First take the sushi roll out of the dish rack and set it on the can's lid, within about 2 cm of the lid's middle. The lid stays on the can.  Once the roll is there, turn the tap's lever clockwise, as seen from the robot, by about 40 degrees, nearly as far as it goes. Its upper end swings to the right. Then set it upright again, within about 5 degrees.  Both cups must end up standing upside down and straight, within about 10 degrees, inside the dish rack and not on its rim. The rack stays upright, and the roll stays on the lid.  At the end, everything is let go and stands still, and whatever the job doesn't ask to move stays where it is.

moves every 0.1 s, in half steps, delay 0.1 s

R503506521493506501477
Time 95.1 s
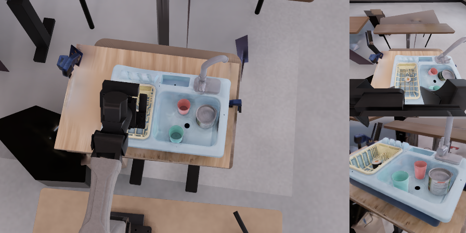C572 R466792346508566574599501489074

R506514543488512503477
R507536556483516503489
R507572552476518504509
R503604530469518505500
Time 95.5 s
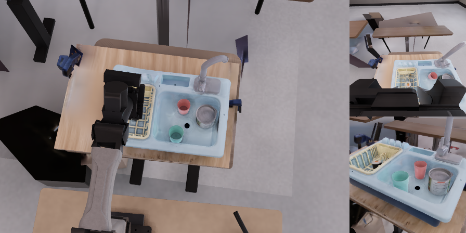C572 R467790354510567574599502485052

R502606519471518504500
R500596513476516504500
R501590507479514503500
R500592500479512503500
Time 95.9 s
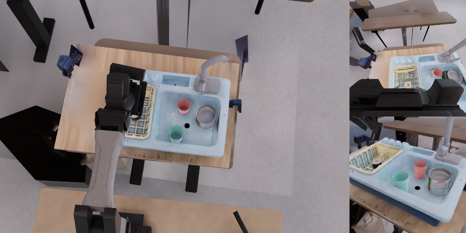C572 R467801357513574566598502478049

R501594494477510502500
R498588490478508501500
R497580492479508501500
R498574490482506500500
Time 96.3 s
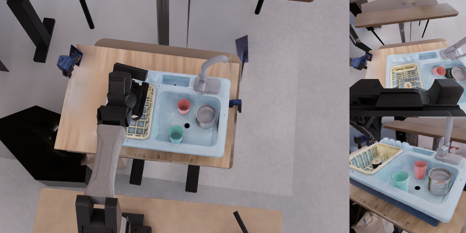C572 R467808358515577562597502474049

R498570490482506500500
R499570488480506500500
R497570488480506500500
R497570488480504500500
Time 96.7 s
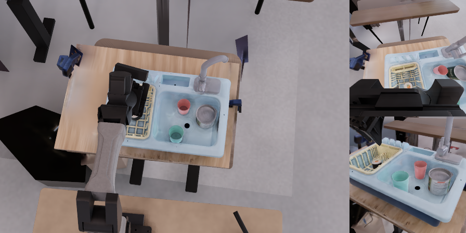C572 R467811358516579560596502473049

R498564486482504500500
R498560486485504500500
R499556484485502500500
R499554484485502500500
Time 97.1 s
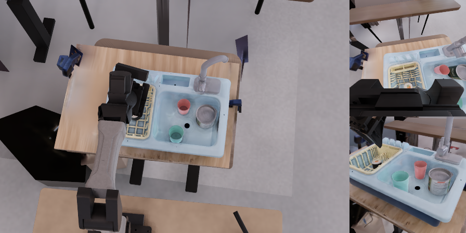C572 R467813359516580558596501472049

R498550486485502500500
R499550484485502500500
R498546486487502500500
R499530488491502500500
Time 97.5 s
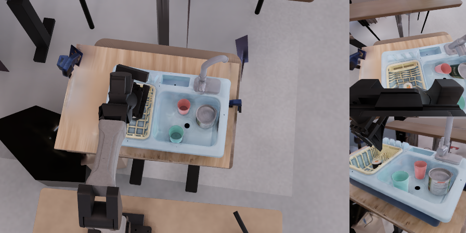C572 R467817358516582555596500471049

R500510496
hold
R499496502
R499496502
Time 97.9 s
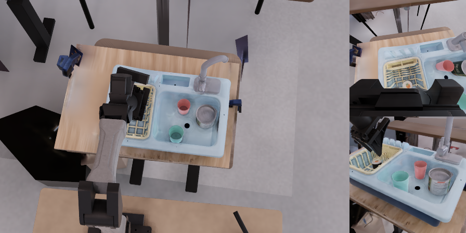C572 R467820356517583553596499471049

R499496502
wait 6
R500504504
R500512509503500499500
R500520509
R501530507503500499500
R501540503
R501546498
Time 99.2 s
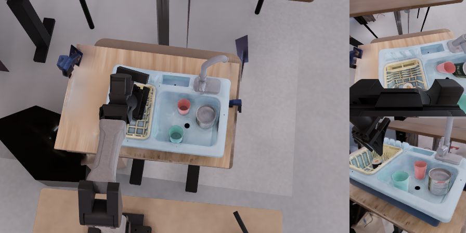C572 R467821358517582555596500471049

R500542500
R501538498
R500530500
R501528498
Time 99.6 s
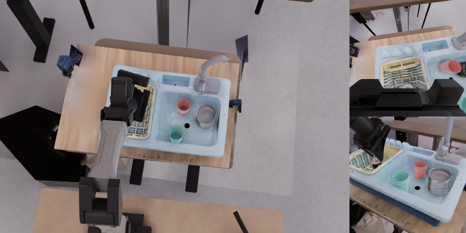C572 R467826358517582555596500471049

R502530496496500500500
R501532494
R500534491493500501500
R500528491
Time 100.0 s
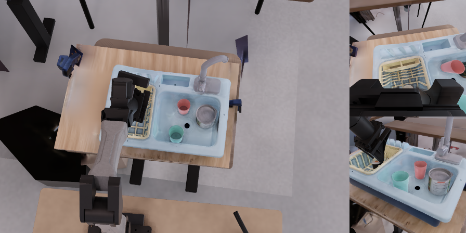C572 R467828358517582555596500471049

R500522491
R501518494
R501518494
R501516494
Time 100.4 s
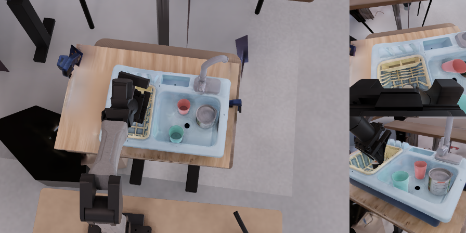C572 R467829358517582554596500471049

R501516494
R501516494
R500510496
R501504498
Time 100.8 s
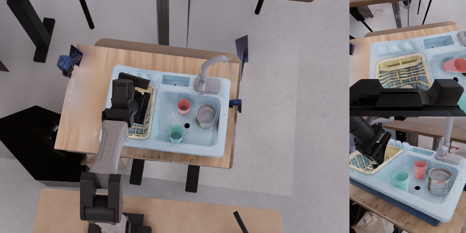C572 R467831357517583553596499471049

R500500500
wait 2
R500498500502500501495
R500498500502500501495
R500498500500498500490
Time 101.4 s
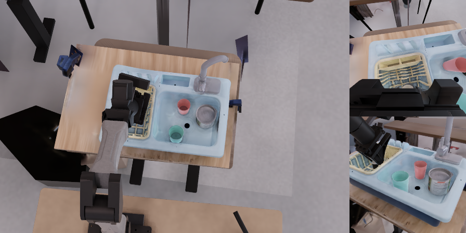C572 R467831357517583553596499471044

R497496501500498500490
R497496501500498500495
R499496502500498500490
R500496500500500500495
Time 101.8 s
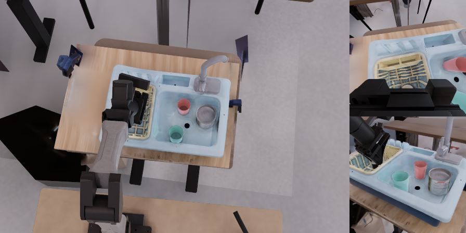C572 R467831357517583552596499471035

R500496500500500500490
R500496500500500500490
R500496500500500500495
R500496500500500500490
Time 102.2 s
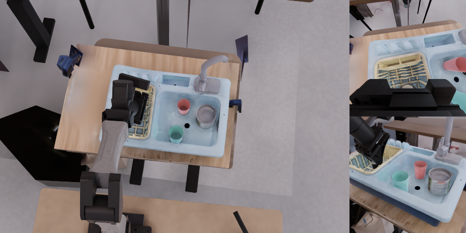C572 R467831356517583552596499471032

R500498500500500500495
R500498500500500500495
R499474493497500501495
R500452485493500501505
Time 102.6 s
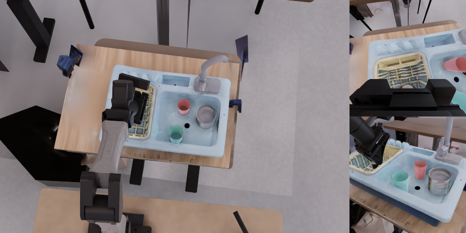C572 R467831356517584552596499471032

R500426482491500500500
R498408481493500501500
R518400486497490501500
R538398489500480500500
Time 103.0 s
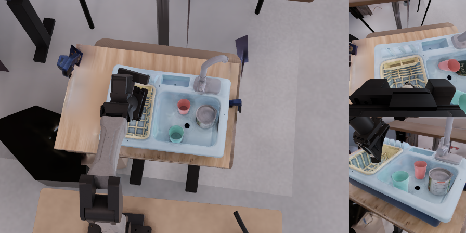C572 R467823357516585550596498471032

R562414491503478499500
R579432493505480498500
R579452493504482500500
R575466491503480499500
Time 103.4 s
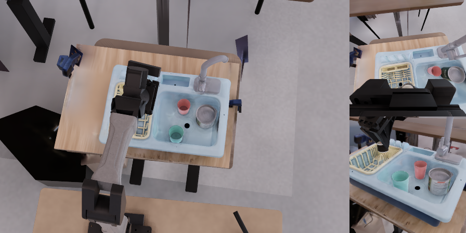C572 R476812358514584552597500475032

R577474496503478499500
R576488498500478500500
R579502497497480501500
R579510497495480502500
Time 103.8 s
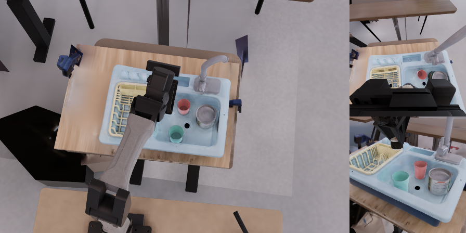C572 R492807357511582556598500479032

R580510495495482502500
R552504498497484501500
R552506498498484499500
R558508498498486499500
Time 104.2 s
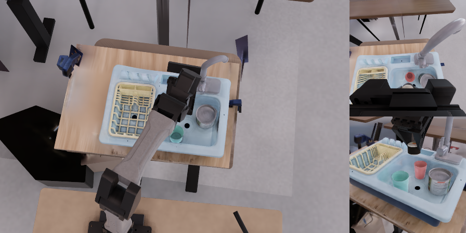C572 R505808356509583555598501483032

R576510502500488500500
R569512499500492500500
R561526498498492499500
R544534501500490500500
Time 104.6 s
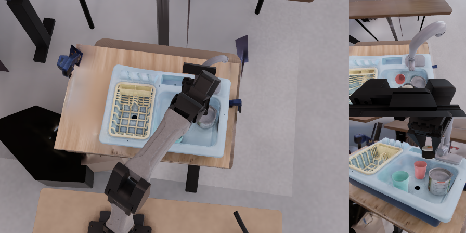C572 R516809357508583556599501484032

R540538505500490500500
R538534509503492499500
R540528510504494497500
R532514513506496496500
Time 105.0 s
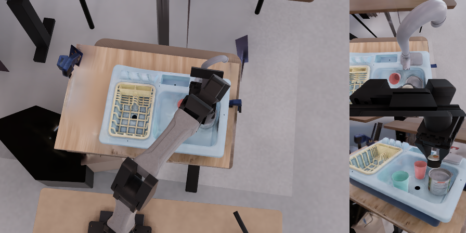C572 R520815355505584554599503486032

R523514513506496496500
R518516513506496496500
R515522511504496495500
R514528507
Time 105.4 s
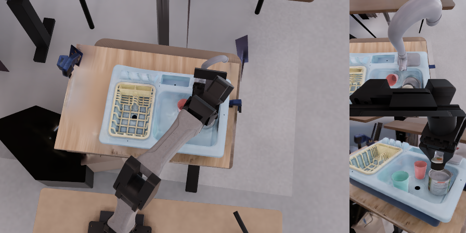C572 R522816356506583555599502486032

R511536501
R510538498497496501500
R510534498
R511528501
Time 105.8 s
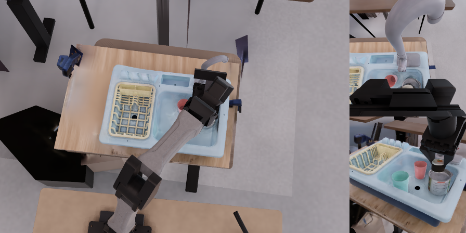C572 R523818356506583555599502487032

R511524501
R508522502
R508522502
R508522502
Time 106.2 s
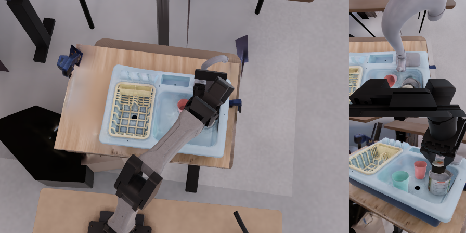C572 R523819356506583555599502487032

R507520499
R504516497
R501506498
hold
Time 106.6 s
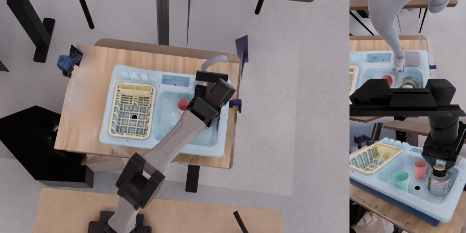C572 R524821356505584555599502488032

hold
hold
hold
hold
R500498500500502500519
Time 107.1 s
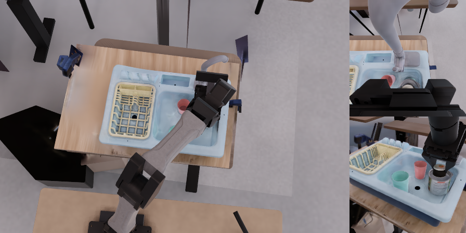C572 R524821356505583555599502488032

R500498500500502500519
R500498500500500500512
hold
hold
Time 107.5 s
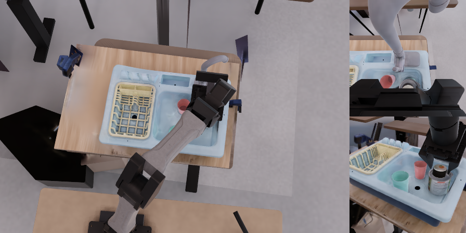C572 R524821356505583555599502488050

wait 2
R494476495497502501500
R490454489496502505500
R492430498504500502500
R496410514513500500500
R497412525529500496500
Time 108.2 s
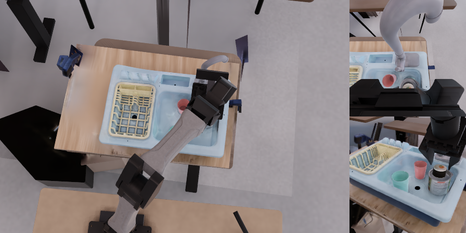C572 R524817357505583556599502489050

R496412533539500492500
R493412534551502491500
R492406536561504489500
R490412535562504489495
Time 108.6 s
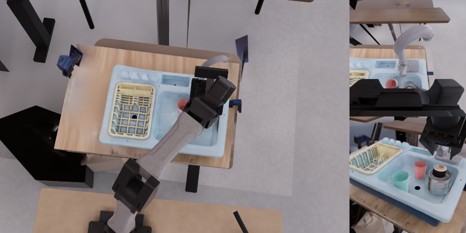C572 R523811360505575566599502490050

R492420536561504489495
R495440544546504491490
R498454547534502494492
R499460548522502495493
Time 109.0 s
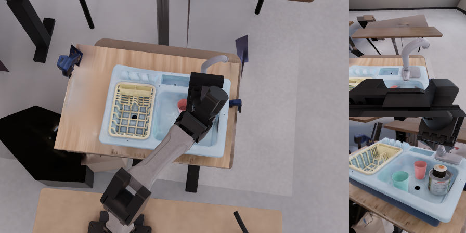C572 R521808364509559580599502488036

R497474540516502499500
R490488535508500502500
R490496531505500503500
R493504530
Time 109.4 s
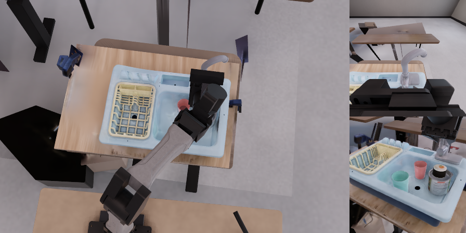C572 R522805368510553584599500488033

R495502529
R495498531
R496492527
R499488522
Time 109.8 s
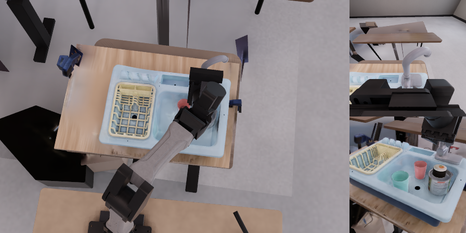C572 R521808370508554584599502489033

R502486519504504500500
R504484515504504500500
R504484515
R502484514
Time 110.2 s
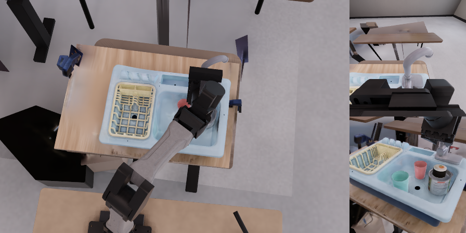C572 R521808371508554584599502489033

R502486514
R502488510
R504492506
R504498500
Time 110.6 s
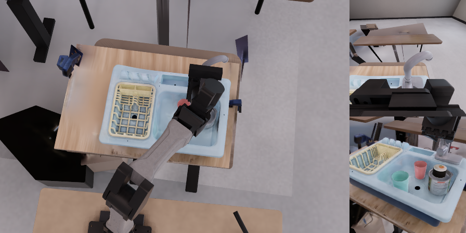C572 R520806373509552585599502488033

hold
hold
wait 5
R501502498500500500495
R501502498500500500495
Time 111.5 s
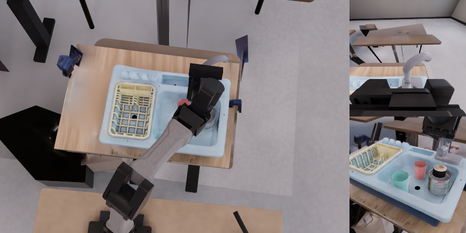C572 R521806373510552585599502487031

R501502498500500500490
R498502499500500500490
R498502499500500500490
R498502499500500500494
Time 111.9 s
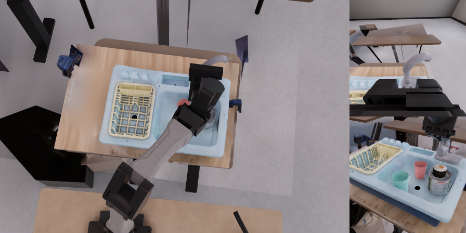C572 R521806373510552585599502487014

R501502498500500500493
R501504498500500500495
R498502499498500499495
R498502499498498499495
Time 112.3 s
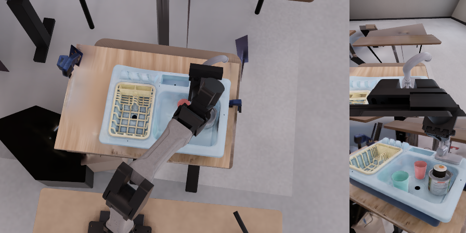C572 R521806373510552585599502487007

R504504497501500516505
R510504498503500532500
R509504500505498546500
R511506501505498555500
R509508500506498558500
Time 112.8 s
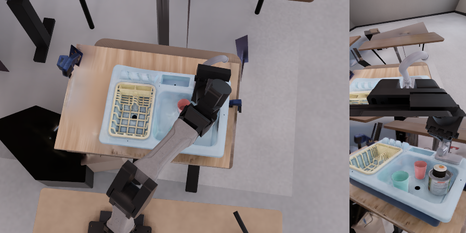C572 R522806373503551586598516487007

R509508500506498558500
R508510502506498558500
R508510502504498557500
R508510502504498557500
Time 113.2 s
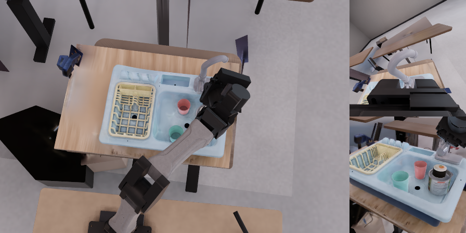C572 R524806373489546588589543488007

R506512501504498557500
R504510502503500541500
R499506502502500525500
R496504503499500513500
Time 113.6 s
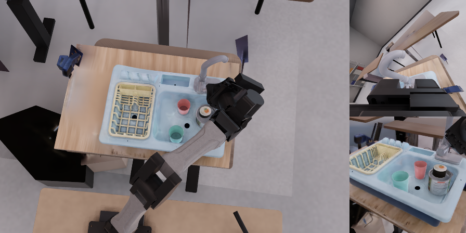C572 R526807373479540589576564489007

R496504503498500508500
R496504503499498506500
R496504503499498506500
R496504503499498506500
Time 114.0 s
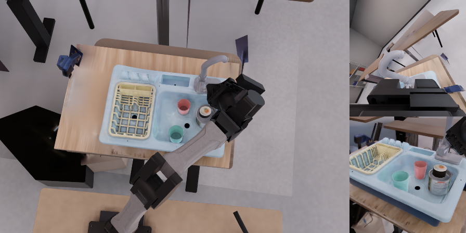C572 R526807373479539589575565489007

R499502502
hold
hold
hold
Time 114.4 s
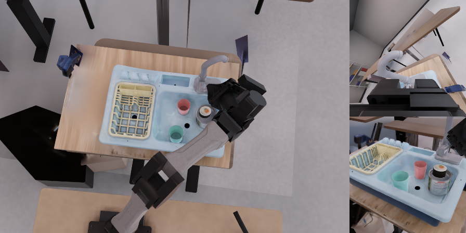C572 R526808373477539589573568489007

hold
R496498500497500483500
R493496501497500470500
R490494502494500455500
R487492500493502444500
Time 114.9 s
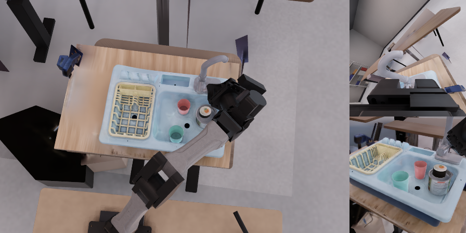C572 R526807373478539589575566490006

R484492501492502437500
R484492501493502435500
R484494501492502437500
R484496501494502438500
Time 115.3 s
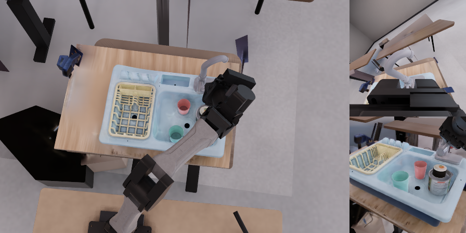C572 R524806373489547588589545488006

R484498501493500439500
R485498500493500439500
R485500500493500439500
R483500499495500440500
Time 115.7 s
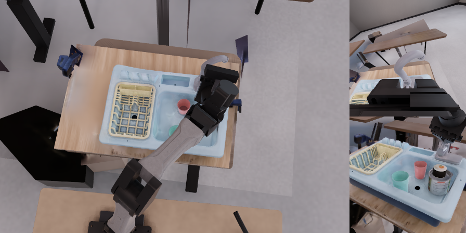C572 R522806373502552586597519486006

R487502499496498456500
R492502498497498472500
R495502497499498484500
R495502497501498487500
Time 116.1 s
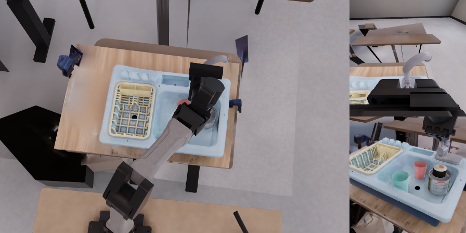C572 R521806373510553584599502487006

R494502499501498487500
R494502499501498489500
R495502497501498489500
R495502497501498489500
R495502497501498489500
R495502497501498489500
R495502497501498489500
R494502499501498489500
R494502499501498489500
R495502497501498489521
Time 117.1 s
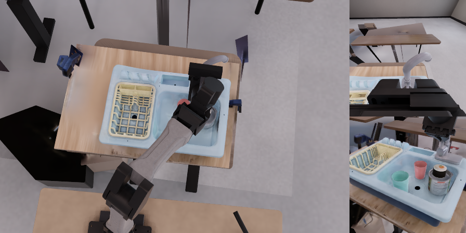C572 R521806373511553584599501487006

R495502497501498489521
R495502497501498489514
R497496496501498494500
R504484497504500495500
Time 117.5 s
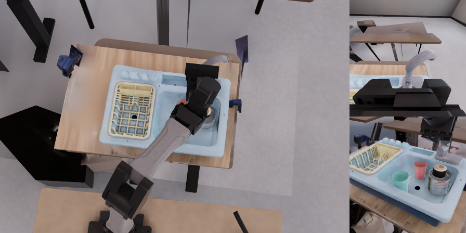C572 R520809373511554583599498488027

R505478498506500496500
R504480497
R495472469
R485462442499498502500
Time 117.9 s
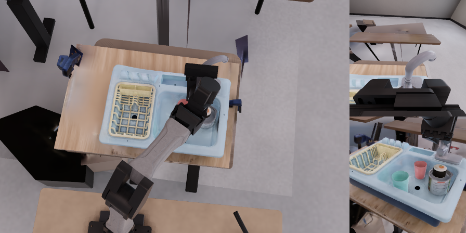C572 R520808374512553584599496488026

R480448438496500505500
R483440441494500508500
R478458457485514513500
R475468473480528515500
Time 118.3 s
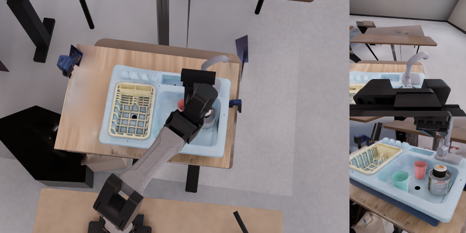C572 R519800366514552584599494487026

R464494488477534516534
R451516497478534518534
R451550497475534521521
R467566491472534522500
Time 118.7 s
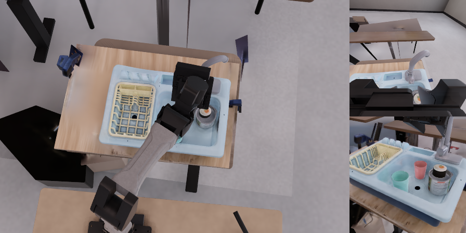C572 R513799366521560577597496477061

R484572486473534520500
R493582488473530520500
R493586490474524519500
R491582491476520518500
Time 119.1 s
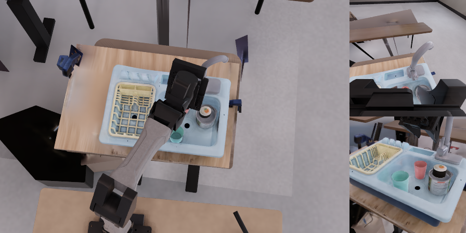C572 R511804366528566569594497465060

R488572492479516517500
R488566492482514516500
R488564492482512516500
R486566491480512515500
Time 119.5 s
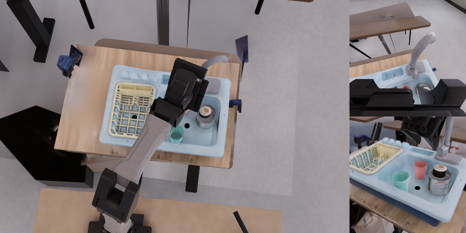C572 R511809366530570565592498460060

R486566491479510517500
R484564492480510515500
R486558491482510516500
R487548494485508513500
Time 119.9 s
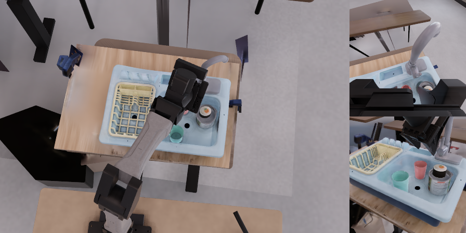C572 R510813365530573561591498458060

R487540494488506512500
R489536495488506512500
R489536495488506512500
R489536495488504512500
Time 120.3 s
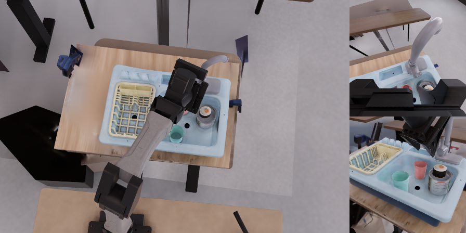C572 R510814365531574560590498457060

R489536495489504510500
R491530496491504509500
R494512499495502506500
hold
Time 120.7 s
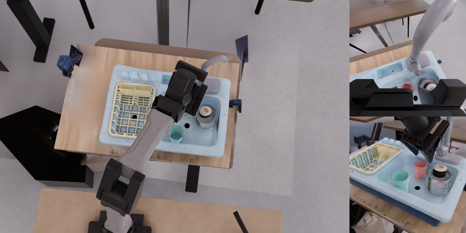C572 R509819364528578555589499455060

R502490505
R502492505
R501496503
hold
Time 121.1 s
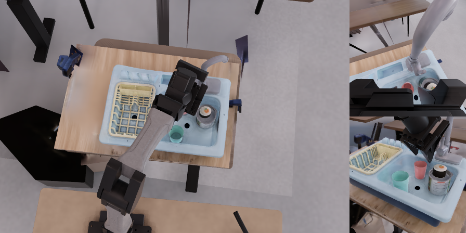C572 R509819364528579555589500455060

hold
R501502503
R501506503503500499500
R500514504
R502520505505500498500
R500528504
R499534502
R498530499
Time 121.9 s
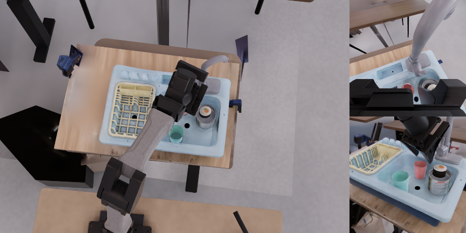C572 R509820365528578556589500454060

R499526502
R499528502501500498500
R498530499
R497532496499500502500
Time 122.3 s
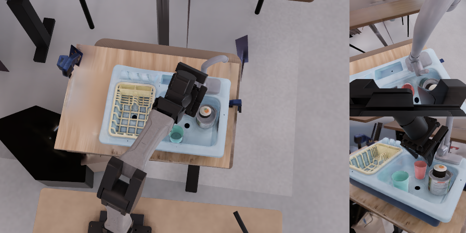C572 R509823365529578556589500455060

R497532496
R497530496
R497526496
R497522496
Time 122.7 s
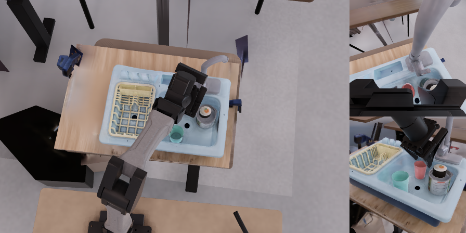C572 R509824364528578556589500454060

R497522496
R497522496
R497518496
R500510500
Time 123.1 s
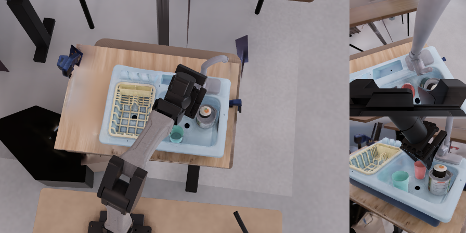C572 R508826364528578555589500454060

hold
hold
hold
hold
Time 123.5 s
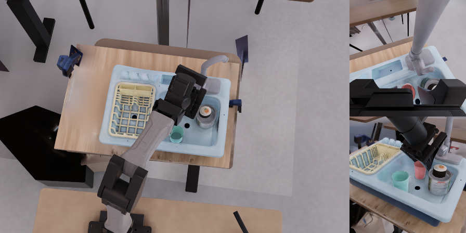C572 R508826364528578556589500454060

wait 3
R499500497498500499495
R499500497498500499495
R499500497498500499495
R499500497498500499495
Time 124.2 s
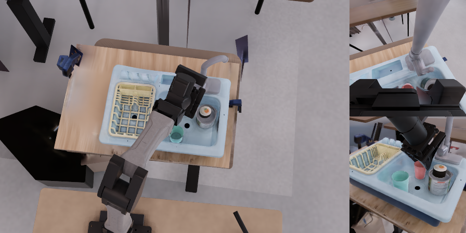C572 R508826364528578556589500454053

R498500499498500499495
R498500499498500499495
R499500497498500499495
R499500497500500500495
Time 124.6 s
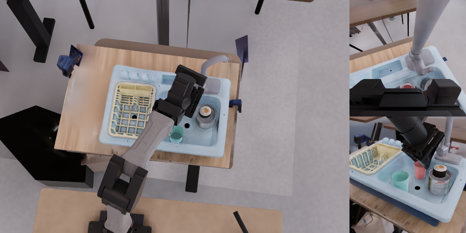C572 R508826364528578556589500454043

R498500499500500500495
R498502499500498500495
R498500499500500500495
R499500497500500500495
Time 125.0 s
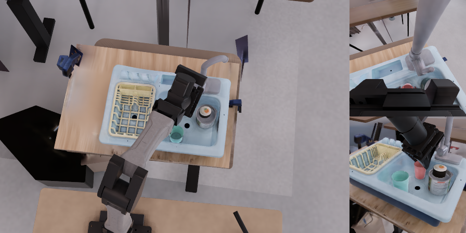C572 R508826364528578556589500454040

R499500497500500500495
R495478491497500501509
R491456487495498502500
R483424490500500500500
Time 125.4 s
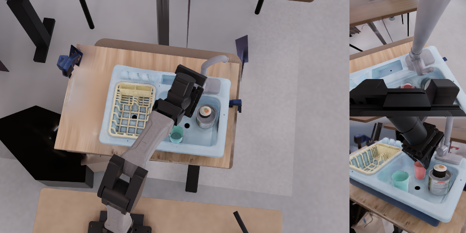C572 R508827364528578556589500454040

R474394494509500495500
R457368502525500490500
R445346505536500484500
R433360502541502484500
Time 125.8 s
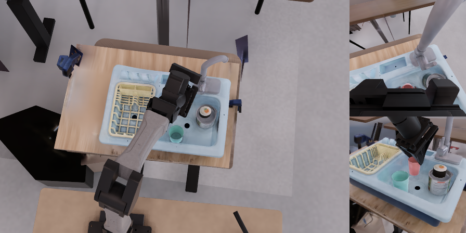C572 R503820363527579555590500456040

R426396492537504486500
R440434492529508489500
R442456491527508490500
R442456493528510491500
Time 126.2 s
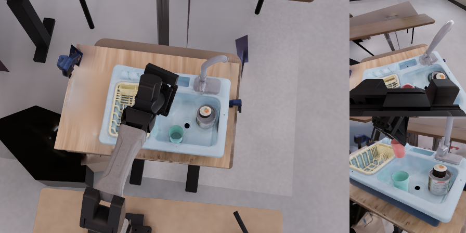C572 R489808361530569566591500459040

R436450490531508490500
R432442495536508490500
R434440495536508490500
R435444494535510492500
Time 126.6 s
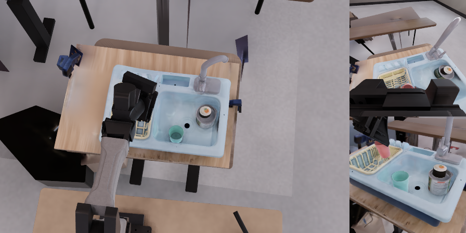C572 R476809357532564570592498460040

R462448500529510494500
R461452497530512497500
R453452496531510495500
R436454490531510495500
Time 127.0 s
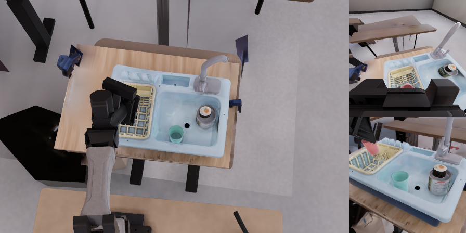C572 R465808356535558574591497460040

R451452497529506498500
R457452498531508499500
R456452495531510499500
R438454491532508497500
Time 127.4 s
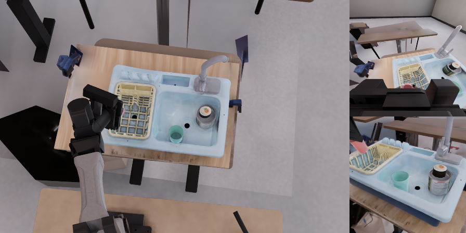C572 R454807353536551578592496461040

R449454496528506502500
R453456498530508503500
R453458498531508504500
R434462495532506502500
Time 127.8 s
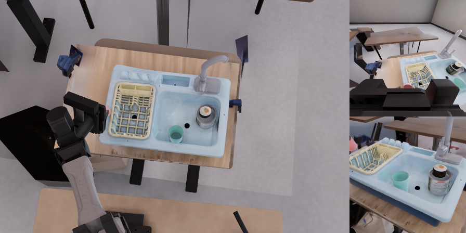C572 R443806352535544583593495463040

R448466498527504504500
R452474504528506506500
R448490507530504507500
R442500506529502505500
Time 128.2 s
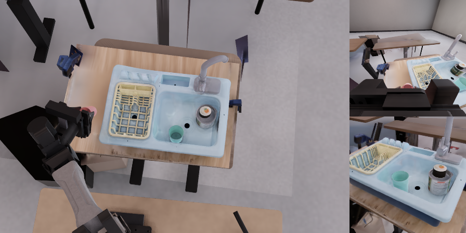C572 R433804350534534588594498465040

R430512507531498505500
R435514512535500510500
R449508514534502512500
R464518512529500509500
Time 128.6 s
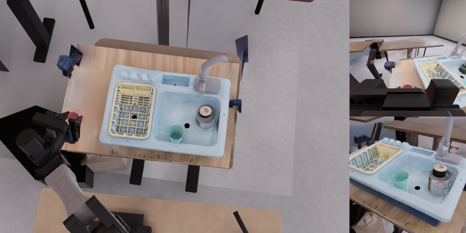C572 R422812348530526592595500469040

R475524510523500507500
R479538508520500505500
R481528507516500503500
R486530502513500501500
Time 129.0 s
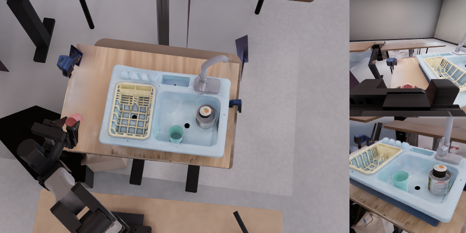C572 R419823348529521593596500470040

R492528498510502502500
R496524498508502502500
R496524489
R493516486505502503500
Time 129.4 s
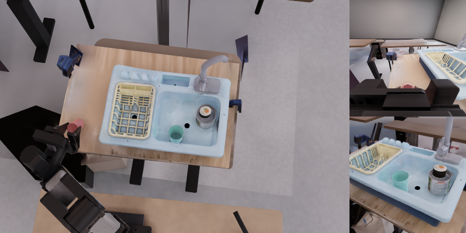C572 R418831346529519594596498471040

R492516485
R492516489
R493520490
R492522489497498501500
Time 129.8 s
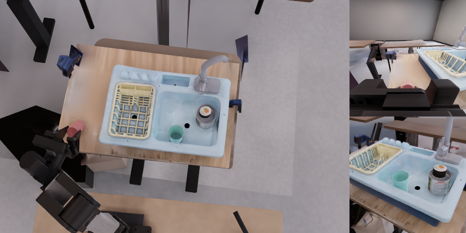C572 R418833343530516594595498469040

R493526488
R493528488
R493530488496496498500
R492530489496496498500
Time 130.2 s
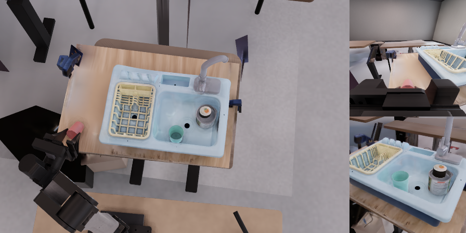C572 R417835341530516594595499469040

R493528490
R495516496
R497508501
R496502503
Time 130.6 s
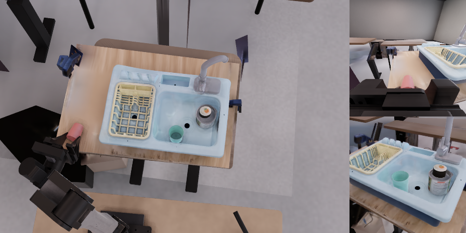C572 R417838340529517594596496471040

R496502503
R496502503
R496502503
R496500503
R496500503
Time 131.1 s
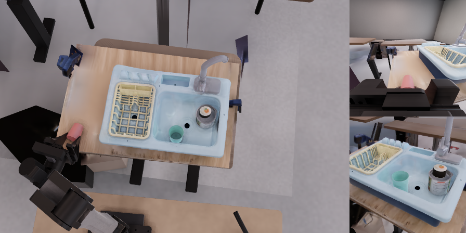C572 R417839339529517594596497471040

R496498503
R496498503
R496498503
R496498503
R496498503
R496498503499498502516
R496498503499498502516
R496498503499498502510
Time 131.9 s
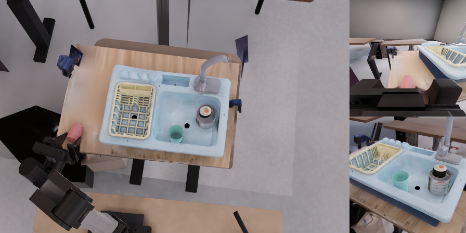C572 R417839339529517594596497471052

R497498501
hold
hold
hold
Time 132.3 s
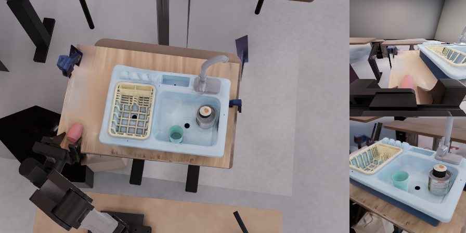C572 R416839340528518594596498472056

R501496503485500504500
R502496505469502510500
R502492510457502515500
R505492509452502517500
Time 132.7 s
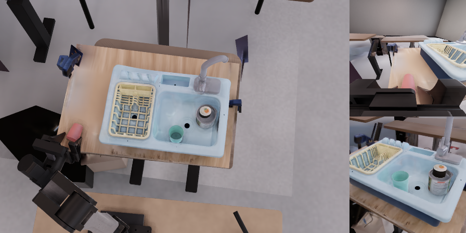C572 R415839340528526593596498472056

R511510494443500513500
R516524485438498511500
R516524481436498510500
R511514481439498513500
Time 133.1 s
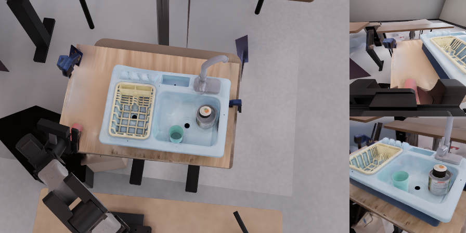C572 R416838344526549583595500470056

R506508483440498516500
R506510483440498516500
R507516481440496516500
R508526477436496514500
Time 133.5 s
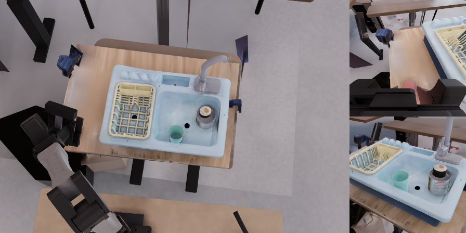C572 R416836345521571567595502469056

R508528473434496513500
R505524476434494513500
R504518478438494515500
R505516476439492513500
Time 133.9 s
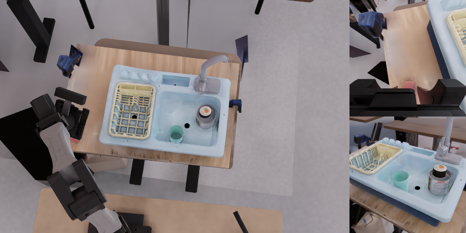C572 R417838345514589544594502466056

R507516475439492513500
R507514475438492515500
R507514475438492515500
R510510474438490515500
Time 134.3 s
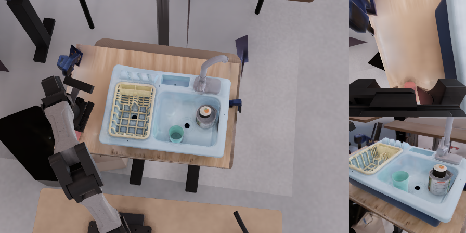C572 R417840346507598519594500465056

R508510473438490515500
R508508473439490518500
R510506474439492518500
R511504472439492518500
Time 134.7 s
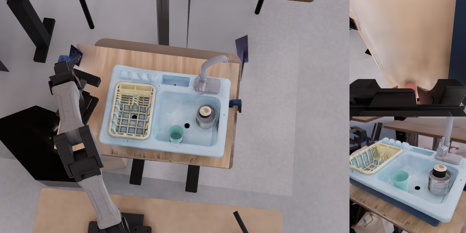C572 R417841347498600493594499465056

R509500471454492514500
R509498467468492507500
R508492468480492504500
R504494482489492504500
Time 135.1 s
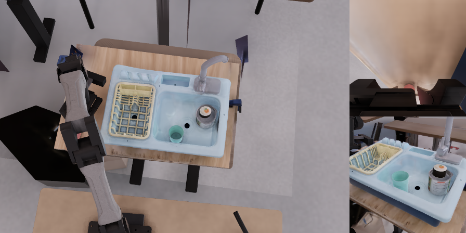C572 R418842346492596473594498465056

R503500495495494502500
R503502499497494501500
R504504500
R504508497
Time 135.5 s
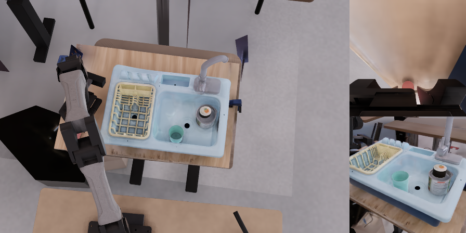C572 R418840344492595470594498467056

R503508499
R502506501
hold
hold
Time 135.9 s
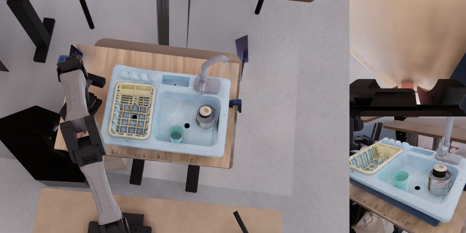C572 R418842344492595469595498468056

R501498503
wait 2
R501498503502500501495
R501498503502500501495
R501498503502500501490
R501498503502500501490
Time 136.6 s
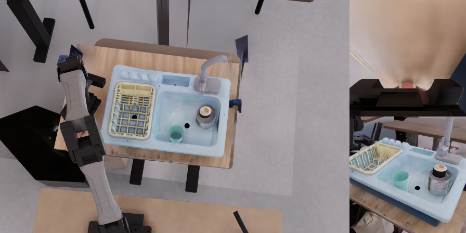C572 R418842344492595469595497468048

R501498503502500501490
R501498503502500501490
R499498502502500501490
R499498502502500501490
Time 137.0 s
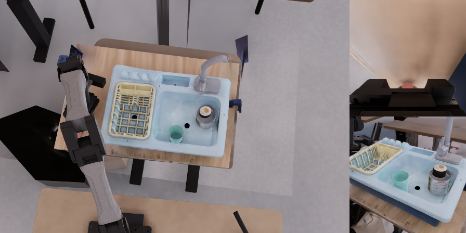C572 R418842344492595469595498468033

R499498502502500501495
R500498500502500501495
R503468499507498499495
R507438499514494498505
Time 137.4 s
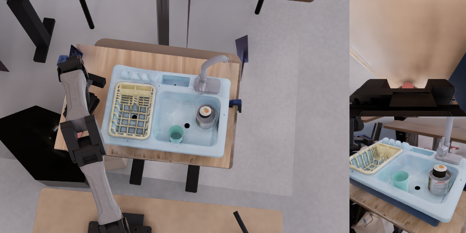C572 R418842344492595469595498468032

R511406505526490497500
R515376509538488494500
R517352506547484493500
R520342500550482492500
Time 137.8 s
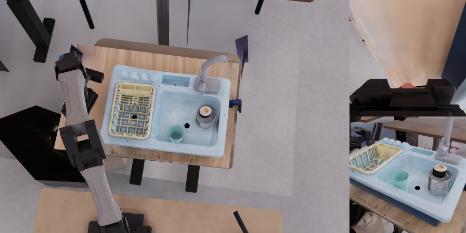C572 R419832346492598480596502471032

R520342496551482491500
R517348492549480490500
R515358496549480490500
R519364498551480491500
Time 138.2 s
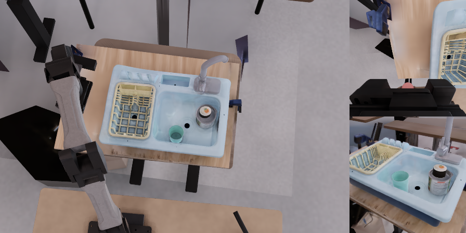C572 R421809348493600506598508479032

R525378507552480493500
R530388512552482493500
R537402524554480494500
R543410536559480497500
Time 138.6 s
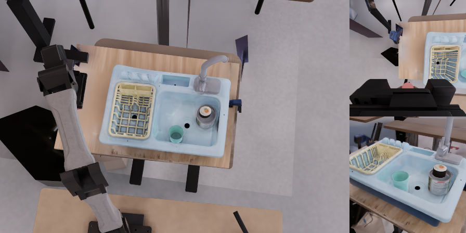C572 R424792348492596528599511491032

R559424543561480498500
R577438543559482497500
R554460536544486496500
R552472540543486498500
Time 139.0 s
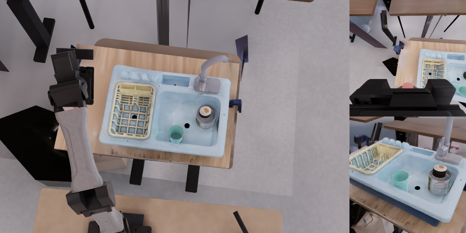C572 R434782353490585551599511502032

R551480542543482498500
R546486533538482500500
R561486535547486500500
R560488537555482499500
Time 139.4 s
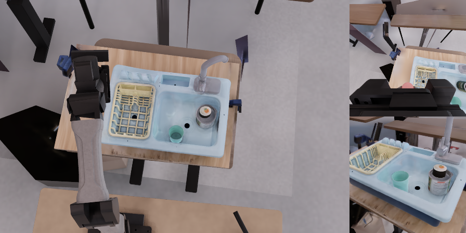C572 R445782357488577563599509507032

R536490526545484499500
R533494533550484497500
R528504540557482496500
R528534526557482496500
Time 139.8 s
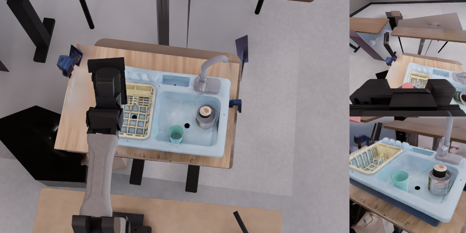C572 R454786359485564576599507513032

R529544522557484496500
R519532526555484495500
R508526521546486495500
R503524517537490495500
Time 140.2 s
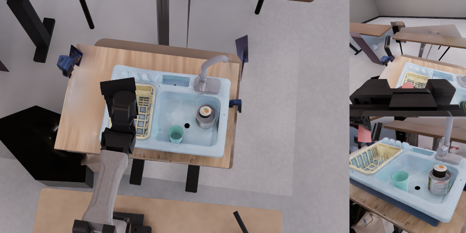C572 R460801359482551584598504519032

R501532507529492498500
R501522503522494499500
R500526500516496499500
R498524504514496498500
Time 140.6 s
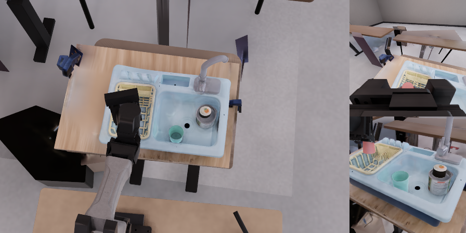C572 R461810359480544588598503521032

R497532501512496499500
R496538498506498501500
R498538499
R498538499
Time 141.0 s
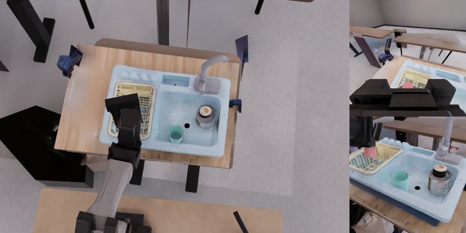C572 R461814359479540589598501522032

R496536498
R497532496
R495530496497498501500
R496532494
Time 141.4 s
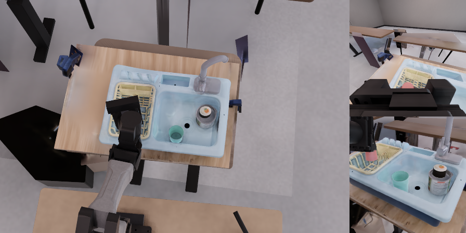C572 R461817359480539590598500522032

R495536491495498502500
R494538489493498501500
R496532489493498501500
R495526491
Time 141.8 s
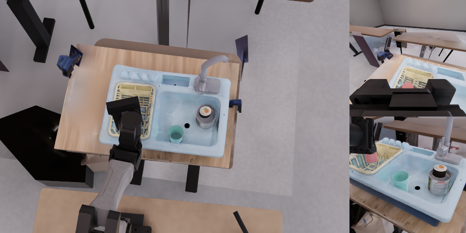C572 R461819359479539590597500522032

R495524491
R495524491
R495524491
R495524491
R496520494
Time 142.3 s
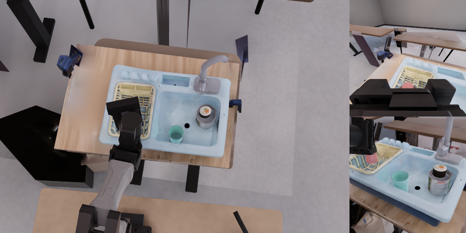C572 R461820358479540589597501522032

R497512496
hold
hold
hold
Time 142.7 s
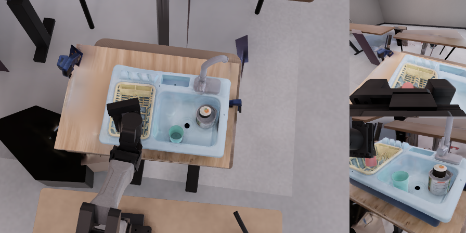C572 R460822358479542588597502523032

hold
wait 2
R499502502
R497502505502500501500
R497506505
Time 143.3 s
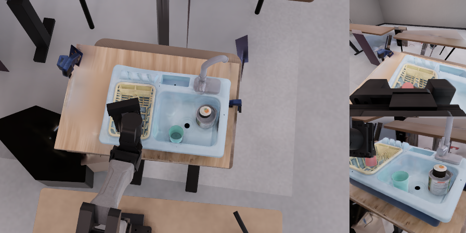C572 R460822358479541589597501523032

R496508503
R496506503499500502514
R496502503499500502513
R496498503500500500509
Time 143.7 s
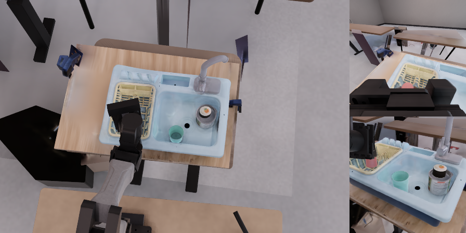C572 R460823358479541589597501523041

R496498503
R496496503
R499496502
hold
R499482497495502502500
R500466491490502502500
R500446485486502502500
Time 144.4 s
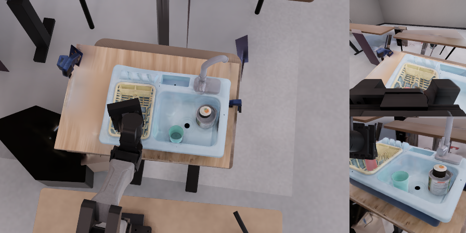C572 R460823358478542588597502523043

R501424483486502502500
R521418465480500500500
R539428445468498498500
R558450437464500496500
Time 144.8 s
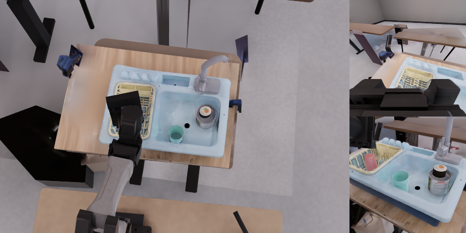C572 R462813357478547586597503523043

R566466434462504496500
R557482434466502497500
R558492437464502496523
R565498442464502496523
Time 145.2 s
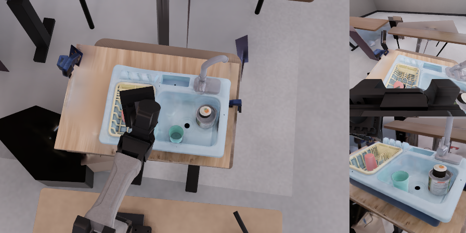C572 R474805352484558580598503517049

R562504447466502497511
R563510450468502498500
R564514453468504498500
R564512457470506497500
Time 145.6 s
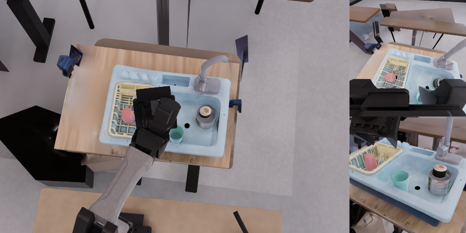C572 R486805347489568572599502512066

R542508467477504498500
R531514471479502497500
R528520473482502496500
R533524476482504496500
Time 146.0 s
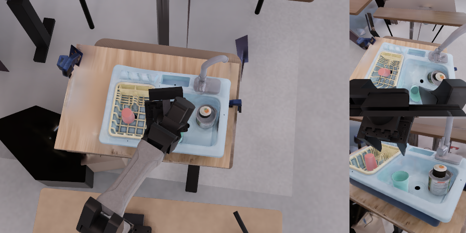C572 R493808344490575566599504510066

R535522477483506494500
R531516481485506495500
R527508484487506494500
R525504485489504495500
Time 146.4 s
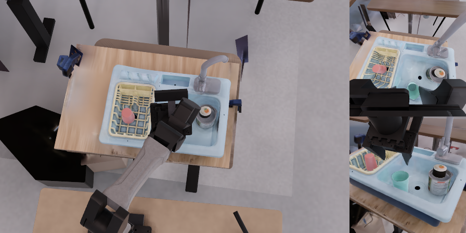C572 R497812342492579561600504508066

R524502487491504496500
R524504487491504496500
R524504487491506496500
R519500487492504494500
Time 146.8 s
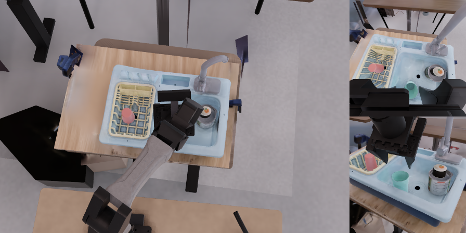C572 R499814341493581558600504507066

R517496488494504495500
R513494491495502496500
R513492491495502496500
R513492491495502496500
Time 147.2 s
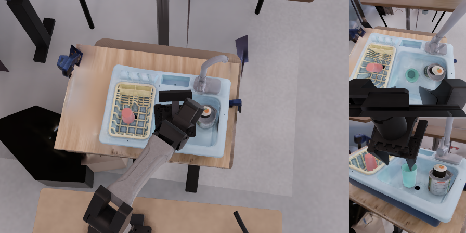C572 R499815341494581558600503507066

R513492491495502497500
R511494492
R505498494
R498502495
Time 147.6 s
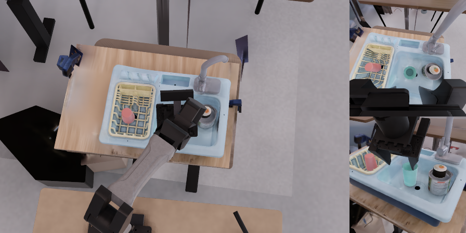C572 R501814340495582557600502506066

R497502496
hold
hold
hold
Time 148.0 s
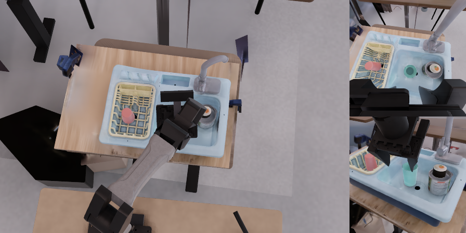C572 R501814339495583555600502506066

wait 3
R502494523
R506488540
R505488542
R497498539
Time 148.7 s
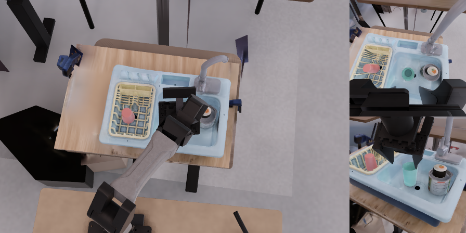C572 R503813343496583556600501506066

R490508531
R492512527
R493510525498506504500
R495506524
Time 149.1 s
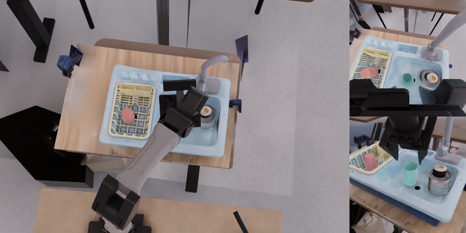C572 R503814347495583555600501507066

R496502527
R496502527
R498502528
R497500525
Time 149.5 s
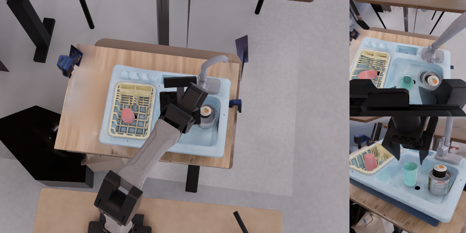C572 R503815349495584554600502506066

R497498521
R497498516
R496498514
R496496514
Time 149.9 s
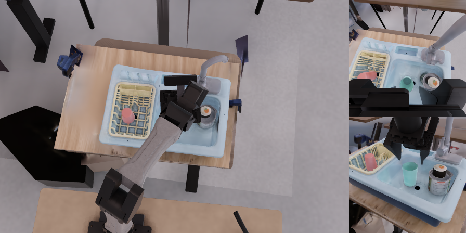C572 R503815351495584554600502506066

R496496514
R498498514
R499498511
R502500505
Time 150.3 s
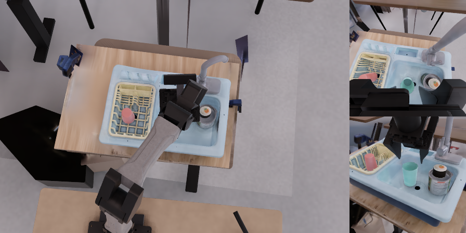C572 R503815352495584555600502505066

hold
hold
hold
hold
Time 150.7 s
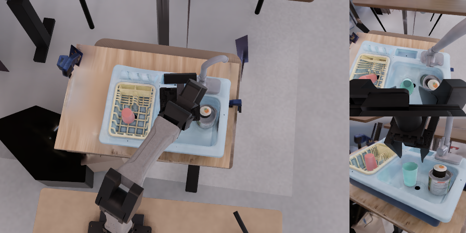C572 R503815353496583556600502504066

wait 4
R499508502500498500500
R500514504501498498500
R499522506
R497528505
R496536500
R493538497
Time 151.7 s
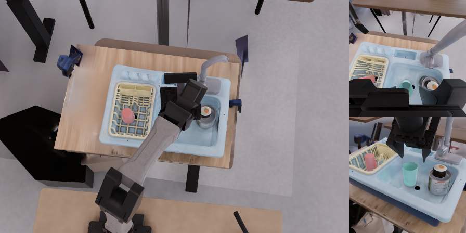C572 R504816354497582557600500504066

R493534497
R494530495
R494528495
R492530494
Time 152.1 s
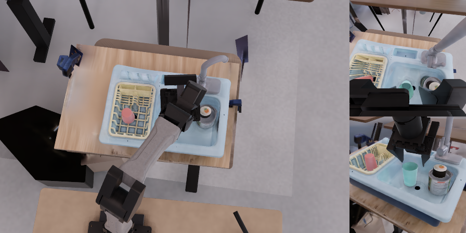C572 R504819354497582557600501504066

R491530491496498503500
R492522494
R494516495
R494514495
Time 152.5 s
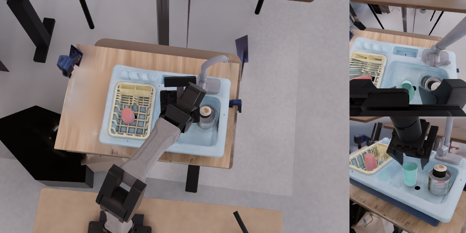C572 R504822353497582557600501504066

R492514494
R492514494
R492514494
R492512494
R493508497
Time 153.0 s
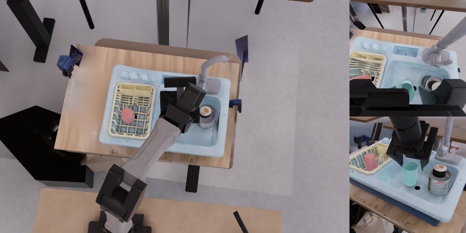C572 R503823353496583556600501504066

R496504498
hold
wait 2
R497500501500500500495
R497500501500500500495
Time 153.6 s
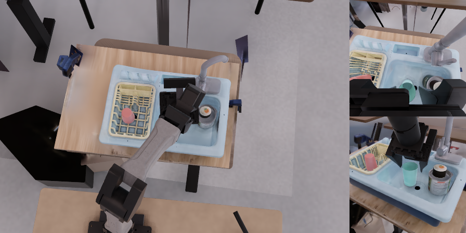C572 R503824353496583555600502505064

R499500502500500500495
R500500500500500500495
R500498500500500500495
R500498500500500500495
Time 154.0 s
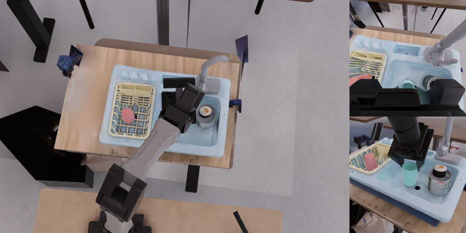C572 R502824353496583555600502505052

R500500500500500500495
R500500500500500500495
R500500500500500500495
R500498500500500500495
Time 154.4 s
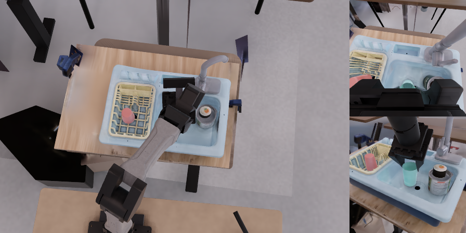C572 R502824353496583555600502505047

R500500500500500500495
R496474494499502502509
R491450487496502503500
R478416494505506503500
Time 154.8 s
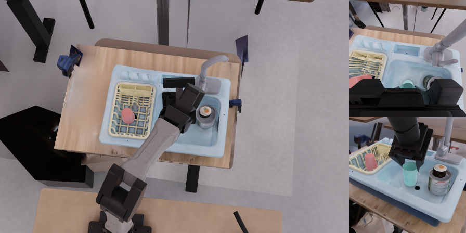C572 R502824352496583555600502505047

R470386503515512500500
R447372509528516497500
R432360508536520493500
R422378501539522492500
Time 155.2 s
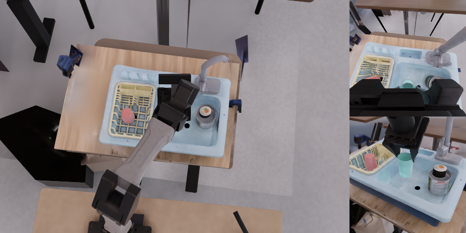C572 R497814354496581559600503502047

R420412496535524492500
R435448496529526496500
R439466498524526496500
R440468496526526497500
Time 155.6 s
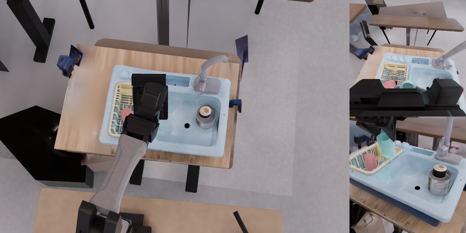C572 R481803354501571570600500498047

R435462494529526496500
R459456498526522497500
R462454500529524496500
R456460499530524497500
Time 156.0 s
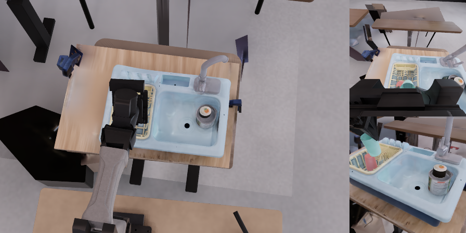C572 R469803353506567574600498494047

R440468492529524496500
R452466493525520498500
R459460498529522500500
R457460498530524501500
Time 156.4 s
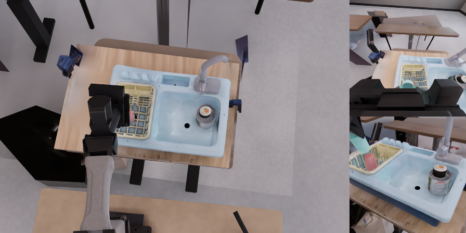C572 R457803352510561579599496491047

R443464493531524499500
R452464495528518502500
R459464498530520503500
R458464500532522506500
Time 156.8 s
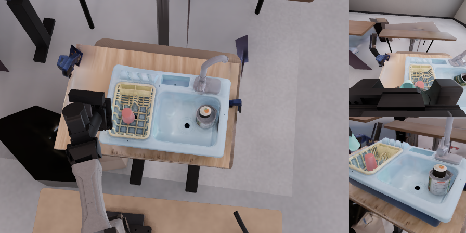C572 R445803351513554583599495488047

R445466501535520505500
R455468501530516507500
R460478506532516508500
R458494509533518509500
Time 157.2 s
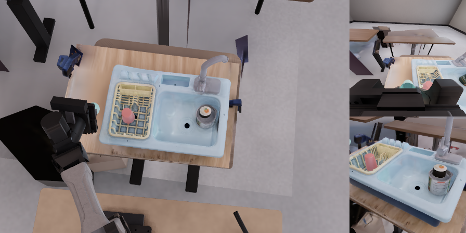C572 R434802350515544589599497485047

R453506507532516508500
R447524509531514510500
R456530513536516512500
R466528515537516515500
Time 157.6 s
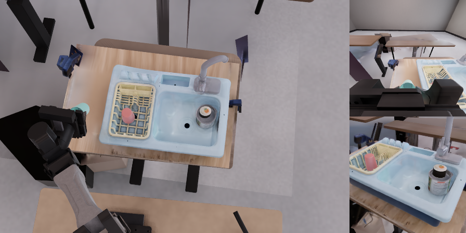C572 R425808350516534593599498483047

R476536509530512512500
R486534507522510510500
R492538503516508508500
R495528502512506508500
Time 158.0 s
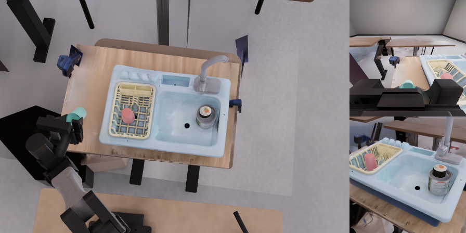C572 R421819349518528594598499482047

R500534491507506503500
R506536483505508503500
R508530484504508502500
R504528478503508504500
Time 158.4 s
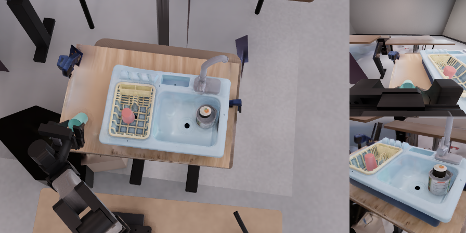C572 R420829347519527594598497481047

R500522476505506504500
R498530471
R500526476
R504526482
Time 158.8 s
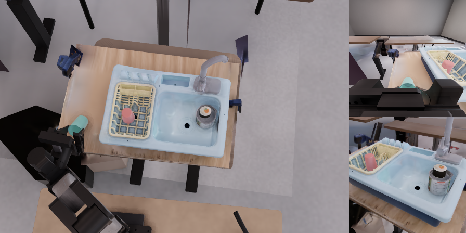C572 R420831344520525595598499480047

R505526485
R505528485496502498500
R505528485
R507524486
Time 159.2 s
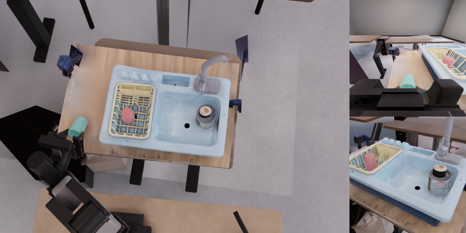C572 R419835341519525595598499480047

R507522486
R507522486
R509516491
R510510493
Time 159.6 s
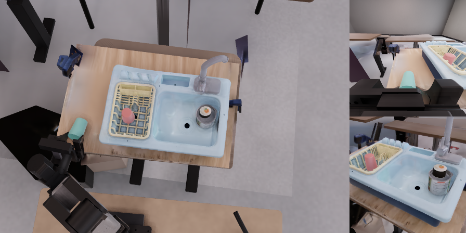C572 R419838340519526595598498481047

R511504496
R508502497
R508502497
R508502497
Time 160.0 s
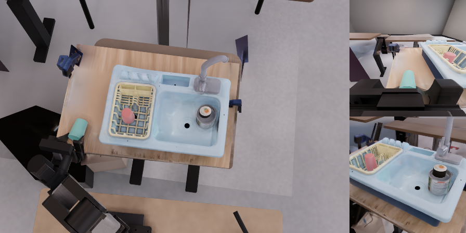C572 R419838339519526595598498481047

R508502497
R505502498
R503502499
hold
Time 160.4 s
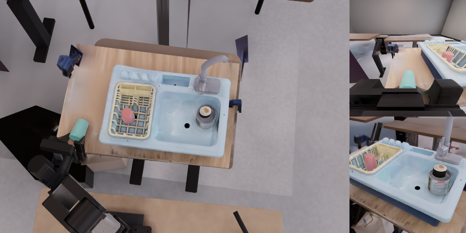C572 R419838339520526594598499479047

hold
hold
hold
R500502500498498499516
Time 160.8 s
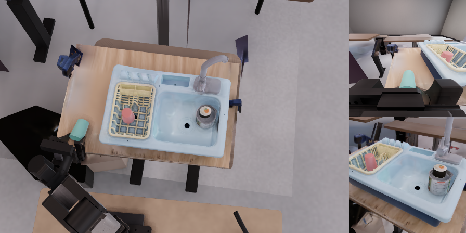C572 R420838339521526594598499479047

R500500500498498499516
R500500500498498499509
hold
hold
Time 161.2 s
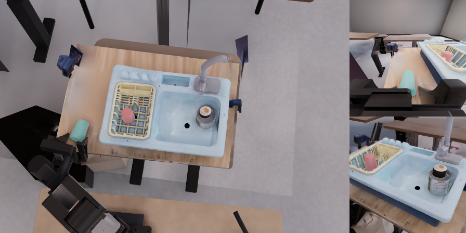C572 R420839339521526594598497479062

R497496501
R496496503
R499496506484500506500
R499496511469500510500
R497490516458500514500
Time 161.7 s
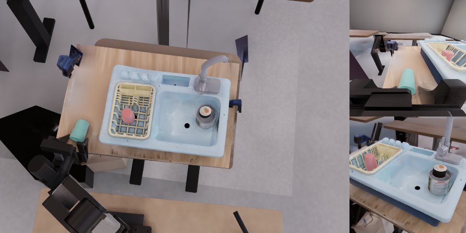C572 R421840338521531593598495480062

R493484519454502518500
R494496508448500517500
R499508497442500515500
R501512494440498516500
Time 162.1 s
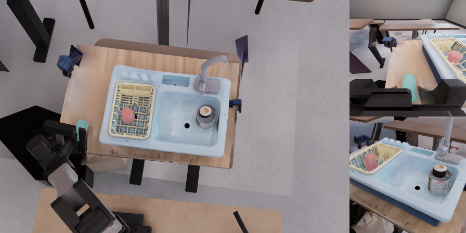C572 R420838343520551584597498478062

R501510494440500516500
R499512493440500516500
R498520490436498514500
R500522487436498514500
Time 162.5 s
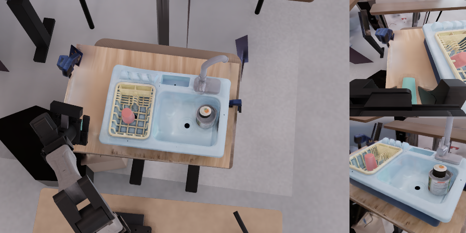C572 R421837345516572567597500476062

R501520489436500514500
R501514489438500515500
R500512491440500516500
R501510489440498516500
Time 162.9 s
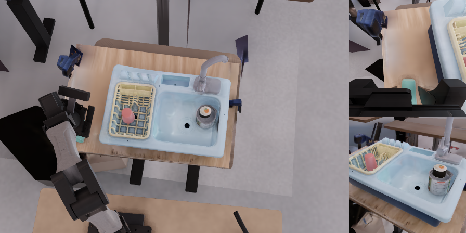C572 R421839346512589543597499474062

R501510489440498514500
R501510489440496514500
R501508487440496514500
R503506488442496515500
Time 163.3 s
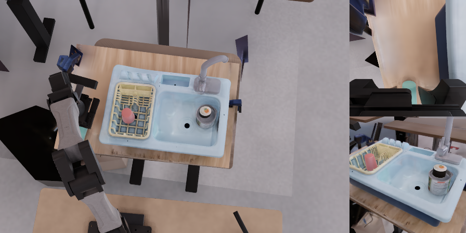C572 R421840348506598517596499472062

R506506487441496517500
R506504487441496517500
R506504487440496516500
R504500482455496512500
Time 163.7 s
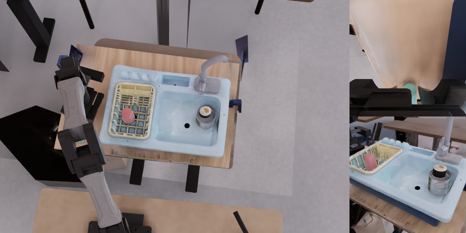C572 R421841350499600491596498471062

R504496478470496508500
R504490473482496505500
R501492489492496503500
hold
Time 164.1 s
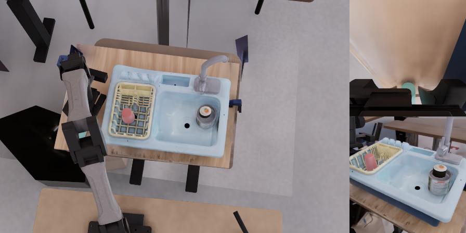C572 R422841347496597475596496472062

R498500508
R500502509
R500506504
R502508501
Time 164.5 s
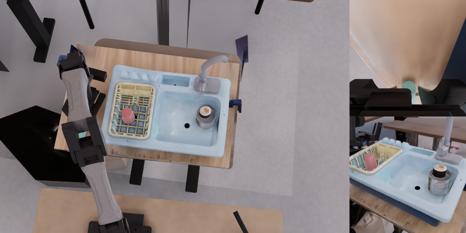C572 R422840348495597476596498473062

R502506501
R501504503
hold
hold
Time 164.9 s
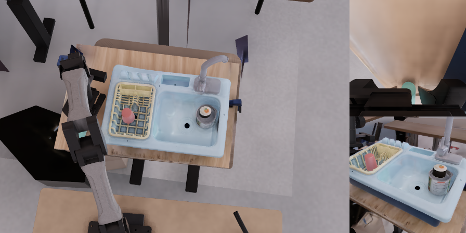C572 R422841348496597475596497473062

hold
R501500503502500501495
R501500503502500501495
R499500502502500501490
R499500502502500501490
R499500502502500501490
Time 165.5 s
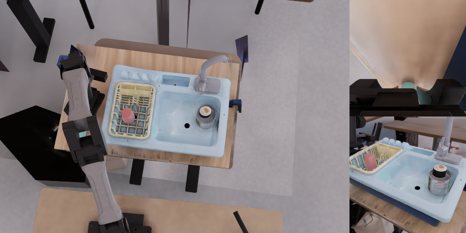C572 R422841348495597475596497473048

R499500502502500501490
R499500502502500501490
R499500502502500501490
R499500502502500501495
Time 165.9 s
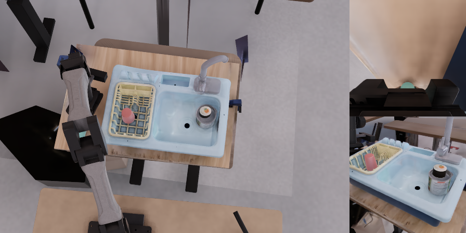C572 R422841348495597475596498473039

R500500500502500501495
R504474502507498499495
R507448499514496498505
R510422507529494496500
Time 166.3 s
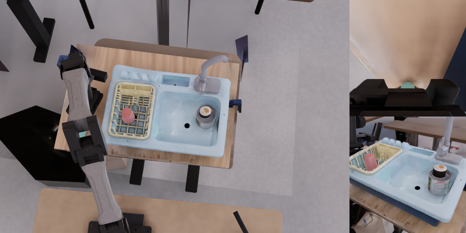C572 R422841348495597475596498473038

R512398517545490494500
R513372519556488493500
R517364517561486493500
R516368512560486490500
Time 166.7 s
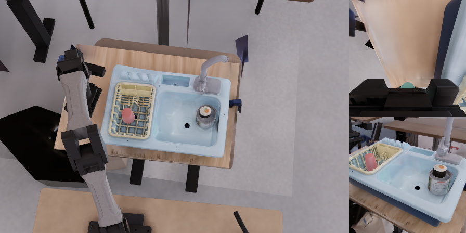C572 R424829349495600492597503476038

R514376507558486490500
R516388508558486490500
R520394509558486490500
R527402513558486490500
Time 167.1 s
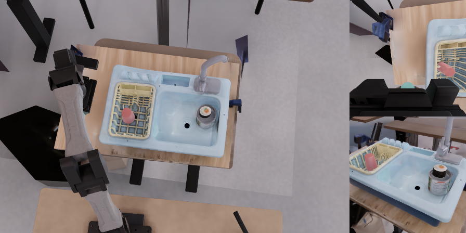C572 R426811350495598520598508483038

R534408518559484492500
R543418516559484492500
R550426515561484493500
R564434514561486493500
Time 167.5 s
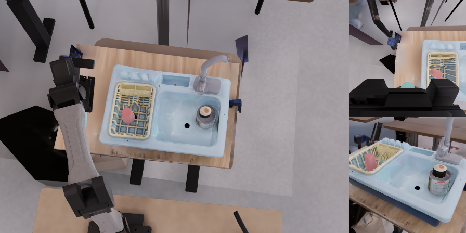C572 R429799351493590544599510495038

R574438517562486494500
R581444520564486495500
R582450518564482495500
R576458516564482495500
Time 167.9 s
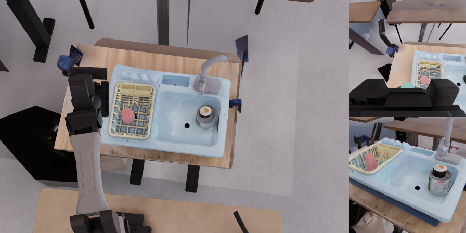C572 R443795351493575565600509501038

R573460514566480496500
R562464514567480494500
R554464516569480495500
R549480514563482492500
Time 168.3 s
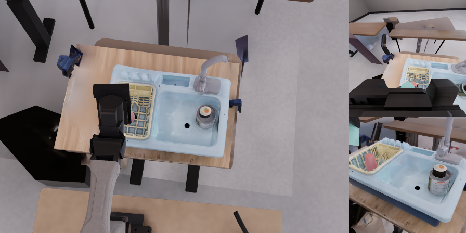C572 R457795351490556582600507507038

R546496510557484491500
R540502505549488490500
R522516504536490493500
R510522502529492494500
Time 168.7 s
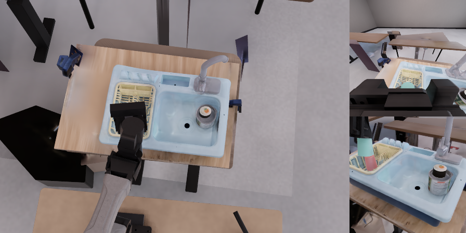C572 R467802350489538592599504511038

R502526501522492495500
R503524499517496497500
R502520501512496497500
R500518504510498498500
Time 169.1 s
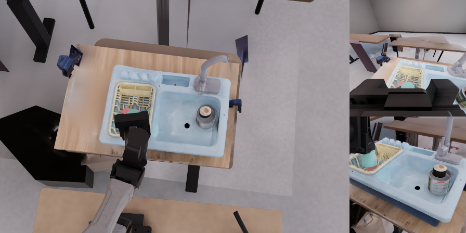C572 R468810349487532594599503513038

R498522504
R499526502
R498524499500500500500
R498520499
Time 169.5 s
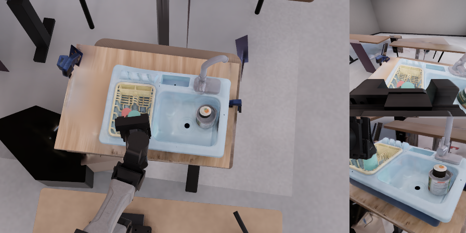C572 R468813349486530594599502514038

R498520499
R499522497
R497526496497500501500
R497520496
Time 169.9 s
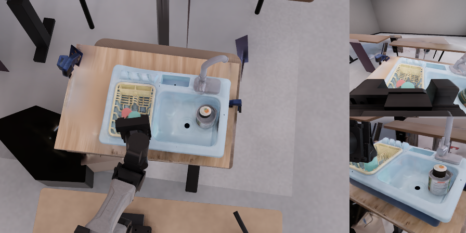C572 R468816349486530594599502514038

R498512499
R498508499
R498508499
R497508496
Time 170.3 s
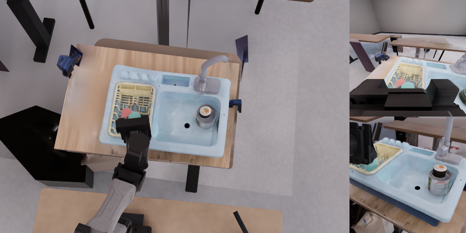C572 R468817349486530594599502514038

R497508496
R497508496
R499506497
hold
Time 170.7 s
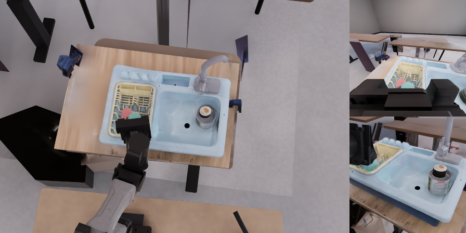C572 R468817349486530594599502514038

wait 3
R498504499
R499506497
R499510497
R499512497
R501508498500500500514
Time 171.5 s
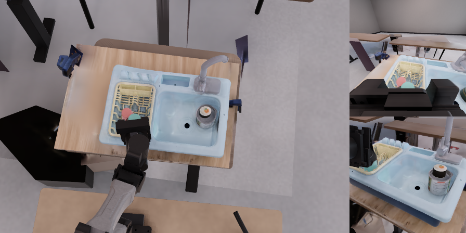C572 R468819348486531594599502514038

R500502500500500500512
R501496503503500499508
R501496503
hold
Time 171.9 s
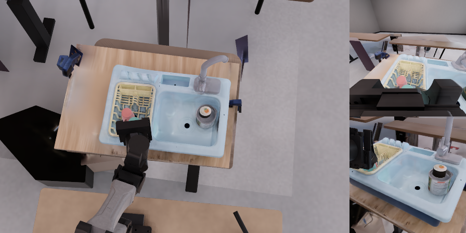C572 R468820348486531594599502514048

hold
hold
hold
R499484493493500501500
R497468488488500503500
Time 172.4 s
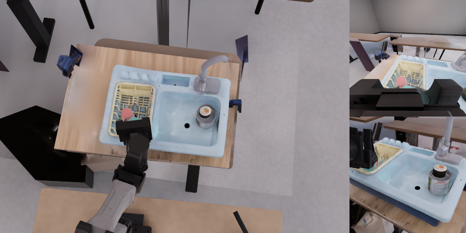C572 R468820348486530594599502514048

R500456480479506503500
R507438477475512502500
R511432472468522498500
R515440463459530498500
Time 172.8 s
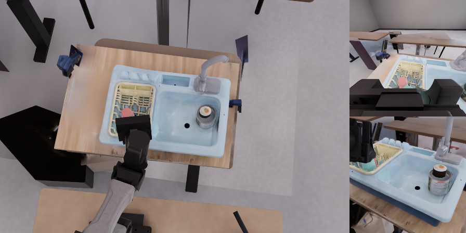C572 R468814347487537592599504512048

R506436463454530499526
R504430462454532499526
R501424465454534499514
R499430469452536499500
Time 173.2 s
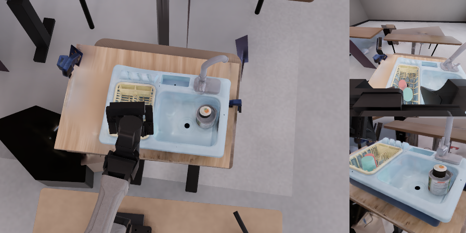C572 R468799347497550587600501502076

R504468464457530502500
R508500460468524503500
R511520457474518503500
R507516466481514502500
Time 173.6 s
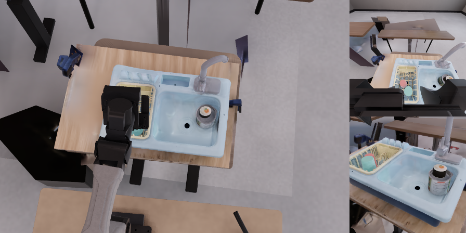C572 R467791346505561579600500493075

R506504478488510501500
R505496485493510501500
R502492490497506501500
R502488496
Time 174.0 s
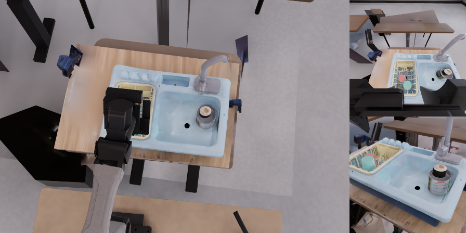C572 R468794343508566575599500489075

R498490499
R497492501
R499494502
R499496502
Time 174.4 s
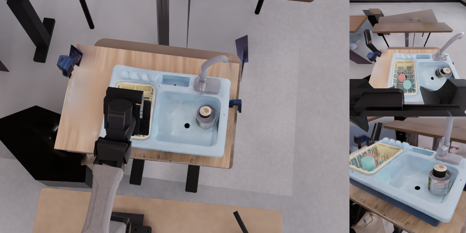C572 R468793342509566574599500488075

hold
hold
hold
hold
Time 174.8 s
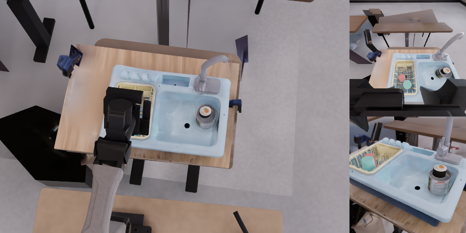C572 R468793342509566574599500488075

hold
hold
hold
hold
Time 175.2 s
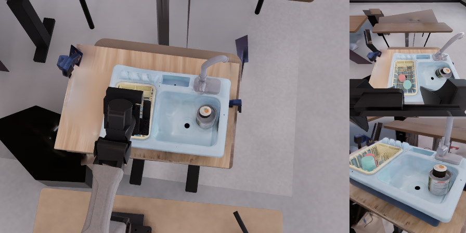C572 R468793342509566574599500488075

hold
hold
hold
hold
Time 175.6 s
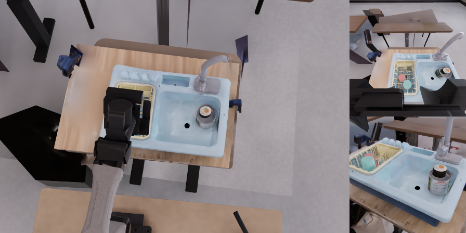C572 R468793342509566574599500488075

done
